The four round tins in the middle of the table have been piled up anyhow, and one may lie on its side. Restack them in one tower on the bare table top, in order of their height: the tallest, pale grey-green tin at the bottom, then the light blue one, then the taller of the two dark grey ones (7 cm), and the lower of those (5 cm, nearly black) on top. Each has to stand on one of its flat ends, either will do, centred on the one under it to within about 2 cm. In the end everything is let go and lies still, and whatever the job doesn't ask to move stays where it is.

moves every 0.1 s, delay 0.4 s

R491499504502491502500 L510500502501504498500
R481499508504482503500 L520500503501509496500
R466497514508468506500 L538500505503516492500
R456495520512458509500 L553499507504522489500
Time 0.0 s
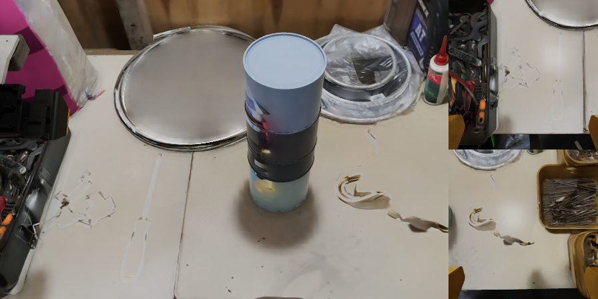C553 R588615346502588548600501494094 L427619353504590544600499494094

R450495523515452510500 L562498508505526487500
R448495523516450511500 L565496508506527486500
R447495522517450510500 L565497508505528487500
R447493522519450510500 L565498508504528487500
R447492521521450509500 L564498508504527487500
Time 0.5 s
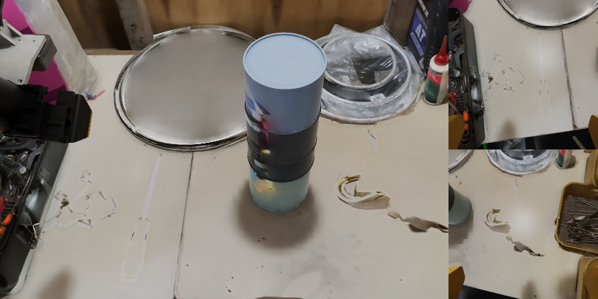C553 R578615352480583552596506528094 L440620354519588544597492475094

R448489521523451509500 L564497507505527487500
R447485521527452510500 L564496506505527488500
R446483521529454511500 L565496505505527488500
R445486518527457513500 L565498504505527488500
R445490517525460514500 L565497504506526488500
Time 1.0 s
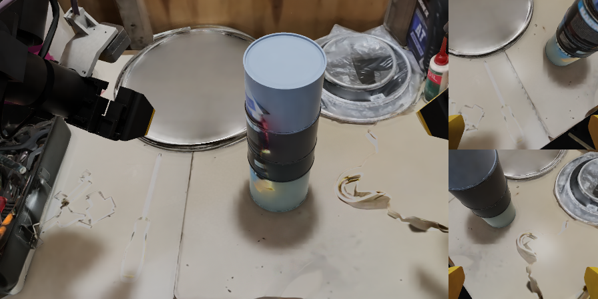C553 R562619361443571540563508577094 L464619359546580539580482443094

R449498513520468513500 L559500503505522490500
R453502510516476512500 L554504504504517491500
R462499507512485509500 L541502505504511494500
R470500502507491506500 L530502504502507496500
R481500499502495505500 L517500502500504497500
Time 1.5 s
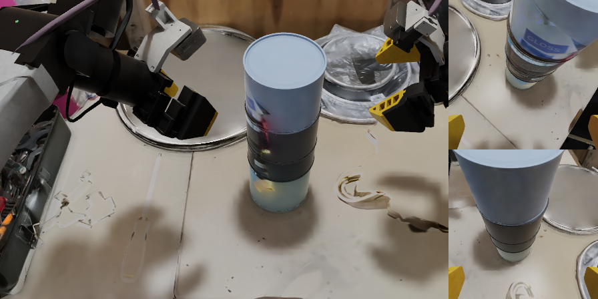C553 R542622369419556518516492598094 L488622362565572525555477420094

R489499497499497504500 L511498501500502497500
R494496498498499504500 L508494500501501497500
R494496498499499504500 L507493499501502497500
R494496498499499504500 L506494498500502497500
R494495497498499504500 L506494499500502497500
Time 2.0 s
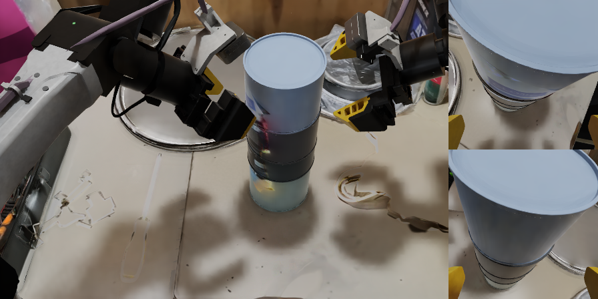C553 R533624372415551514504480598094 L498625364569569521547479414094

R495495497499499503500 L506494499
R496496498 L505495500
R498497499 L503495501
R499498500 L501495501
L501496502
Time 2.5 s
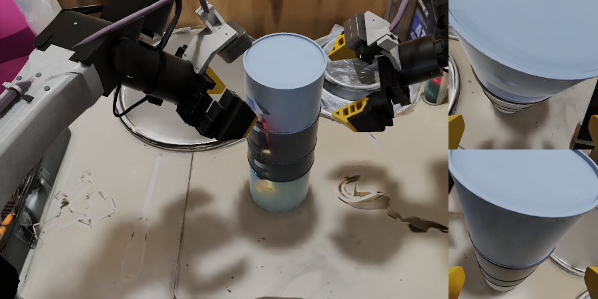C553 R532623371414549513504481598094 L500625364571568520546478414094

L500497501
hold
hold
hold
R491499500499500500500 L508499505
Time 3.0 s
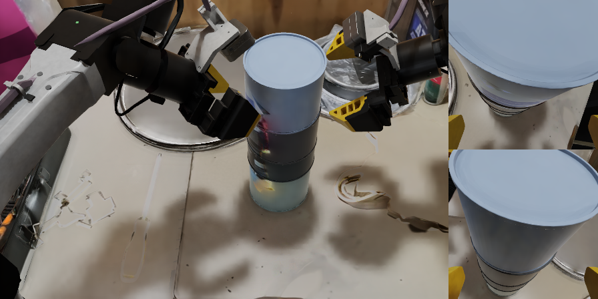C553 R531623371413548513504481598094 L500624364572567520545477414094

R481499500 L517499510500499501500
R478500499 L521501511
R480501497497501499500 L519503511
R479495489497498502500 L519500504500501499500
R475489481497494506500 L522497496500505496500
R472485476497490508500 L527495487499509494500
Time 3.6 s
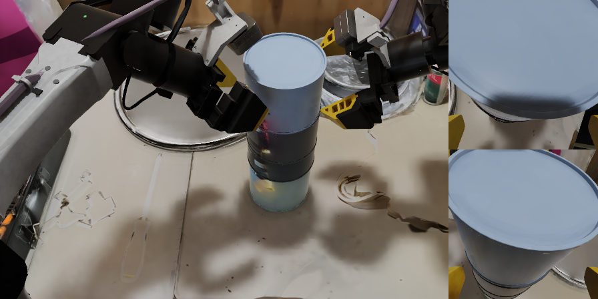C553 R526622372412546512502479598094 L506622365573566519543477413094

R467482470497487511500 L531493482499513492500
R468481471497487511492 L531492482499513492493
R468480471498487511492 L531492482499513492493
R468475470499486512493 L532487482500513491493
R467469470500485513490 L533483482501513490490
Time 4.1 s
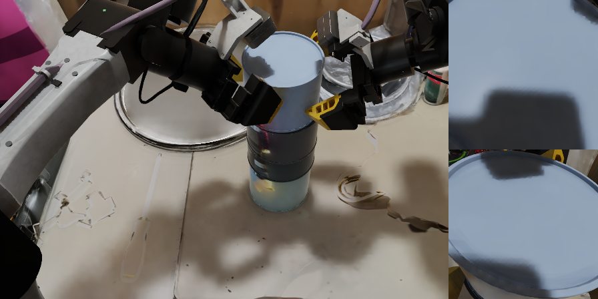C553 R523622372412546512504481598094 L507623368572567521546477414094

R467460469501485514490 L534475483502513489490
R466450469502485515490 L534467483502514489490
R466441468502484515490 L534459482502514489504
R465434467502483515490 L532454481501513489500
R464444468502483516490 L532463482501513489500
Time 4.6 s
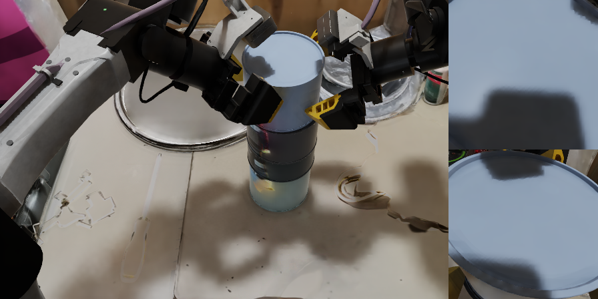C553 R523622372413547513504481598094 L508623368572567520546477414094

R463457470502482517490 L531477484501512490500
R463468469500482517490 L531487483499512490500
R463469469501482517490 L531488483499512490500
R463468469501482517490 L531488483499512490500
R463468469500482517490 L531487482499512490500
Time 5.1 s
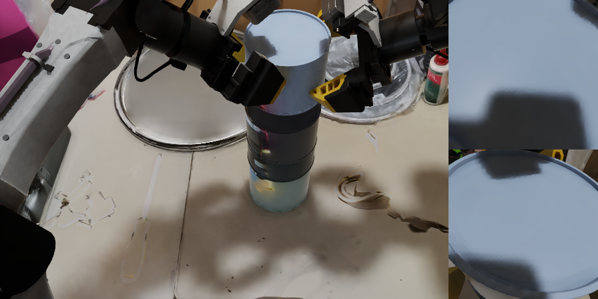C553 R524613372414548515506480598093 L508613368572566520544478413094

R463468469500482517490 L531487482499512490500
R463468469500482517490 L531487482499512490500
R457463464499483516490 L520475475502514488500
R451458459498484515490 L508462467504517486500
R436466451493486513490 L492467459504520485500
R427476443488488511490 L482472452505522485500
R420485435489490508490 L475478445506525483500
R417493434490492506504 L472482444508527481500
R418502435492495505500 L472488447511527480500
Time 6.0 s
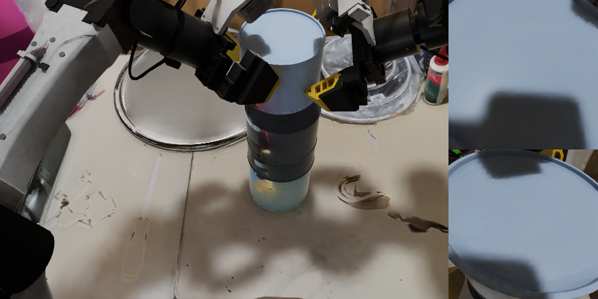C553 R519612372413548515506480598093 L503612368572566521545478413094

R421509437493497505500 L475492449513528479500
R426517440494498505500 L479501455514527479500
R429523444495499505500 L482507463515525478500
R432536454496500504500 L487521476512522478500
R434546461496500503500 L490531487510520478500
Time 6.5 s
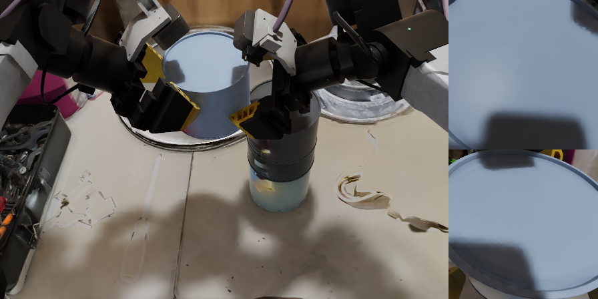C553 R493616360414548519511481597092 L476616357573566517540479411094

R439549473497499504500 L496540500507518479500
R442551481497498505500 L499547509505515481500
R447547487499496506500 L506547513503513482500
R450541492501495507500 L511546516502511483500
R454537494501493507500 L516543518502509483500
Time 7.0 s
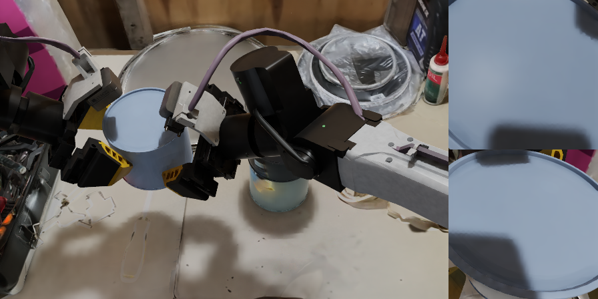C553 R472636353418548531524480595092 L456636352575565507527479406094

R456534493502492508500 L519540518501508483500
R459525487502490509500 L524535507499505483500
R462517482503488509500 L528530499498503483500
R466506479504487509500 L529519493498502484500
R468499478504487509500 L529513491497501484500
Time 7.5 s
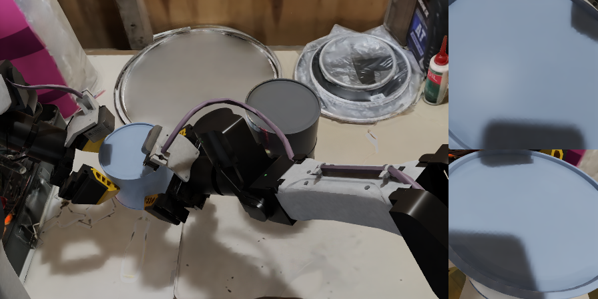C553 R464663361423549540535481592092 L447664362576565498516478404094

R471495479504488508500 L528508490497501485500
R473494480504489508500 L527507490498501485500
R481501484502492504500 L520507490498501490500
R490510488500495500500 L513509490497502495500
R497509492499498499514 L506508492497502498514
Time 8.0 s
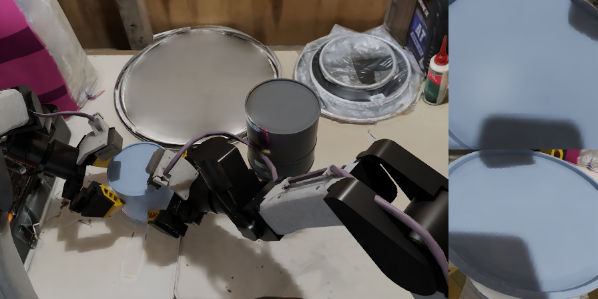C553 R462678364423549541537481591092 L446679365576565497514478403094

R503509497499501498500 L499508494497501501500
R504507496 L498507495496501501500
R505506496 L497505495497501501500
R504504497 L497504496497501501500
R503502498 L497503495
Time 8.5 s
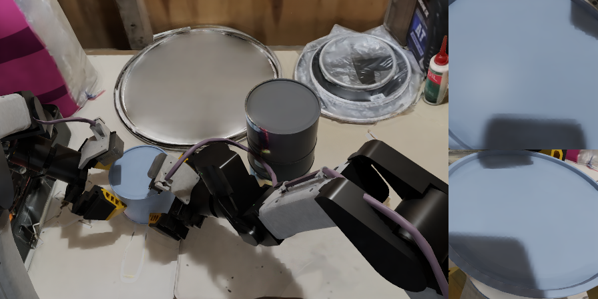C553 R462679364423548543537479590093 L446680365576565497513481403094

R502500499 L498503495
R502500499 L498503495
R502500499 L498503495
R502500499 L498503495
L498502495
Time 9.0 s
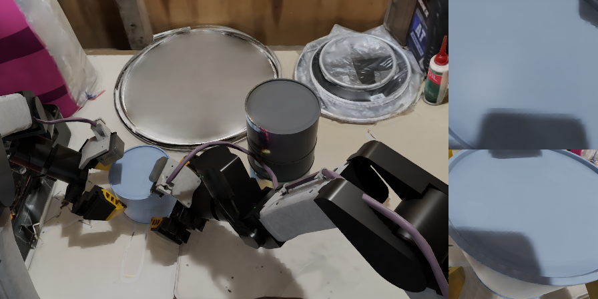C553 R463681363424549542537480591093 L446681366576565497513480403094

R501498501 L499502496
R501498502 L500501497
R501497502 L500501497
R501497502 L500501497
R501497502 L500501498
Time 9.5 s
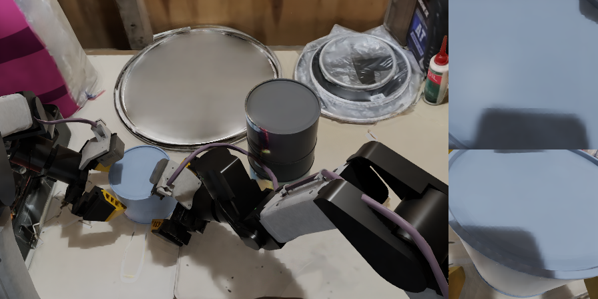C553 R463682362424550541537480591093 L446681365575566495513479403094

R501497502 L500501498
R501497502 L500501498
R500498501 L500501498
L500501498
hold
hold
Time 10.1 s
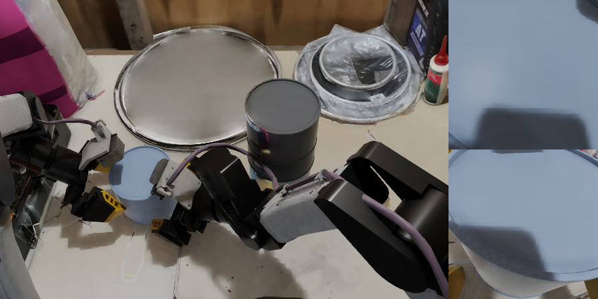C553 R463681362424549542537480591093 L446681365575566495512479403094

hold
hold
hold
hold
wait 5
R511498499 L491498502
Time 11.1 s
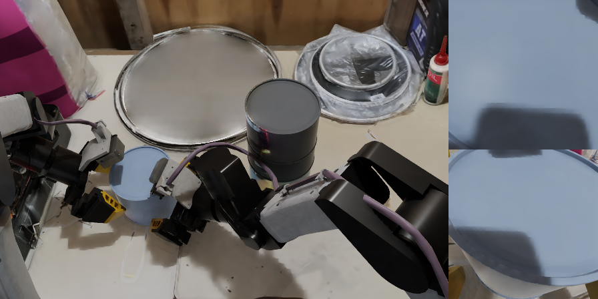C553 R463681362424549542537480591093 L446682364575566494512478403094

R521496498 L481497504501500500500
R524486498501501500500 L477490508504501501500
R520476501503502501500 L477483513508502502500
R514462494504504500500 L481476513510502503500
R510455485505505498500 L483474511511502503500
R510448472506507497500 L484471508512501504500
R509444459507506497500 L484468507514501505500
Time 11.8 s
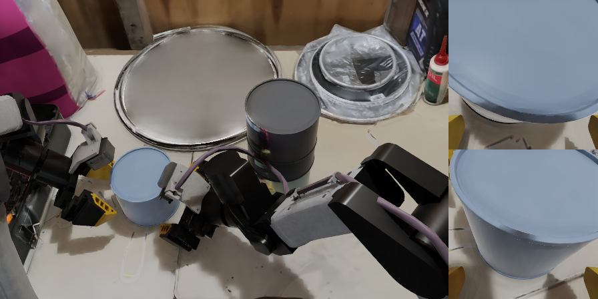C553 R469678359425550542538480591093 L440680362576565492513473404094

R517446454506506498500 L485464507516500506500
R525448457506506498500 L487462507517500506500
R537454465504505498500 L493462507516500505500
R542457471503503499500 L498463506515500504500
R548462485500500500500 L508464507514500503500
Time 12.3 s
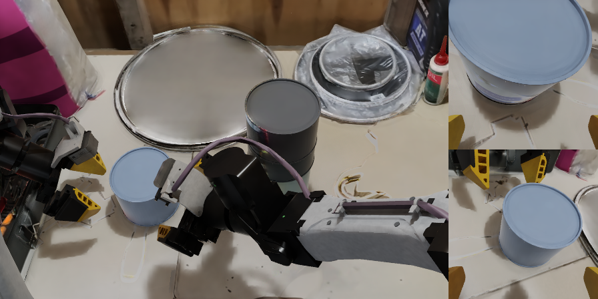C553 R472656344428551547538473588093 L435674362575566495513478403094

R549466494498496501500 L517464507513500501500
R551470508496492503500 L530464508511500499500
R551470516496489504500 L542466510509501496500
R549465521496485507500 L552467511507501494500
R546456523498482510500 L556467511506501493500
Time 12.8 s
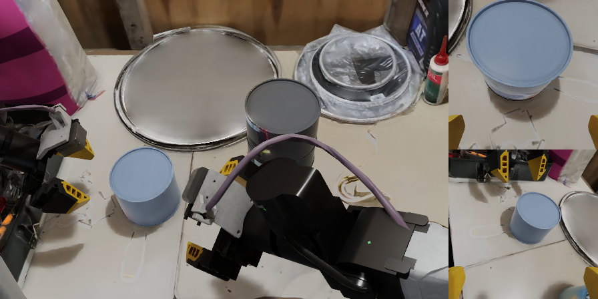C553 R492636331430551550540470587093 L435664362572569504514492401094

R543456528500481512500 L562465512506502492500
R540463531500480512500 L566463512506502492500
R532485537495480511500 L569462513506502492500
R526499543492481511500 L570460514507502493500
R517517546488482512500 L570458515508502492500
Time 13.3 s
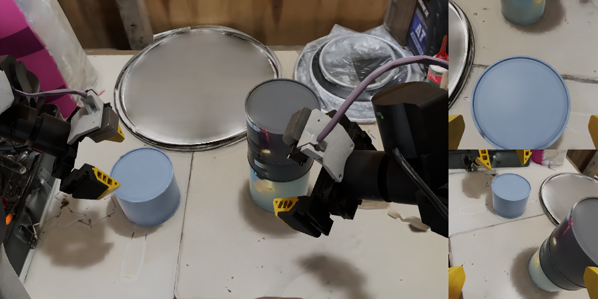C553 R520626343427553543541482590093 L454657365574567504507498400094

R513529548486485513500 L569455516510502492500
R504533540487489512500 L561461512510502492500
R498533533489493511500 L553469508509502492500
R491518523496496508500 L540476505507501494500
R487508518501497506500 L530481503506501495500
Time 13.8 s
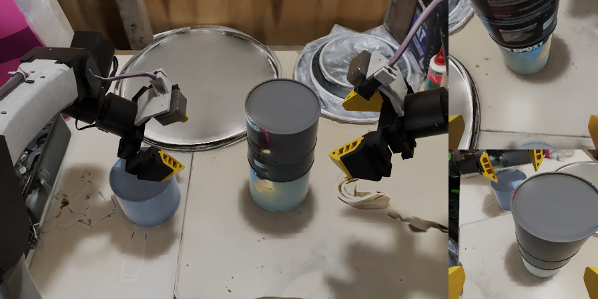C553 R534633359418554517528512595093 L481651370577564503498508400094

R490499513503499505500 L518485502505500497500
R492499507500499505500 L510487501503500498500
R496500505497499505500 L506489501503500498500
R497500504497499505500 L505488501503500498500
R497500505498499505500 L505489501503500498500
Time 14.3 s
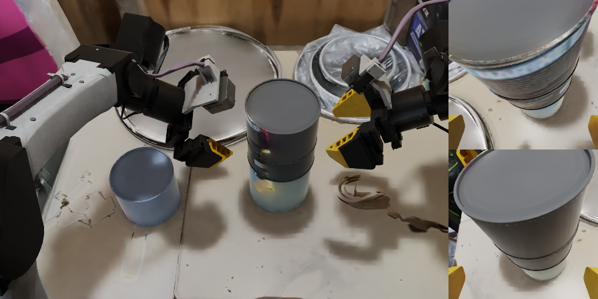C553 R533643367415551510523520595093 L497646372581559506495516401094

R497500505498499505500 L505489501503500498500
R498500505499500504500 L505489500503501498500
R499499505 L503490499
R500497504 L502490500
R500499503 L501491501
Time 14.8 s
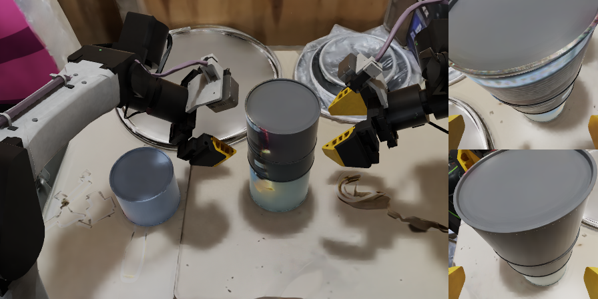C553 R532643367413549508522522595093 L497646372581558506496516401094

R501500502 L501491500
L501492500
L501493500
L501496501
L501497501
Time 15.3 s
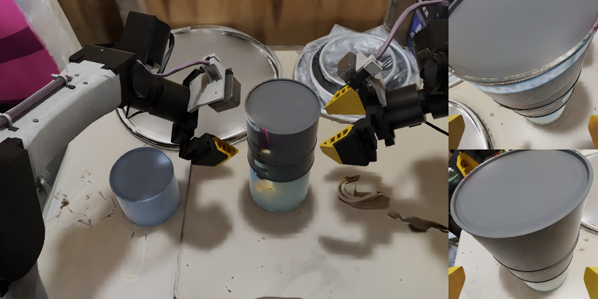C553 R531643368412547508521523595093 L498645372581558506496517402094

L501498501
hold
hold
hold
hold
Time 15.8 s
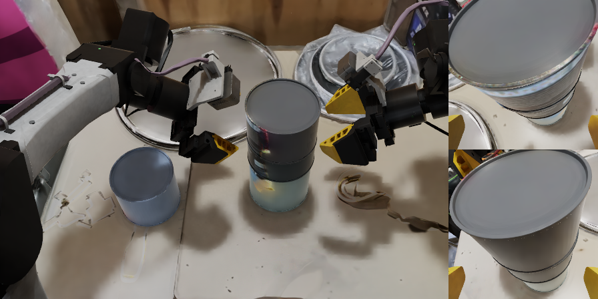C553 R531642368412547508521522595093 L498644372582557507496519402094

hold
R491502501499500499500 L510503500499499501500
R481504503498500499500 L520505499
R477504502497500499500 L524506499
R476506500496500499500 L520508500497498502500
R477502494496497502500 L521505493496502499500
R474499488495494505500 L529500481495508495500
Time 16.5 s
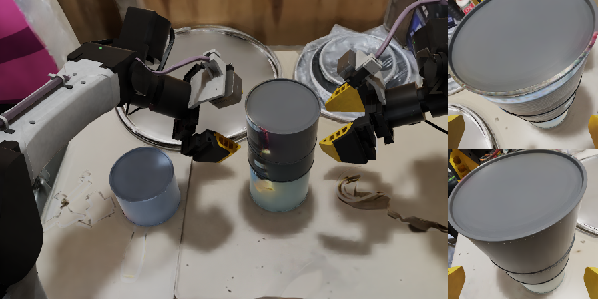C553 R530642370412547510521519596093 L502642372583556507494521402094

R474497485496493506500 L534497472494513492500
R472494482496491508500 L538494464493517490500
R473493482497490508492 L537494463493518490493
R473491482497490508492 L537493464494519489493
R473484482499490509492 L538486464495519488493
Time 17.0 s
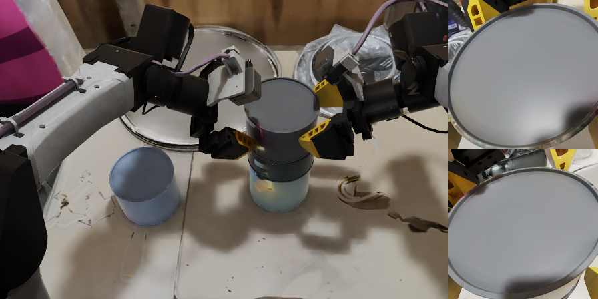C553 R523641371412546509520520596094 L506642373582556511498522402094

R472477482501489510490 L539480464496520487490
R472466481502489511490 L539470464497520486490
R472456481504489512490 L540460464498520485504
R472447481504489512490 L539452464498520485500
R472442479503489511490 L539448462498520485490
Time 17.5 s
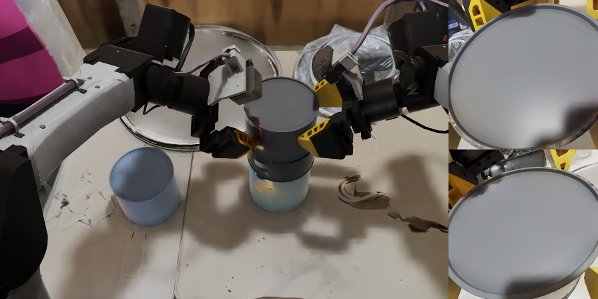C553 R523641371412546509520520596094 L506642374582557511498522402094

R473449479503489511490 L539455462498521485490
R473460479503489511490 L540466462498521485504
R473468478503489511490 L540473462497521485500
R473470478502489511490 L540476461497521485500
R473470478502489511490 L540476462497521485500
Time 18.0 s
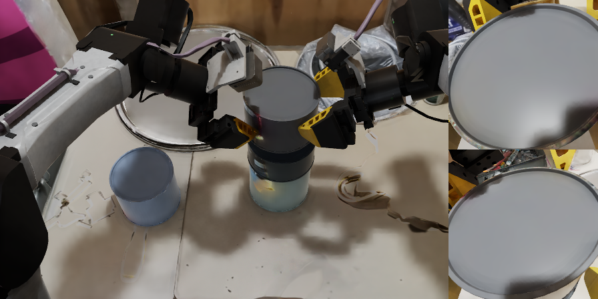C553 R523633371411546509520520596094 L505634374581557512498522402094

R473470478502489511490 L540476461497521485500
R472470478502489511490 L540476461497521485500
R473470478502489511490 L540476461497521485500
R478462470505488512490 L540477454494520486500
R483454462508488512490 L540479446491518488500
R491456446508487514490 L543482432490515489500
R496461434509486516490 L543486420490512491500
R499469423509486518490 L543494409490510493500
R500476421511486519490 L541501407490508494500
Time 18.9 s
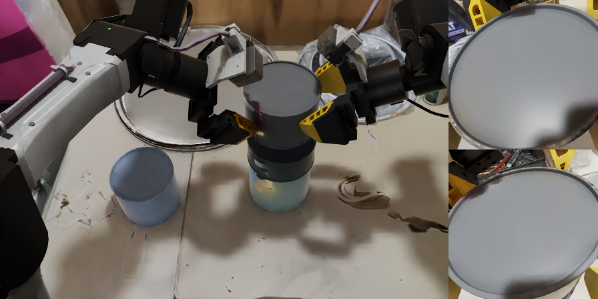C553 R525632368412547509521521596094 L507632371582557510498521402094

R500485423510487518490 L538509407491507494500
R500492426510488518490 L536515410492506495500
R499502438510491518490 L534522420492508495500
R500509449509493518490 L533528429493510495500
R502525465506496517490 L537542443493513495500
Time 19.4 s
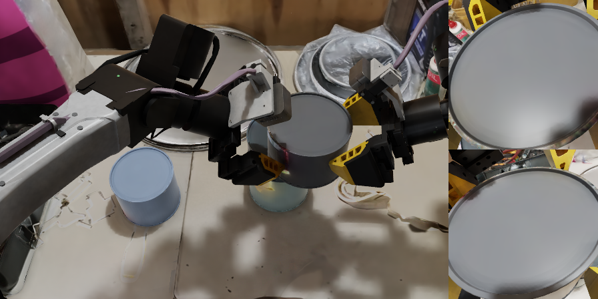C553 R533632346412547508519520596094 L515632349582556512500522402094

R504537477503499516490 L539554452492515496500
R503543486502501515490 L539556460493518495500
R502545492501502514490 L538554464493520494500
R496536493501501515490 L532543465495519493500
R490527493500501515490 L527533465495519492500
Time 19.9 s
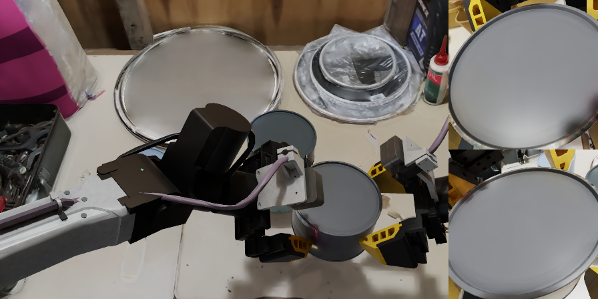C553 R541648329412546508519520596094 L523649332581557512500522402094

R487516493501500514490 L522522465496517492500
R485509493501500514490 L520514466496517492500
R485504493501500513490 L518510467496516492500
R486502493501500513490 L517508469496515493500
R489502492500499509490 L511510473496511496500
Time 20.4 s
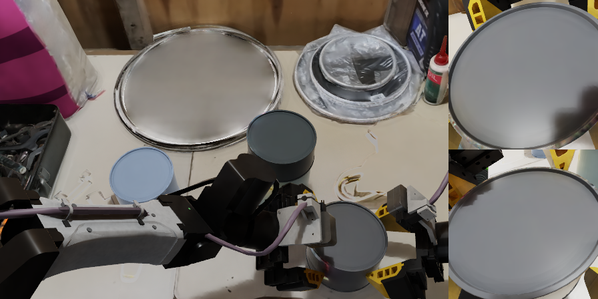C553 R546671329412547511523521595094 L529672332581558509496521402093

R492504492500498505490 L505514478496508499500
R496505493500497501514 L500513484497505501514
R500506494500497498500 L496511489497502503500
R501506494499497498500 L496509491498502502500
R503505494498497498500 L496507492
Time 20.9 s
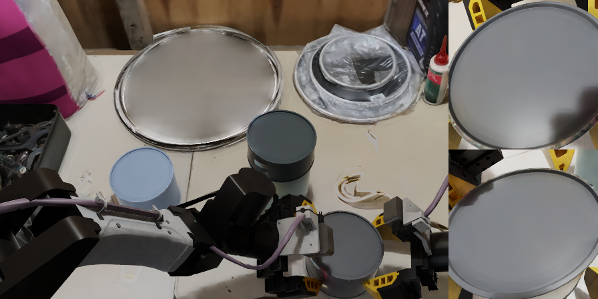C553 R546677329412546511523520595094 L529677332582557510497521402093

R503504495498498498500 L496507492
R502503495 L496507493
R501503495 L496507493
R501502495 L496507493
R501502495 L496507493
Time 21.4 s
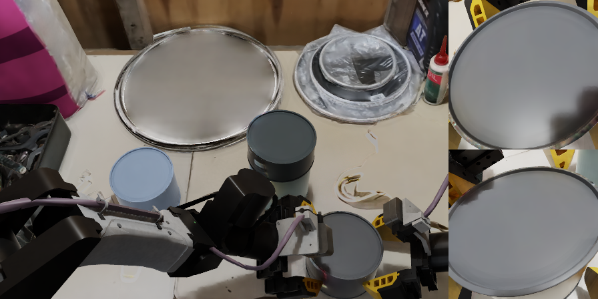C553 R546677329412546509521522595094 L529677332582557509497520402094

R500502495 L496507493
R500502496 L495507494
R500501497 L495507494
R500501497 L496507495
R500501498 L496506496
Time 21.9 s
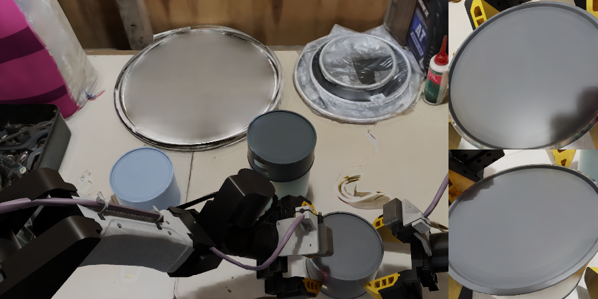C553 R547678328412547509521522595094 L529677331582557508496520402094

L497504498
L498502499
hold
hold
hold
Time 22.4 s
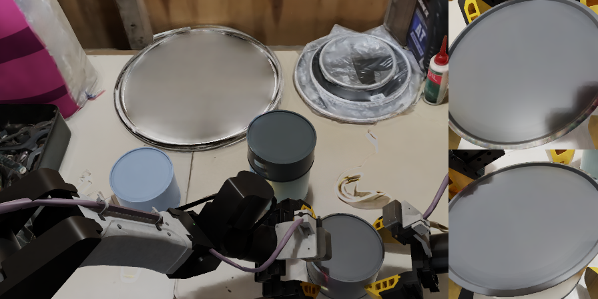C553 R547678328412548508520521596094 L528679330581558506494519402094

R507499499501500500500 L492499502
R514499499502499500500 L484498502501500499500
R517490502504498499500 L477494504
R517480509507497497500 L474489506502501498500
R514465518508498495500 L471483508501501497500
R510454522506500494500 L470479507500501496500
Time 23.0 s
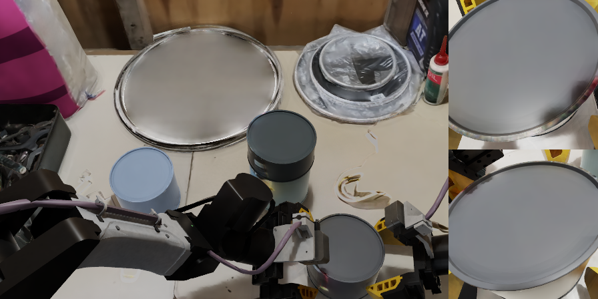C553 R548678326412546507522526594094 L526679328581559505493518402094

R507451535508500491500 L464476506496500495500
R505454544507500489500 L459474505494499495500
R497465546506499489500 L459473515493497495500
R491474544505499489500 L462473525494497495500
R484485542506498489500 L467470545495496494500
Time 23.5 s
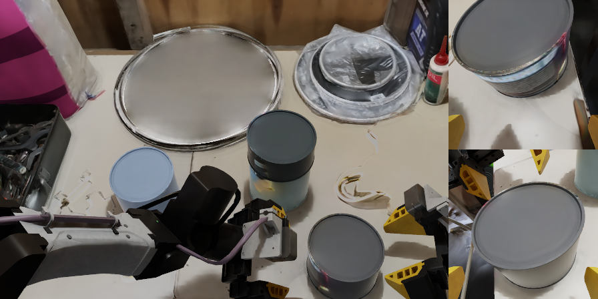C553 R553665330413549508522523595094 L513674329581558503493514401094

R480492542507498489500 L473460563498495492500
R476496542507498489500 L482457574497497490500
R475496543508499489500 L487462575494499490500
R474495542508500490500 L497470569493501490500
R474496540508500491500 L504477563493501490500
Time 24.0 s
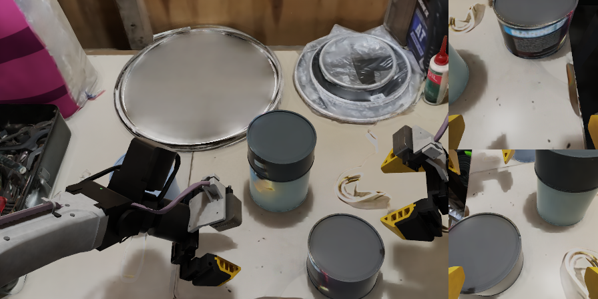C553 R550656348421560512518506598094 L495666339582557502504497400094

R473500532506501494500 L510491549494501492500
R473504527505501496500 L513502539494499494500
R474503518504501498500 L513507526497499496500
R476501513503500499500 L514506520500499497500
R484498508 L511501514
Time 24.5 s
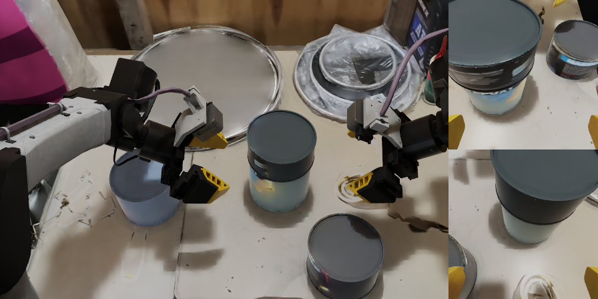C553 R539657365428567517513488598094 L495656364587550494504482402094

R490499505 L507500511
R494497505 L503500512
R494496505 L502500512
R494496505 L502500512
R494496505 L501500512
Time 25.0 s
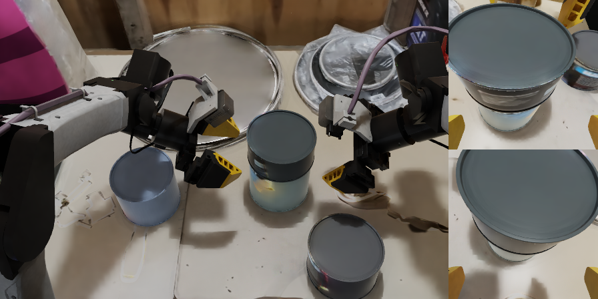C553 R533659368429568519512485598094 L498658367588548494503481402094

R495496504 L501500509
R496495504 L500500506
R498495504 L499499504
R499497503 L499500503
L499500502
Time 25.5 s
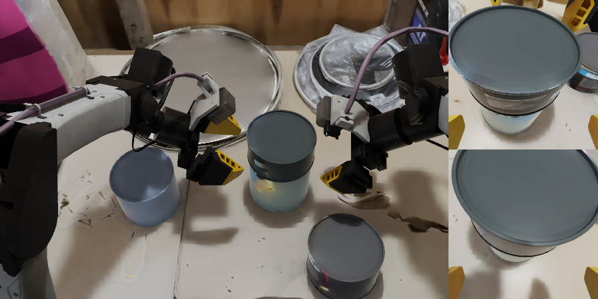C553 R532659368429568519512486598094 L499659369588547494504480402094

hold
hold
hold
R490502501 L509502501499500501500
R481504502499501500500 L519504501
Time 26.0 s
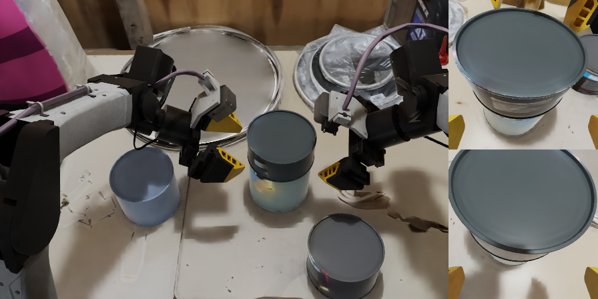C553 R532658369429568520513485598094 L499658370588547494504481402094

R477504500498500500500 L523504501
R479505499 L524505498498500502500
R476497494498497504500 L523500492498502500500
R470488488498492509500 L525494487499505497500
R465484481498488512500 L526491480499508495500
R459479476498485515500 L530488475499511494500
R459478476498485516492 L529488474499511494493
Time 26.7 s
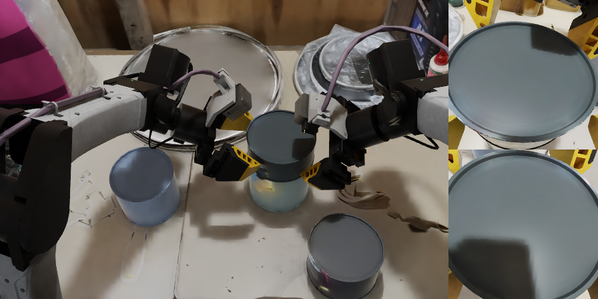C553 R524659370429568520512484598094 L506658371589545494503481402094

R460477476499485516492 L529486475499511493493
R459469476501484517492 L530479475501512492493
R458461477503483518490 L530471475502513491490
R457450477505483519490 L531461475503513490490
R457438477506482519490 L532450475505514489504
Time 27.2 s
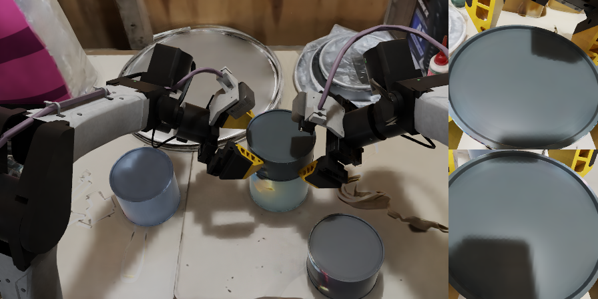C553 R524659371430568521513484598094 L507658371589545495504481402094

R457430475506481519504 L531442472504514488500
R457424472506481520500 L530436470503514488500
R456432471506481521500 L529444469504514489500
R455439471507481521500 L529451469505514489490
R455445471507480521500 L529457469504514489490
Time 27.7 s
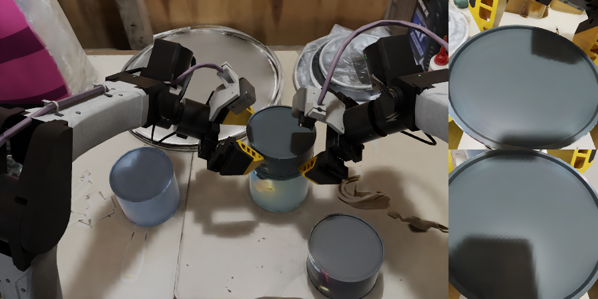C553 R525656372431570521515485598092 L507655373589546495504481402094

R455448470506480521500 L529460468503514489504
R455449471506480521500 L529461468503514488500
R455449471506480521500 L529461468503514488500
R455449471506480521500 L529461468503514488500
R455449471506480521500 L529461468503514488500
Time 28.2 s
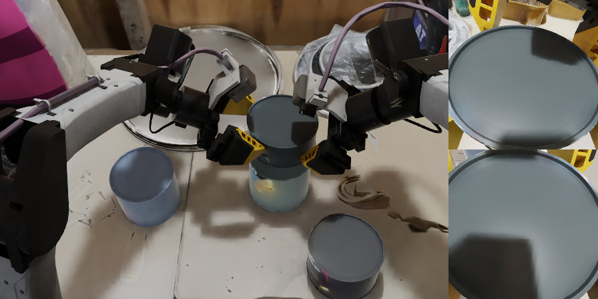C553 R525651372432570521515485598092 L507651373589546495504481402094

R453447464505479521500 L521462459501512489500
R450445458505479521500 L514463450499511490500
R445452443502477520500 L503465440498507490500
R443462432500476520500 L495470435499504490500
R442470420498475519500 L490480426497502491500
R442475414497474518500 L487487422497500492500
R444478411497473518500 L486490421499498492500
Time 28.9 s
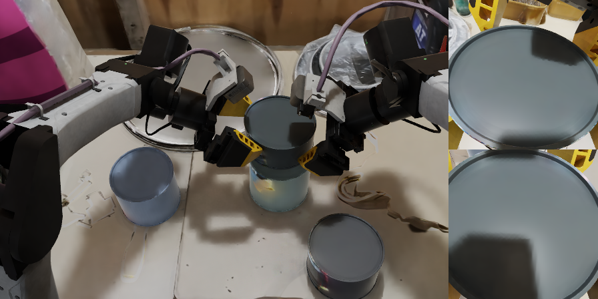C553 R521649369431569520512484598092 L504648369589547498508482402094

R448479411498473518500 L487493423500498492500
R450483413496473517500 L487497428502498492500
R452486416495474516500 L486501433503499492500
R450496426493475515500 L486505442505504491500
R449504435491476514500 L486507449508509490500
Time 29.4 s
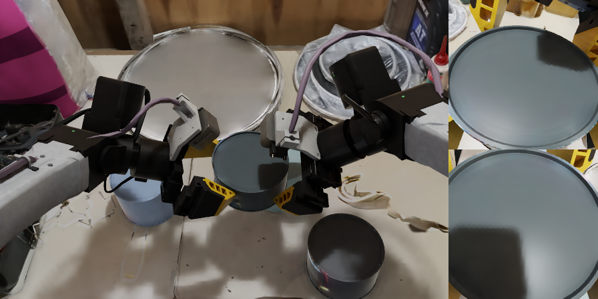C553 R509650348428568509498484599092 L492649346588546512522482404094

R446512446490477513500 L484517463506510490500
R442518453489476513500 L482526472504511489500
R448520458490478513500 L488529479503511488500
R455518460491479514500 L495526483503511487500
R465510459493480515500 L504519483504512487500
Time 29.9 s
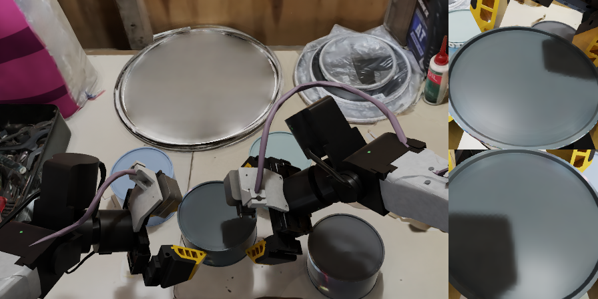C553 R496659334427569500484483597092 L479658330586545525535484408094

R470504459494481516500 L510515482503512487500
R475497459494481515500 L513508482503511488500
R476494460494482514500 L514504481502511488500
R478491462495483514500 L514500482502510489500
R479490464495484514500 L513499483502510489500
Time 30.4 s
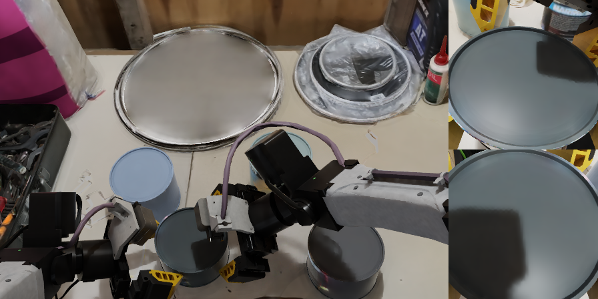C553 R487676335428569496481485597091 L471675330585545527538481410094

R486495471496488509500 L510501485501508493500
R492502478496491505500 L507506486499505497500
R497502484497494503514 L504506488498503500514
R501502491498496501500 L501506491499502502500
R502501492498496501500 L498507491497501502500
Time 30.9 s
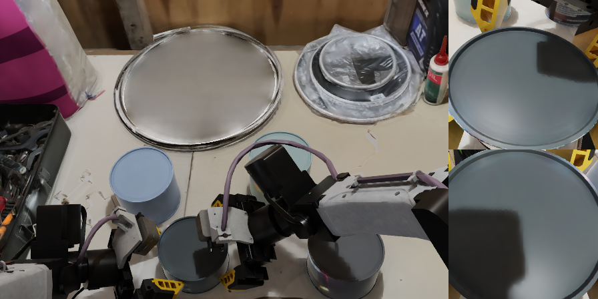C553 R487682336428569498481483597091 L470681330585544527538483409094

R503500494499496501500 L497508491496501503500
R502501494499497501500 L497506493497500502500
R502501494499497501500 L498505494
R502501494499497501500 L499505494
R502501494499497501500 L499505494
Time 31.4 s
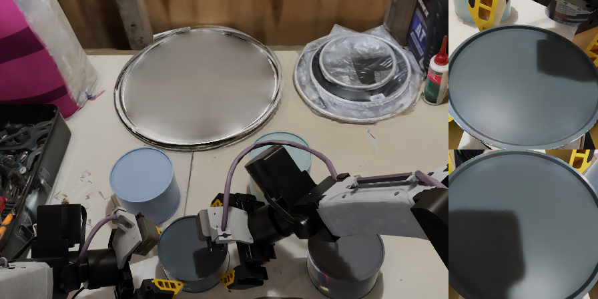C553 R487682336428569497481484597093 L470681330585545526537482409094

R502501494499497501500 L499505494
R502501494499497501500 L499505494
R502501495499497501500 L499505494
R503501495 L499504495
R503501496 L499503496
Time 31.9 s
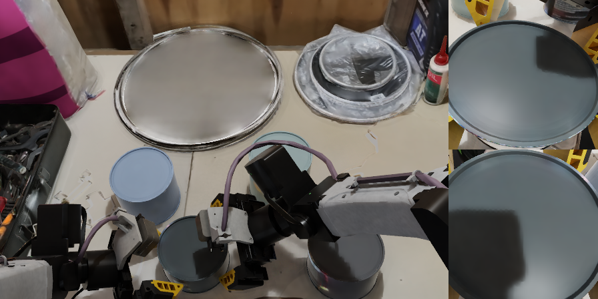C553 R487682335428569497481483597093 L470682329585546525537481409094

R503502497 L499503497
R503502498 L500502498
R503502499
R502502499
R502502499
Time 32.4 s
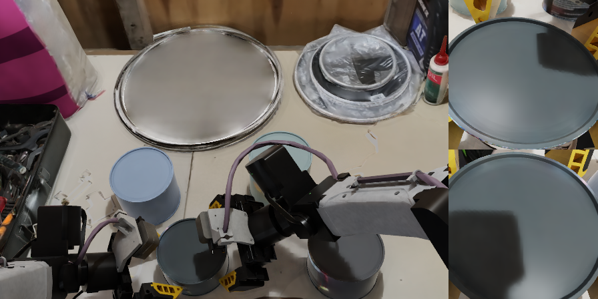C553 R486681334426568495478483596093 L470683328585547525537480409094

R502502500
hold
R500500502
R500499502
R500499502
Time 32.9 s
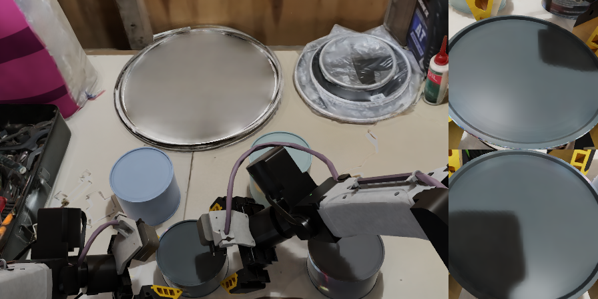C553 R487682333427568493477484596093 L470683328585547525537480409094

R500499502
R500499503
R500499503
R500499502
R500499502
R500499502
R499499501
R499498501
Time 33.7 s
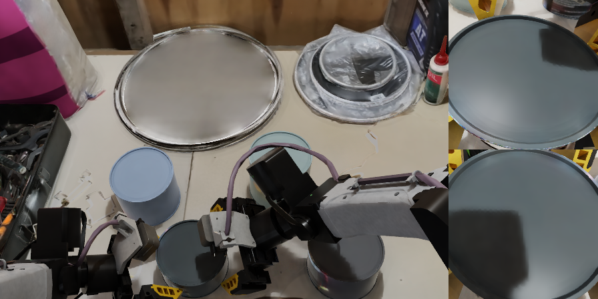C553 R487682333427568494477484596093 L470683328585547525538480410094

R504497503 L494500500504502501500
R508496504 L488499499508504502500
R509488506502499502500 L482496498511505503500
R509478508503499503500 L479489502515507503500
R503458507504497504500 L477481506514505503500
R497441507505496504500 L477476507511502503500
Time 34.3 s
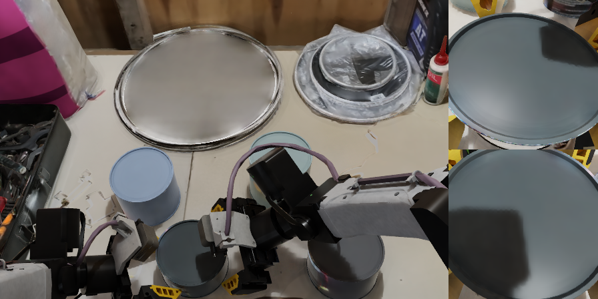C553 R488683333428569494478486596093 L468684326584549525539479410094

R483426512507494505500 L474474508506496505500
R474419515509493505500 L470473509503491506500
R470433522509494503500 L470478515501488506500
R469449528510495502500 L473483520500487503500
R466473542509495501500 L475489527498487499500
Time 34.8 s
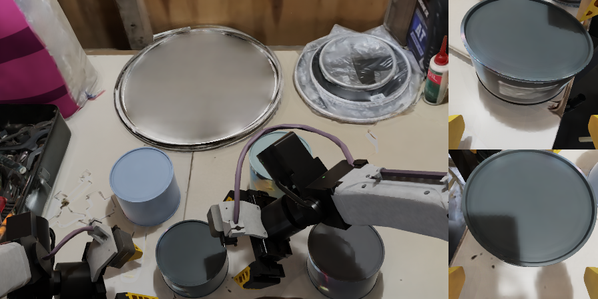C553 R492671334431572492477489597093 L459680324582551526542478412094

R465494553507495499500 L475492534497486495500
R465517559504492500500 L476495542497487492500
R467529561503489503500 L478495545497487490500
R475545556500488505500 L484496545497489489500
R481555548498488507500 L490499543497491489500
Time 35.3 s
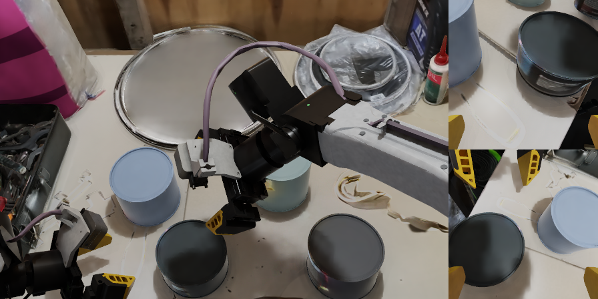C553 R480650347430571494473481594093 L448675331574554540558479421094

R484554530497490506500 L499503536498494491500
R485549517498493505500 L507507529498497492500
R483528506500495505500 L512504520499499494500
R482512502502496505500 L514504512500501495500
R486502502502497505500 L511503504498501496500
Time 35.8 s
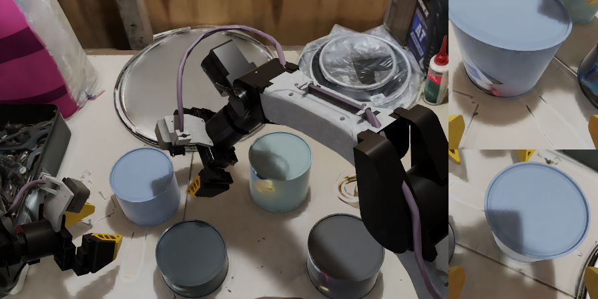C553 R472671369431571486465484592093 L441678349570550551567479429094

R488501501501497504500 L508505498496501496500
R490502499500497503500 L506504497496501497500
R490502499500497503500 L505504497497501497500
R491504498499497503500 L505504497497502497500
R491504498499497503500 L505504497497502498500
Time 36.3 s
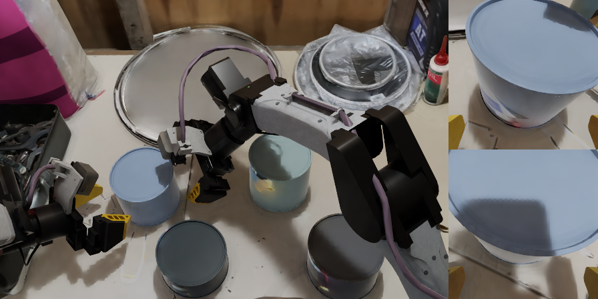C553 R470678371430569486464482592093 L443678356570547554567481429094

R492504497499498502500 L504502498
R495502498 L503500499
R497499500
R499499501
L501498501
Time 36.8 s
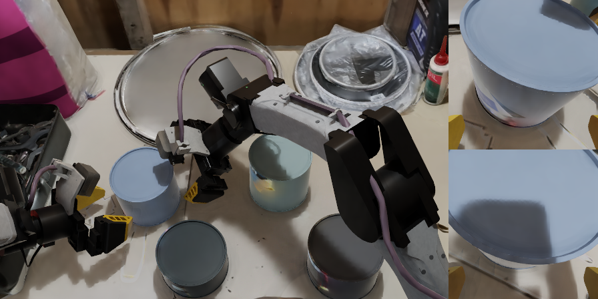C553 R468679371429568484463482591093 L444680355571548552567478429094

L500498501
L500498502
L499498502
L499498502
L499498502
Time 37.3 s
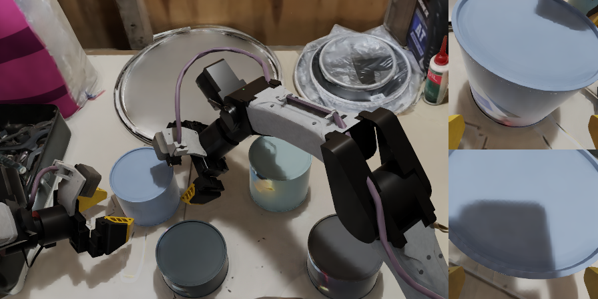C553 R467678371428567484462482591093 L445680355572547551566476429094

L499499502
R501501500 L499498502
R501501500 L499499502
L499499502
hold
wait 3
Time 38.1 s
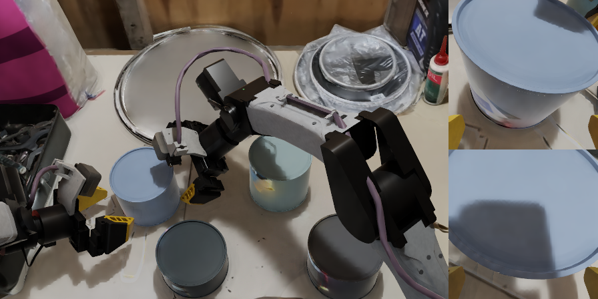C553 R467678371428567484462481591093 L445679355572547551566477428094

hold
R497503498 L505502505499499499500
R492505496 L511504510
R488505494 L514505511
R486504492 L513507506495497499500
R476496474497494503500 L513503502496500497500
R467487460494489508500 L516498498498503495500
R461483447491485511500 L515495497499504495500
R455478434490481513500 L518491496501506493500
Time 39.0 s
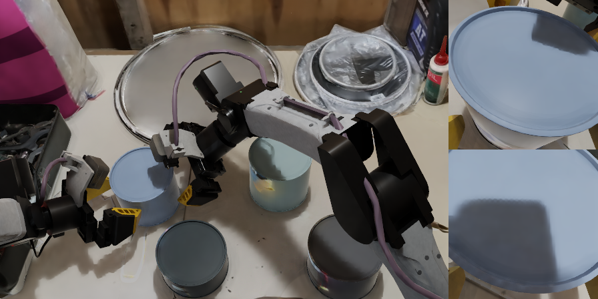C553 R465679370428567483462481590093 L449678360574544551563481425094

R456477435491480513493 L518490496501506494493
R458476436491479513493 L518490496502507494493
R456466436493478516494 L517484498504507494493
R455456436494478518494 L517479500506508494490
R454443436496478519495 L518469501508509494490
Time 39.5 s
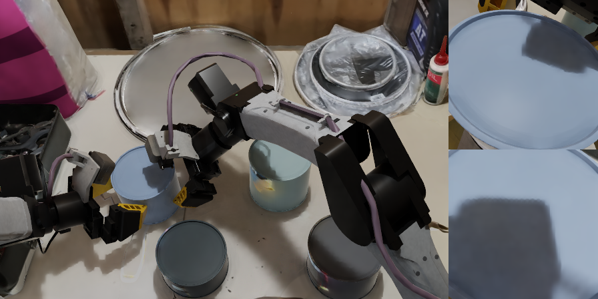C553 R464679371427567485465482592092 L450678361574544551563479426094

R453430436497477521505 L518459502509509494490
R454421436496477520500 L518449501509509494490
R455412437497477521500 L518442502510509494490
R454419438498478522500 L518449503511509494504
R455430438498478522500 L518459503511510494500
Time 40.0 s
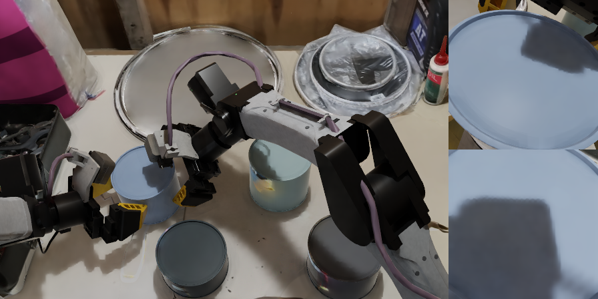C553 R464679370428568484464484592092 L450677360574545550564478426094

R456437436497478521500 L519466502510510493490
R456437436497478521500 L519467502510510493490
R456437436497478521500 L519467502510510492490
R456437436497478521500 L519467502510510492504
R456437436497478521500 L519467501510510492500
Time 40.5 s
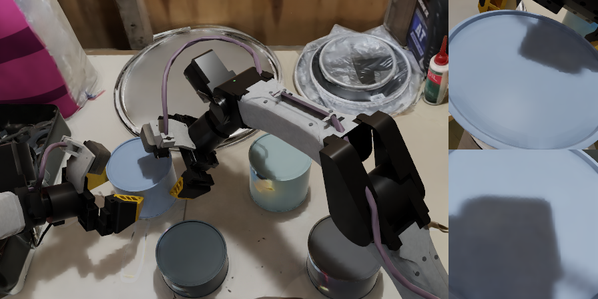C553 R463673370428568484464484592092 L450671361573546551565478427094

R456437436497478521500 L519467502510510493490
R467433437496480520500 L525459500509511492490
R478428438495482519500 L531451498508511492490
R495416441496485519500 L545438499508513492504
R507407446497488520500 L556429501507514491500
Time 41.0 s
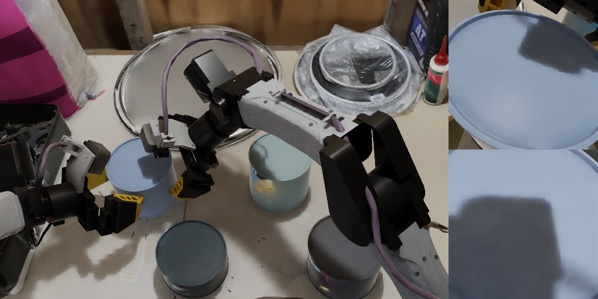C553 R463673370428568484464484592092 L450671361573546551565478427094

R515401449499488521500 L564424503507515492490
R517400451500487522500 L567423502506515492490
R519403452500486524500 L570431502503514493504
R520406454501485525500 L572440503501513493500
R523415456502485525500 L576448503502512494490
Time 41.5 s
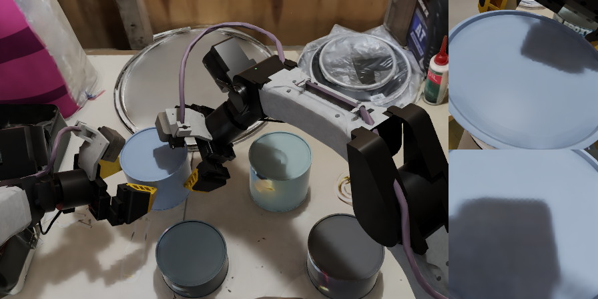C553 R475661370428568488470484594092 L461659361576547545560478423094

R525422459503485526500 L580454503502512494490
R523431461503486526500 L579463501502512494504
R520437464505487526500 L577468500503512494500
R509445464505487525500 L568476498504511494500
R501451465504487525500 L560481495504511494500
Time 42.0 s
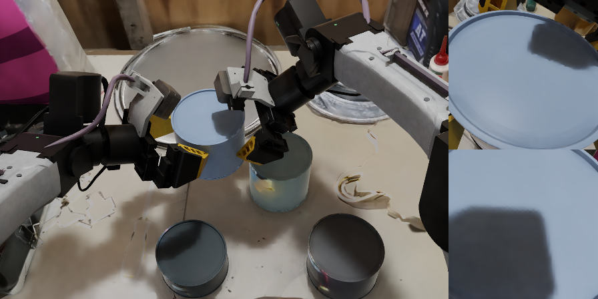C553 R501644371427568496481485597092 L486643364581547536550478417094

R486462465504486525500 L545498491502510494500
R477471466504486525500 L535513487501510495500
R469475467504486524500 L525517487501509495500
R465476467503485523500 L519517486500507496500
R465474469504485521500 L516513487501506496500
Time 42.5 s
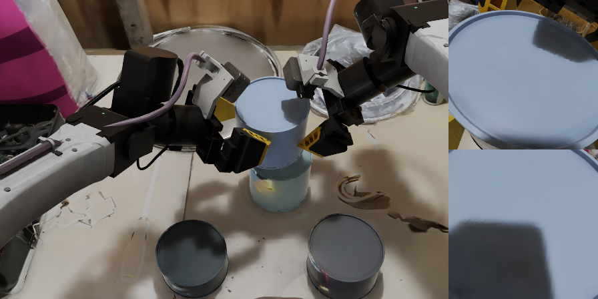C553 R522644372426567502489485598092 L507642366583547530544478413094

R466473472504486520500 L514511488501506496500
R474481480504489515500 L508514492499503499500
R482489486504492509500 L503517494497501501500
R490489493505494505514 L498512497498499501514
R498493500505497501500 L494510500498497502500
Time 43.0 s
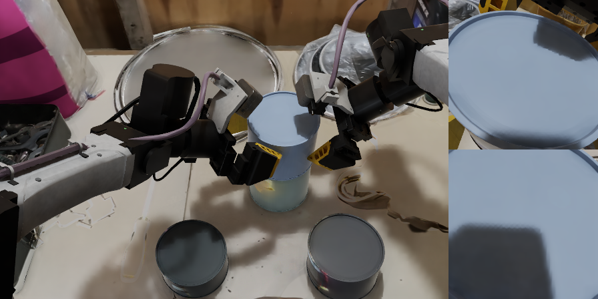C553 R524652372426567503490484598091 L509650366584546530543478412094

R499495500505497500500 L493509500499497502500
R500498501503497500500 L492507500499497502500
R500497500502498500500 L492507500499497502500
R500497501 L492507500499497502500
R500495501 L493507499499497502500
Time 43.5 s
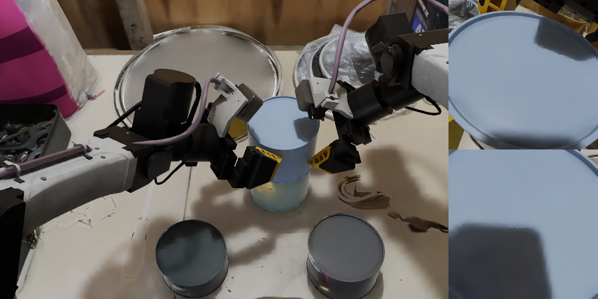C553 R525653372426567503489483598093 L509652366584546529543478412094

R500494501 L493507499499497502500
R500494501 L493507500499497502500
R500494501 L492507500499497502500
R499495501 L493507499499497501500
R499495501 L495504500
R500496500 L497499502
R500497500 L498494503
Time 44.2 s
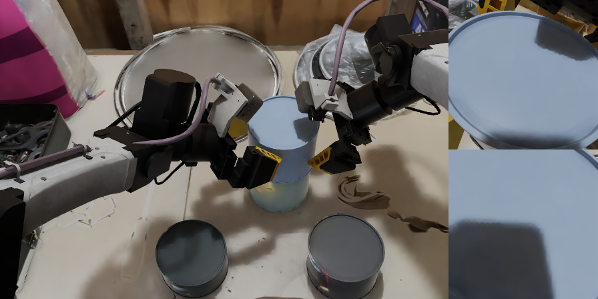C553 R525654372426568503487483598093 L509652366583547529543477413094

R500498500 L499494502
R500498500 L499495502
R500498500 L499498501
R499498500
R499498500
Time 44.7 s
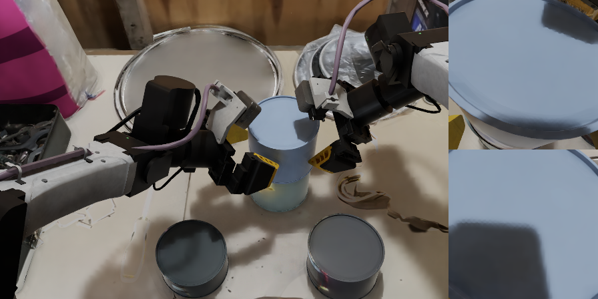C553 R525653372426568503487482597093 L508654365582548530545478413094

R500498500
R500498500
R499498500
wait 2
R511497504501499500500 L489498496501501500500
R522496508503498501500 L478497493501502500500
R530495510504498501500 L472493487503503501500
R535500510503499501500 L474492482504506501500
R535506492497501502500 L484500470507509504500
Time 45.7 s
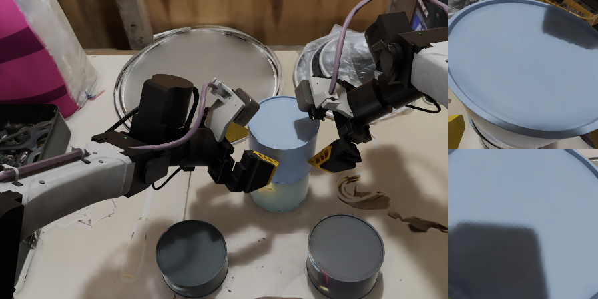C553 R526651372426567502486482597093 L505653366582548532547477414094

R534509477493503503500 L491509462508510507500
R535513455488506504500 L501522449510513510500
R537513439486508504500 L509529443511515511500
R536509431487509504500 L523532441513518512500
R534510430488510504500 L531531445515520511500
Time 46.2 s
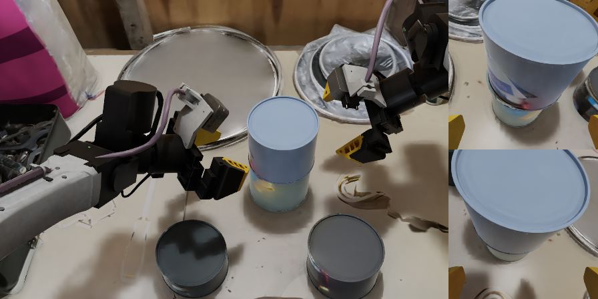C553 R540650369424564502491486599093 L495653357581549533545485412094

R524520435487511507500 L536527456516523510500
R516529440487512510500 L536526466516524510500
R505543446486512513500 L536530482515522510500
R498553451487513514500 L536537491513521510500
R493554464490510511500 L531536500509515507500
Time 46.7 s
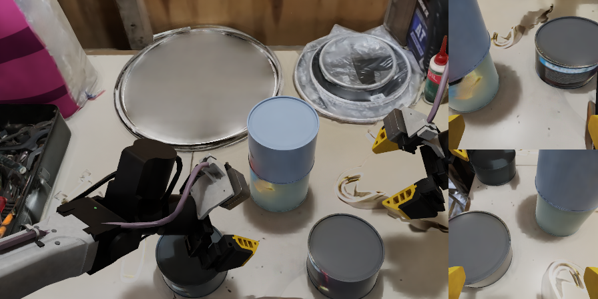C553 R553653345420560502506505600093 L503662335582553520523502403094

R490550473491507508500 L529529504507510503500
R489537484494503504500 L525518503505506500500
R488526486495501502500 L523511501503504500500
R490514489495501501500 L518504501503503500500
R491509488493500502500 L514501502502503500500
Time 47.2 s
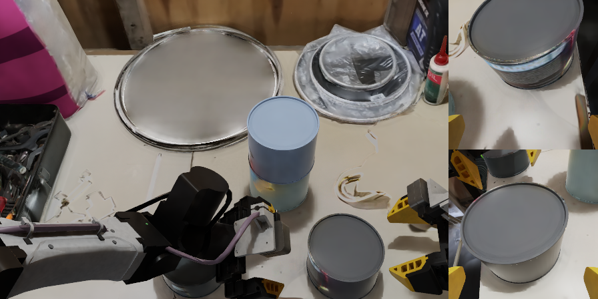C553 R554672330413548509520517597093 L515676330581558509499516401094

R494507488493500502500 L510500502
R495507488494500501500 L510499502
R495507488494500501500 L510499501
R495507488494500501500 L509499502
R496506491495500500500 L507500500
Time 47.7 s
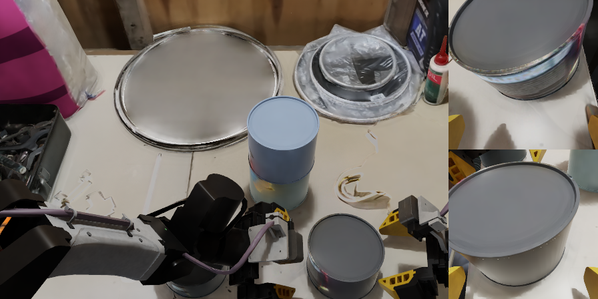C553 R552677330413547511521516596093 L518679330581558508497518402094

R498504494497499500500 L504501499
R499503496 L502501499
R500502497
R500501498
hold
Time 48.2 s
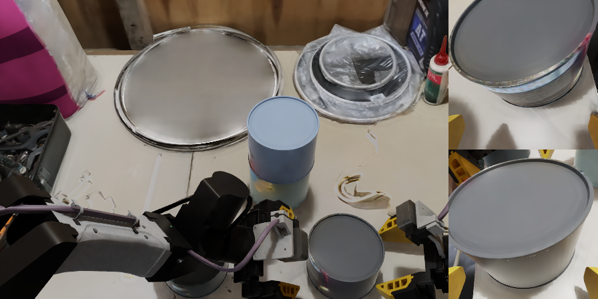C553 R551678327412547509521521596093 L520679330581558507496519402094

hold
hold
hold
hold
hold
hold
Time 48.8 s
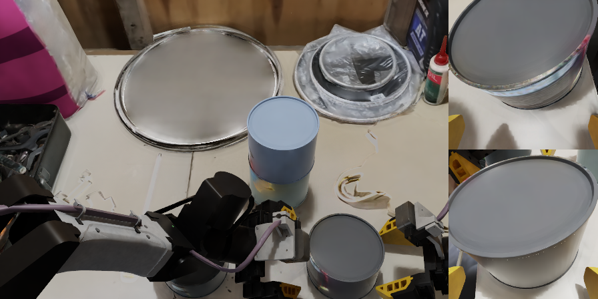C553 R551678327412547509521522595093 L521679330581558507495519402094

R495501501499501500500 L510501500
R491502502498502501500 L520503500500499500500
R488502503498502501500 L524503499
R487499504499502501500 L521501500
R485491505500502505500 L521491496500501497500
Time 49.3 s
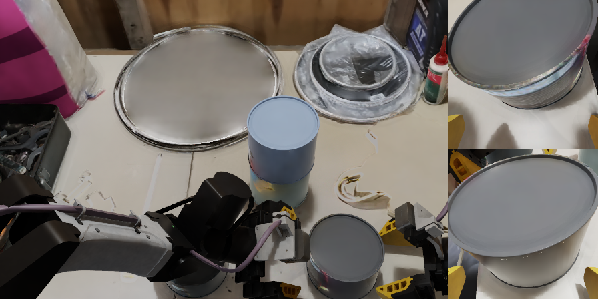C553 R550679327412547507520521596093 L522679330581558507494519402094

R484484503500503509500 L524481490500505493500
R485481502500503511500 L525476484500509490500
R484478503501503513500 L527471478499513488500
R485478503501502514492 L527470478500513488493
R485477504502502514492 L527469479500513488493
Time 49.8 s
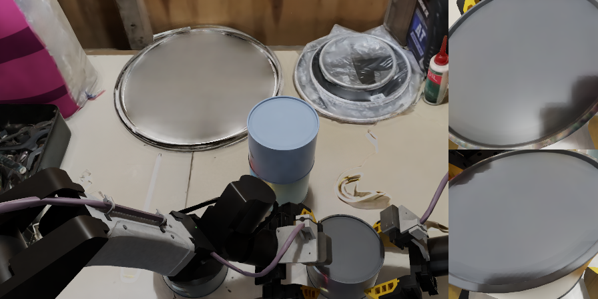C553 R546681327413549506519521596094 L529680330581559508495520402094

R485473507504502514493 L529462480501513486493
R485468510506502515490 L532455481502513485490
R485459512507502516490 L533444481503514484490
R485450514509502516490 L534433482504514482504
R484441513509502517490 L532424481504514482500
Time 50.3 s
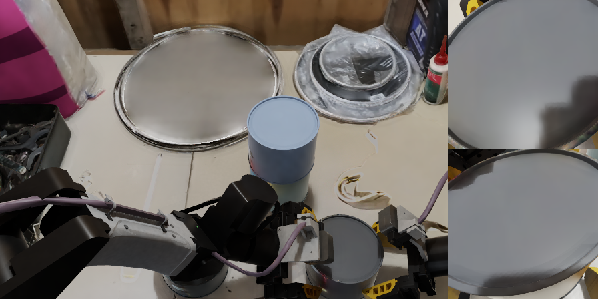C553 R546681327413549507519521596094 L529680330581559508495520402094

R482435512509503519490 L529419479504514483500
R482443512509502519490 L529427479504514483500
R482453512510502519490 L529438480505514483500
R482461512509502519490 L529445480504513483500
R482462512509502520490 L529446479504514483500
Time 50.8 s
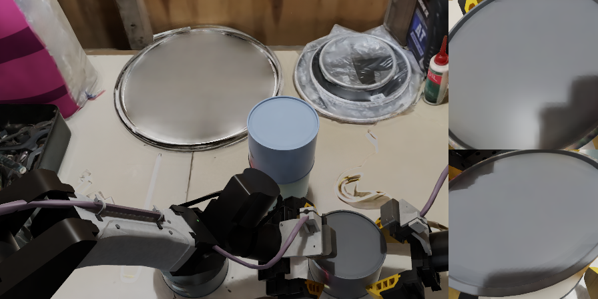C553 R547675327415552506521522595094 L529675330580559507495518402094

R482462512509502520490 L529446479504514483500
R482462512509502520490 L529446479504514483500
R482462512509502520490 L529446479504514483500
R482462512509502520490 L529446479504514483500
R480452511508502520490 L526433478505513482500
R478441510508501520490 L522420476505512481500
R473421508508500520490 L516402474506511481500
R470409507508500520490 L512392473506510481500
R467399507506500520490 L507385475507513481500
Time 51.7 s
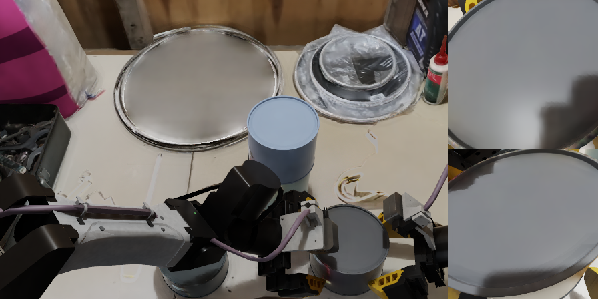C553 R547672327415552507521522595094 L529672330580559507495518402093

R466394508504500520490 L504384478506515481500
R465397517500500521490 L506390486505518482500
R465401524497501521490 L508398492504521483500
R463411533496500520490 L508408501504524483500
R461419538495499519490 L509418508503525482500
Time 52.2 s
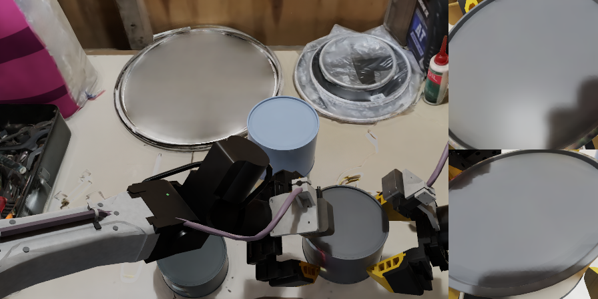C553 R541650326414551504517521596094 L524650329580559510498519402093

R458434545495498517490 L508430515503526481500
R455443548496497515490 L507438519503526481500
R453453546496496514490 L509447518502525481500
R453460543497494514490 L511453515501524480500
R455469533498493514490 L515462506499523480500
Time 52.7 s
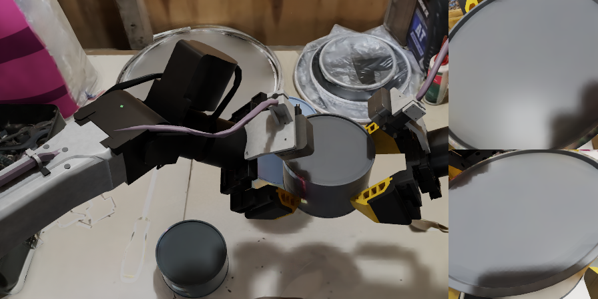C553 R533627345414550507519519596094 L515626349580559510497521402093

R457475524499493514490 L519468498498522480500
R463490509497492513490 L524484483496521481500
R467503498496492512490 L527497474494520482500
R471504492497492512490 L528498467495519482500
R473506488496492511490 L528499464494518483500
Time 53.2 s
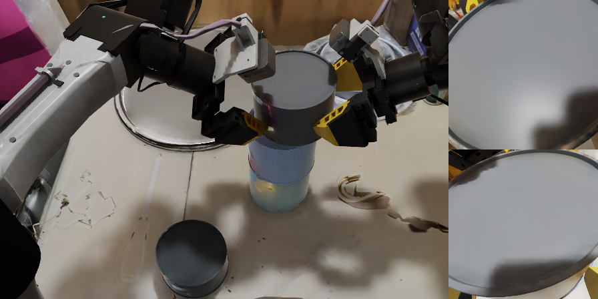C553 R525625365414550508520520596094 L507625369580559509496521402093

R476502487496493510490 L528494464495517484500
R478499489498493510490 L526490465496516484500
R484500493498496507490 L520493473497511488500
R490504496496499504490 L513500481496507493500
R496501497496500502514 L507501486496504497514
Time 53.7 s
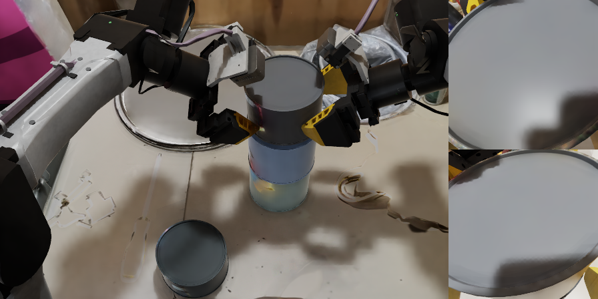C553 R524634369414550508521520596094 L506634372581559508495521402093

R502499499496502500500 L501501493497500499500
R503498498496502501500 L501502493496500500500
R504496498496501502500 L499504493496500500500
R504497498496501502500 L499504494496500500500
R503496500498501502500 L499503494497500500500
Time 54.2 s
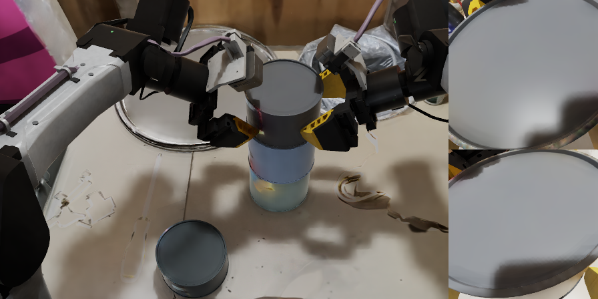C553 R524635370413549509520518596094 L506635373582557509495522403094

R502495502 L499503494497500500500
R502495502 L499503495497500500500
R502495502 L500503495497500500500
R501495502 L500503495
R500495501 L500502495
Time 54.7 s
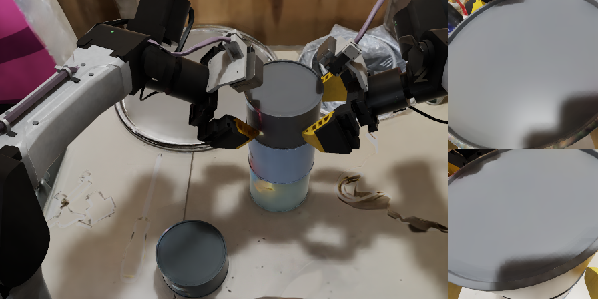C553 R524636369413549508521521595094 L506635372582557509495521402094

R500495501 L500502495
R500495501 L500502496
R500495501 L500501496
R500496502 L500500497
R500496502 L500499497
R500497502 L500498498
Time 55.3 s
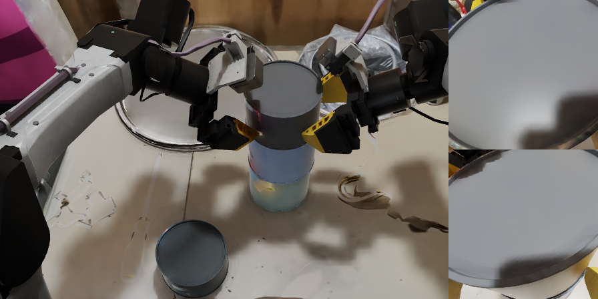C553 R524636368413548507520523595094 L506636372581558508496520402094

R500497502 L500498498
R501498501 L500498498
R501500501 L500498498
L500497499
L500497499
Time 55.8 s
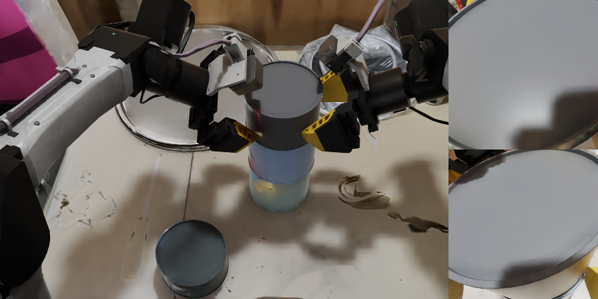C553 R524635368412547507520523595094 L506636372581558507496518402094

L500497499
L500497499
L500497500
L501497500
L501498500
L501498500
L500498500
L500498500
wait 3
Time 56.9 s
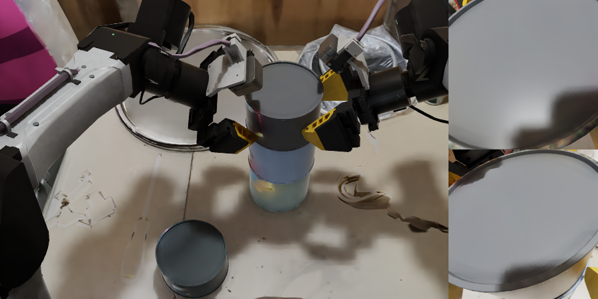C553 R524635368412547507520523595094 L506636371581558507496518402094

R512499499502500500500 L488498502502501500500
R525497498503499500500 L476496503503502499500
R532496495502500499500 L468493501504503498500
R530493494505499499500 L462492504506503498500
R520504480501502497500 L459503490504504498500
R514514468497505495500 L457513478503505497500
R504529450494508493500 L454527463501505497500
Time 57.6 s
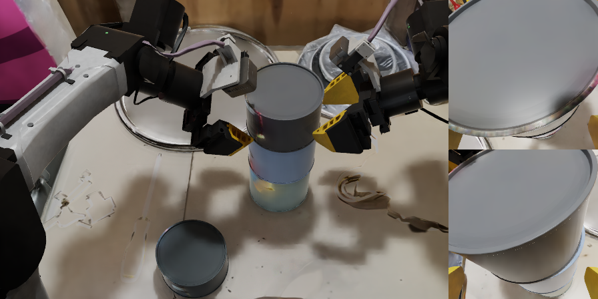C553 R532635367413549508524526594094 L501635370582557505494517402094

R498538442493511492500 L452535456500504497500
R486546438491510493500 L452540451500502498500
R476550437489509494500 L453541450502501499500
R465554442488506495500 L458543451501499499500
R460556447488505495500 L462545453500498499500
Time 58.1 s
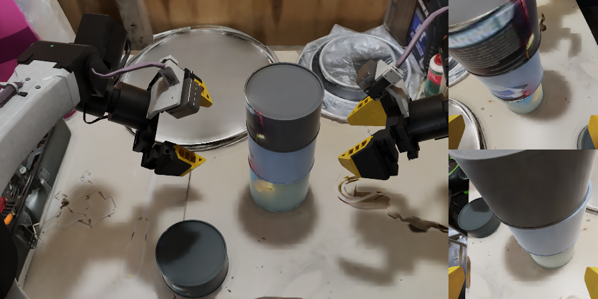C553 R538643355418555516533522592094 L483640358585553501492514401094

R453556458489504495500 L471551463498495497500
R450557465491504494500 L478555471498493496500
R447555472493503495500 L488557481499493496500
R447557476494503494500 L494557487499493496500
R458551481494503495500 L503548491498496497500
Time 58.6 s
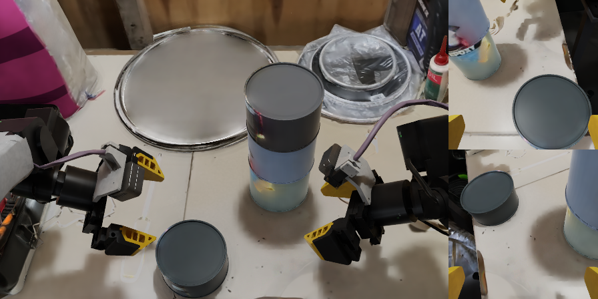C553 R521661335420558517534519592094 L466657336586551502498507400094

R469541486495502496500 L509540492497497498500
R483528492496502497500 L510524496499499499500
R489518494497500497500 L511515496497500499500
R495510496 L507510497496500500500
R496505497 L503508497494499500500
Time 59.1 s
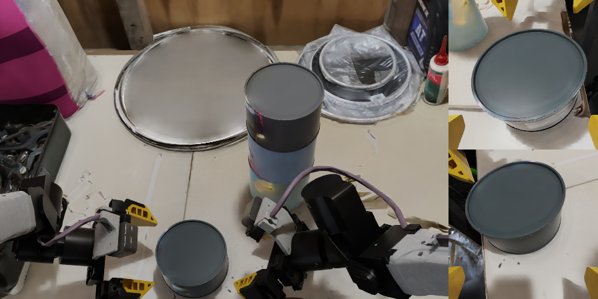C553 R496676328419557515529517594094 L464678332587547512504518402094

R496501498 L500507497494498500500
R496501498 L499506498495498500500
R496501498 L499506497496499500500
R496501497 L499506498496499501500
R497500498 L499506498497499501500
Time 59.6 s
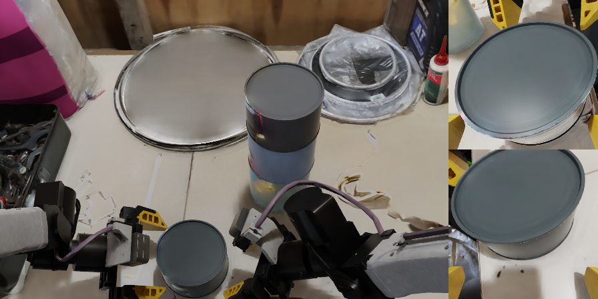C553 R495681327420559514530519594094 L467680331588546512503519402094

R498499500 L499506498497499501500
R498499501 L499505498
R499499501 L499503500
L499502500
L499502500
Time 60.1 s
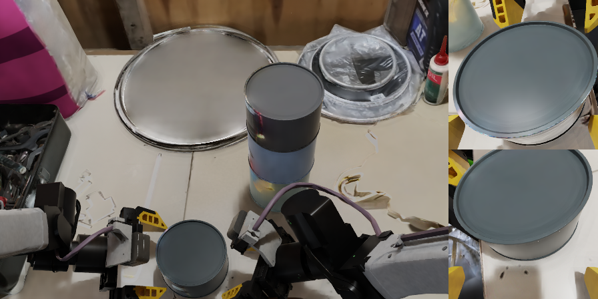C553 R494681327421559513530519594094 L467681331588546512504517401094

L499501501
hold
hold
hold
hold
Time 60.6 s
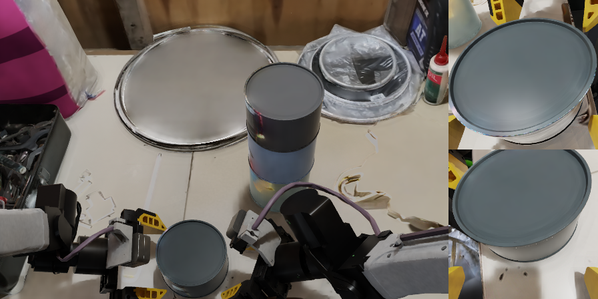C553 R494681327421559514530518594094 L467682331588547511504515401094

R490501503 L501501500499500500500
R480502506 L503503500498499499500
R477502507 L507503500499500499500
R480503506 L510502498499500499500
R481493503501499503500 L514496493498502495500
R479483500502497506500 L516490489497503492500
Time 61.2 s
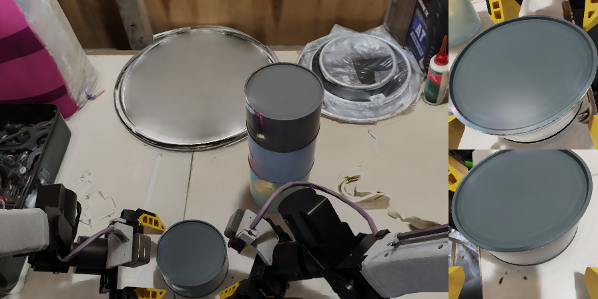C553 R490681328420559513529518594094 L467682331587547512505517401094

R479478497503495508500 L517486487497505489500
R475472496504493510500 L518483484497507487500
R475471496505493510492 L518482485498507487493
R475470497505493510492 L518481487500507487493
R473461498506493512492 L518477489501507486493
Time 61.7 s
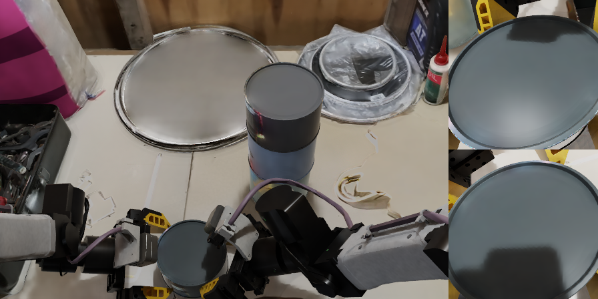C553 R485681329420559513529518594094 L469683332587547512505516401094

R471453499508492514490 L519472490502508485490
R469441500509492515490 L520462492504508484504
R468429500510492517490 L520453495506508483500
R470420499510492517490 L521443494506509482500
R473415498510492516504 L521436494505509480500
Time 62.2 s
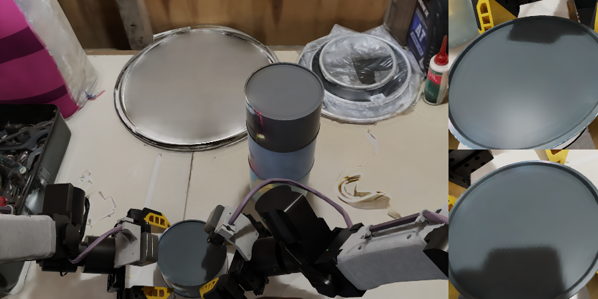C553 R485681329420559513529518594094 L469683332587547512505516401094

R472423499510492516500 L521444494505509480500
R472433499510492517500 L521455494506509480500
R472442498509492517500 L521463493505509480500
R472442497509492517500 L521464492504509480500
R472442497509492517500 L521463492504509480500
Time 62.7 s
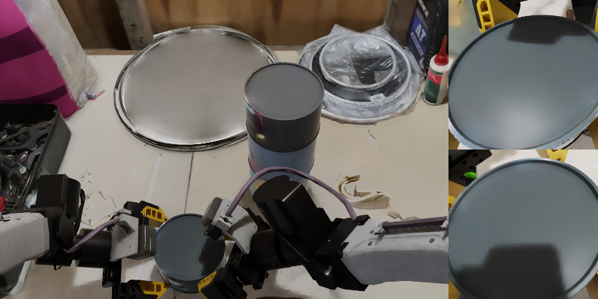C553 R485674329421560513530519594093 L469675332586549513506516401094

R472443497509492517500 L521463492504509480500
R472443497509492517500 L521464492504509480500
R472443497509492516500 L521464492504509480500
R476434497508492516500 L523452493505509481500
R480426497508493516500 L524441494505510481500
R486409499509495517500 L529423495505511481500
R492399501510496517500 L532412495505511481500
R496391500510496516500 L535402493505512481500
R498389498509496515500 L535396489504513481500
R499390496508495515500 L535394487503513481500
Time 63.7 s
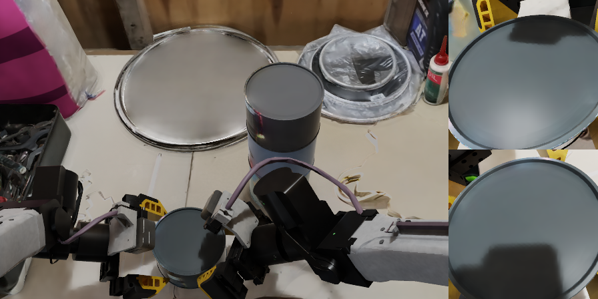C553 R486668329421560514531519593093 L470669332586550511504516401094

R500393494508494515500 L535395484503513482500
R500397492507491515500 L537400485499513482500
R501399490507489514500 L538404486496513483500
R501411498506487513500 L541410492495514483500
R499422505505485512500 L543415496495514484500
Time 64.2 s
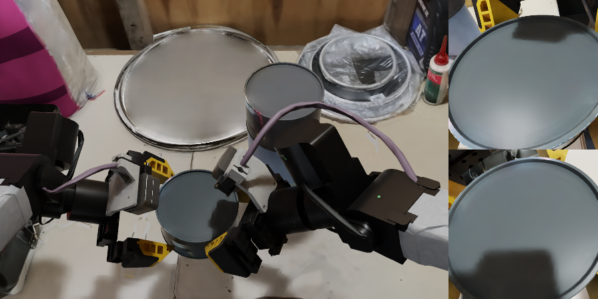C553 R494638330422560519535517592092 L477639334587549508499517402094

R501432514505482513500 L547425505495514485500
R503440520506481514500 L552433510496514486500
R506449526506480515500 L557443515496516486500
R506453530506480515500 L561448517497516486500
R504461530506481515500 L561456515497517486500
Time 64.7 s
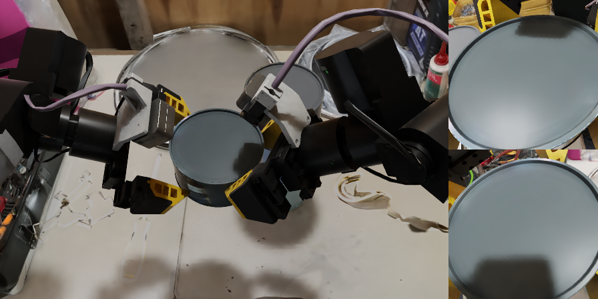C553 R504613339422560521538517591092 L487615343587549506497517402094

R501465527506481516500 L560461511498517486500
R495473518504482516500 L556469501498518486500
R490479511503482517500 L553475493498518486500
R484490497501483517500 L546489481497518487500
R481499487500484517500 L541500472495518488500
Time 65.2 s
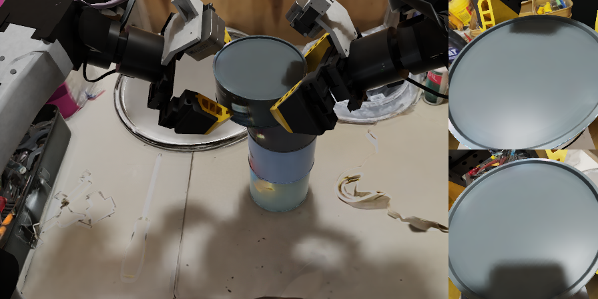C553 R517606358422559522539518591092 L500608363587549505497517401094

R478500479500484516500 L534498463497518488500
R477499474500485515500 L530495458498518488500
R478492474502486514500 L527488459500517488500
R478487473503487514500 L525482460502516488500
R484490479503490510500 L519485469502512492500
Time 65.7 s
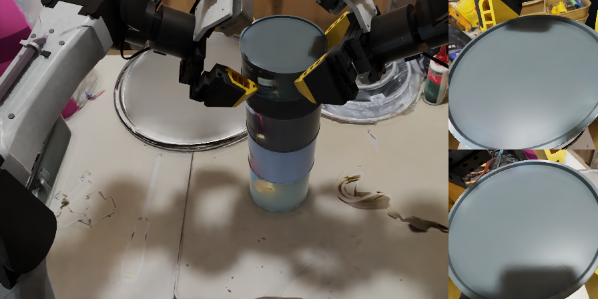C553 R523613368422559521538519590092 L506615373587549505498515401094

R490499486500494506500 L513495478500508496500
R495500490499496503514 L507495486501505498514
R501501494499499501500 L501495493501502499500
R502503495498499500500 L499497493
R503504495 L498498492500503499500
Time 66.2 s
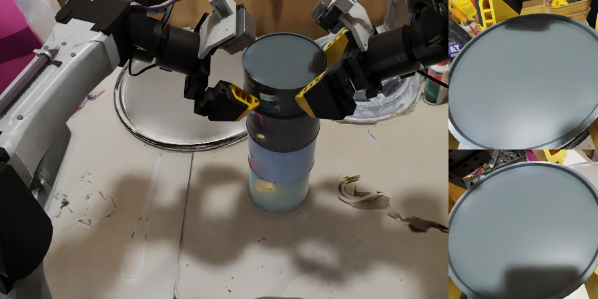C553 R523617368422558522538517591092 L506619373587548506498516401094

R503504495 L498498492
R503503495 L499496493
R502503495 L499496493
R502503495 L499496493
R502503495 L499495493
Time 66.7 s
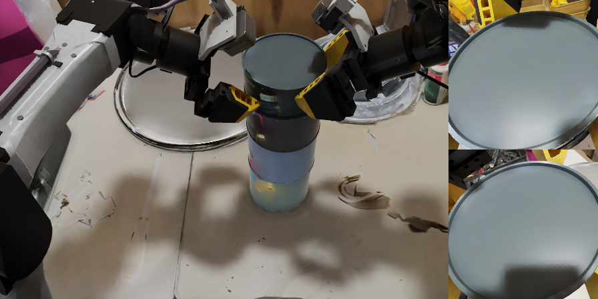C553 R523617368422558522538518591093 L506620372587548505497515401094

R503503496 L499495493
R502503496 L499495494
R500502496 L500495496
R500502497 L500495496
R500502497 L500495497
R500501497 L500495497
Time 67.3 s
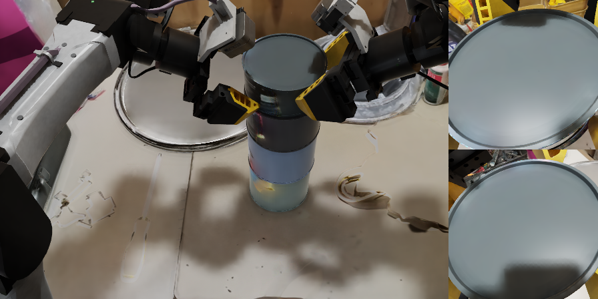C553 R523618368422559521538518591093 L506620372587548504496515401094

R500500498 L500495498
R500499498 L500496499
R500498499 L500496499
R500498499 L500496499
R500498499 L500497499
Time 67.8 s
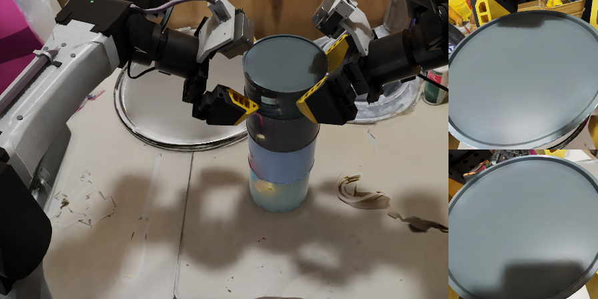C553 R523619367421559520537519591093 L506620371588548503495514401094

R500498499 L500498500
hold
hold
hold
hold
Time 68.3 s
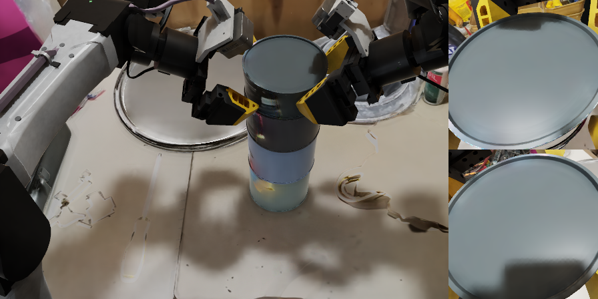C553 R523619367421558519537519591093 L506619371588548503495515401094

R509497499502499500500 L491498502502501500500
R518495498505498500500 L482497505503502499500
R532488497507497500500 L471492507505502499500
R541482496509496500500 L463487513508501499500
R541476500510497500500 L464487515507500500500
R536473505511498500500 L469491516505500500500
R526482507507499500500 L478500516501499501500
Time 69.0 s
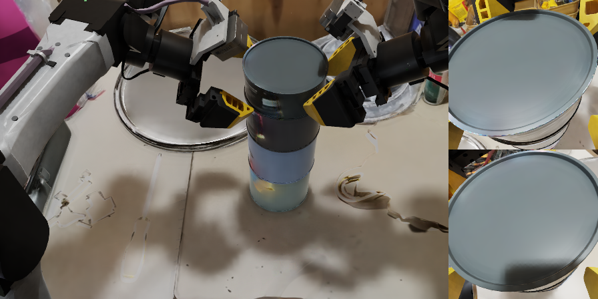C553 R528618364421559518537521591093 L502619369588547500493513401094

R519492509502500500500 L483509517498499502500
R511500511 L490513516497499502500
R506502512 L494513515498499502500
R504502511 L497512513498498502500
R503502510 L497511512497498502500
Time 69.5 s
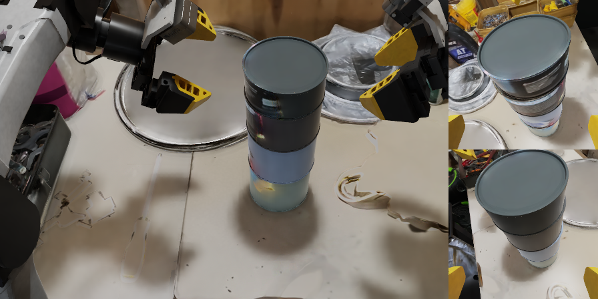C553 R542609361421558521537518591093 L490612370589545503494517402094

R503502510 L497512512497498502500
R503503510 L497511512497498502500
R503503507 L497511511497498502500
R502502504 L498508508498499502500
R501500502 L499504504
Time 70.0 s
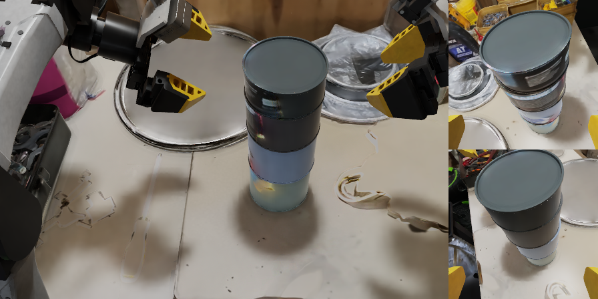C553 R543609362421557521537518591093 L489612371589545503494518402094

L499501502
hold
L499502500
L499502500
L500502500
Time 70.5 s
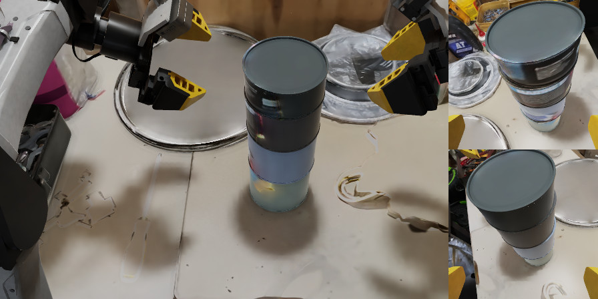C553 R544610363421557521537517591093 L488614374589546502495515401094

hold
hold
hold
hold
hold
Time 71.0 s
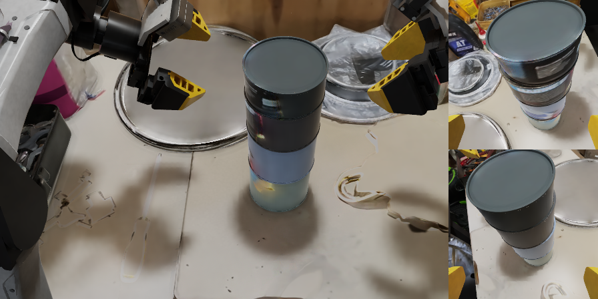C553 R544610363421557521537517591093 L488614374588547503495515401094

hold
hold
hold
hold
hold
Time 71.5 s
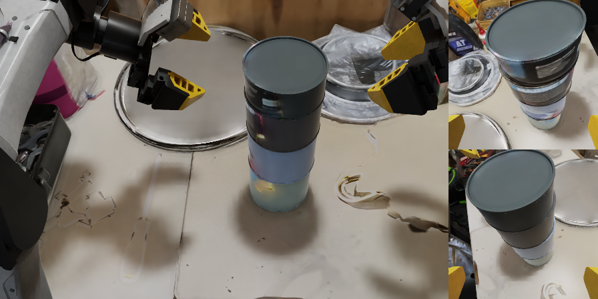C553 R544610363421557521537517591093 L488615374588547503495515401094

hold
hold
hold
hold
hold
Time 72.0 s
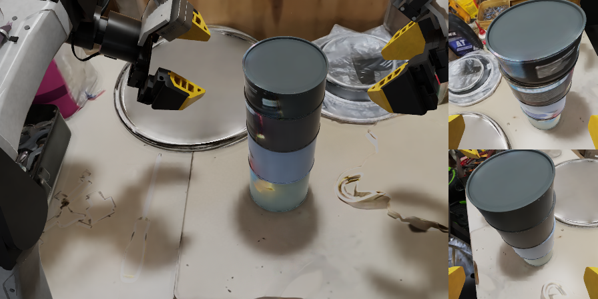C553 R544610363421557521537517591093 L488615374588547503495515401094

done
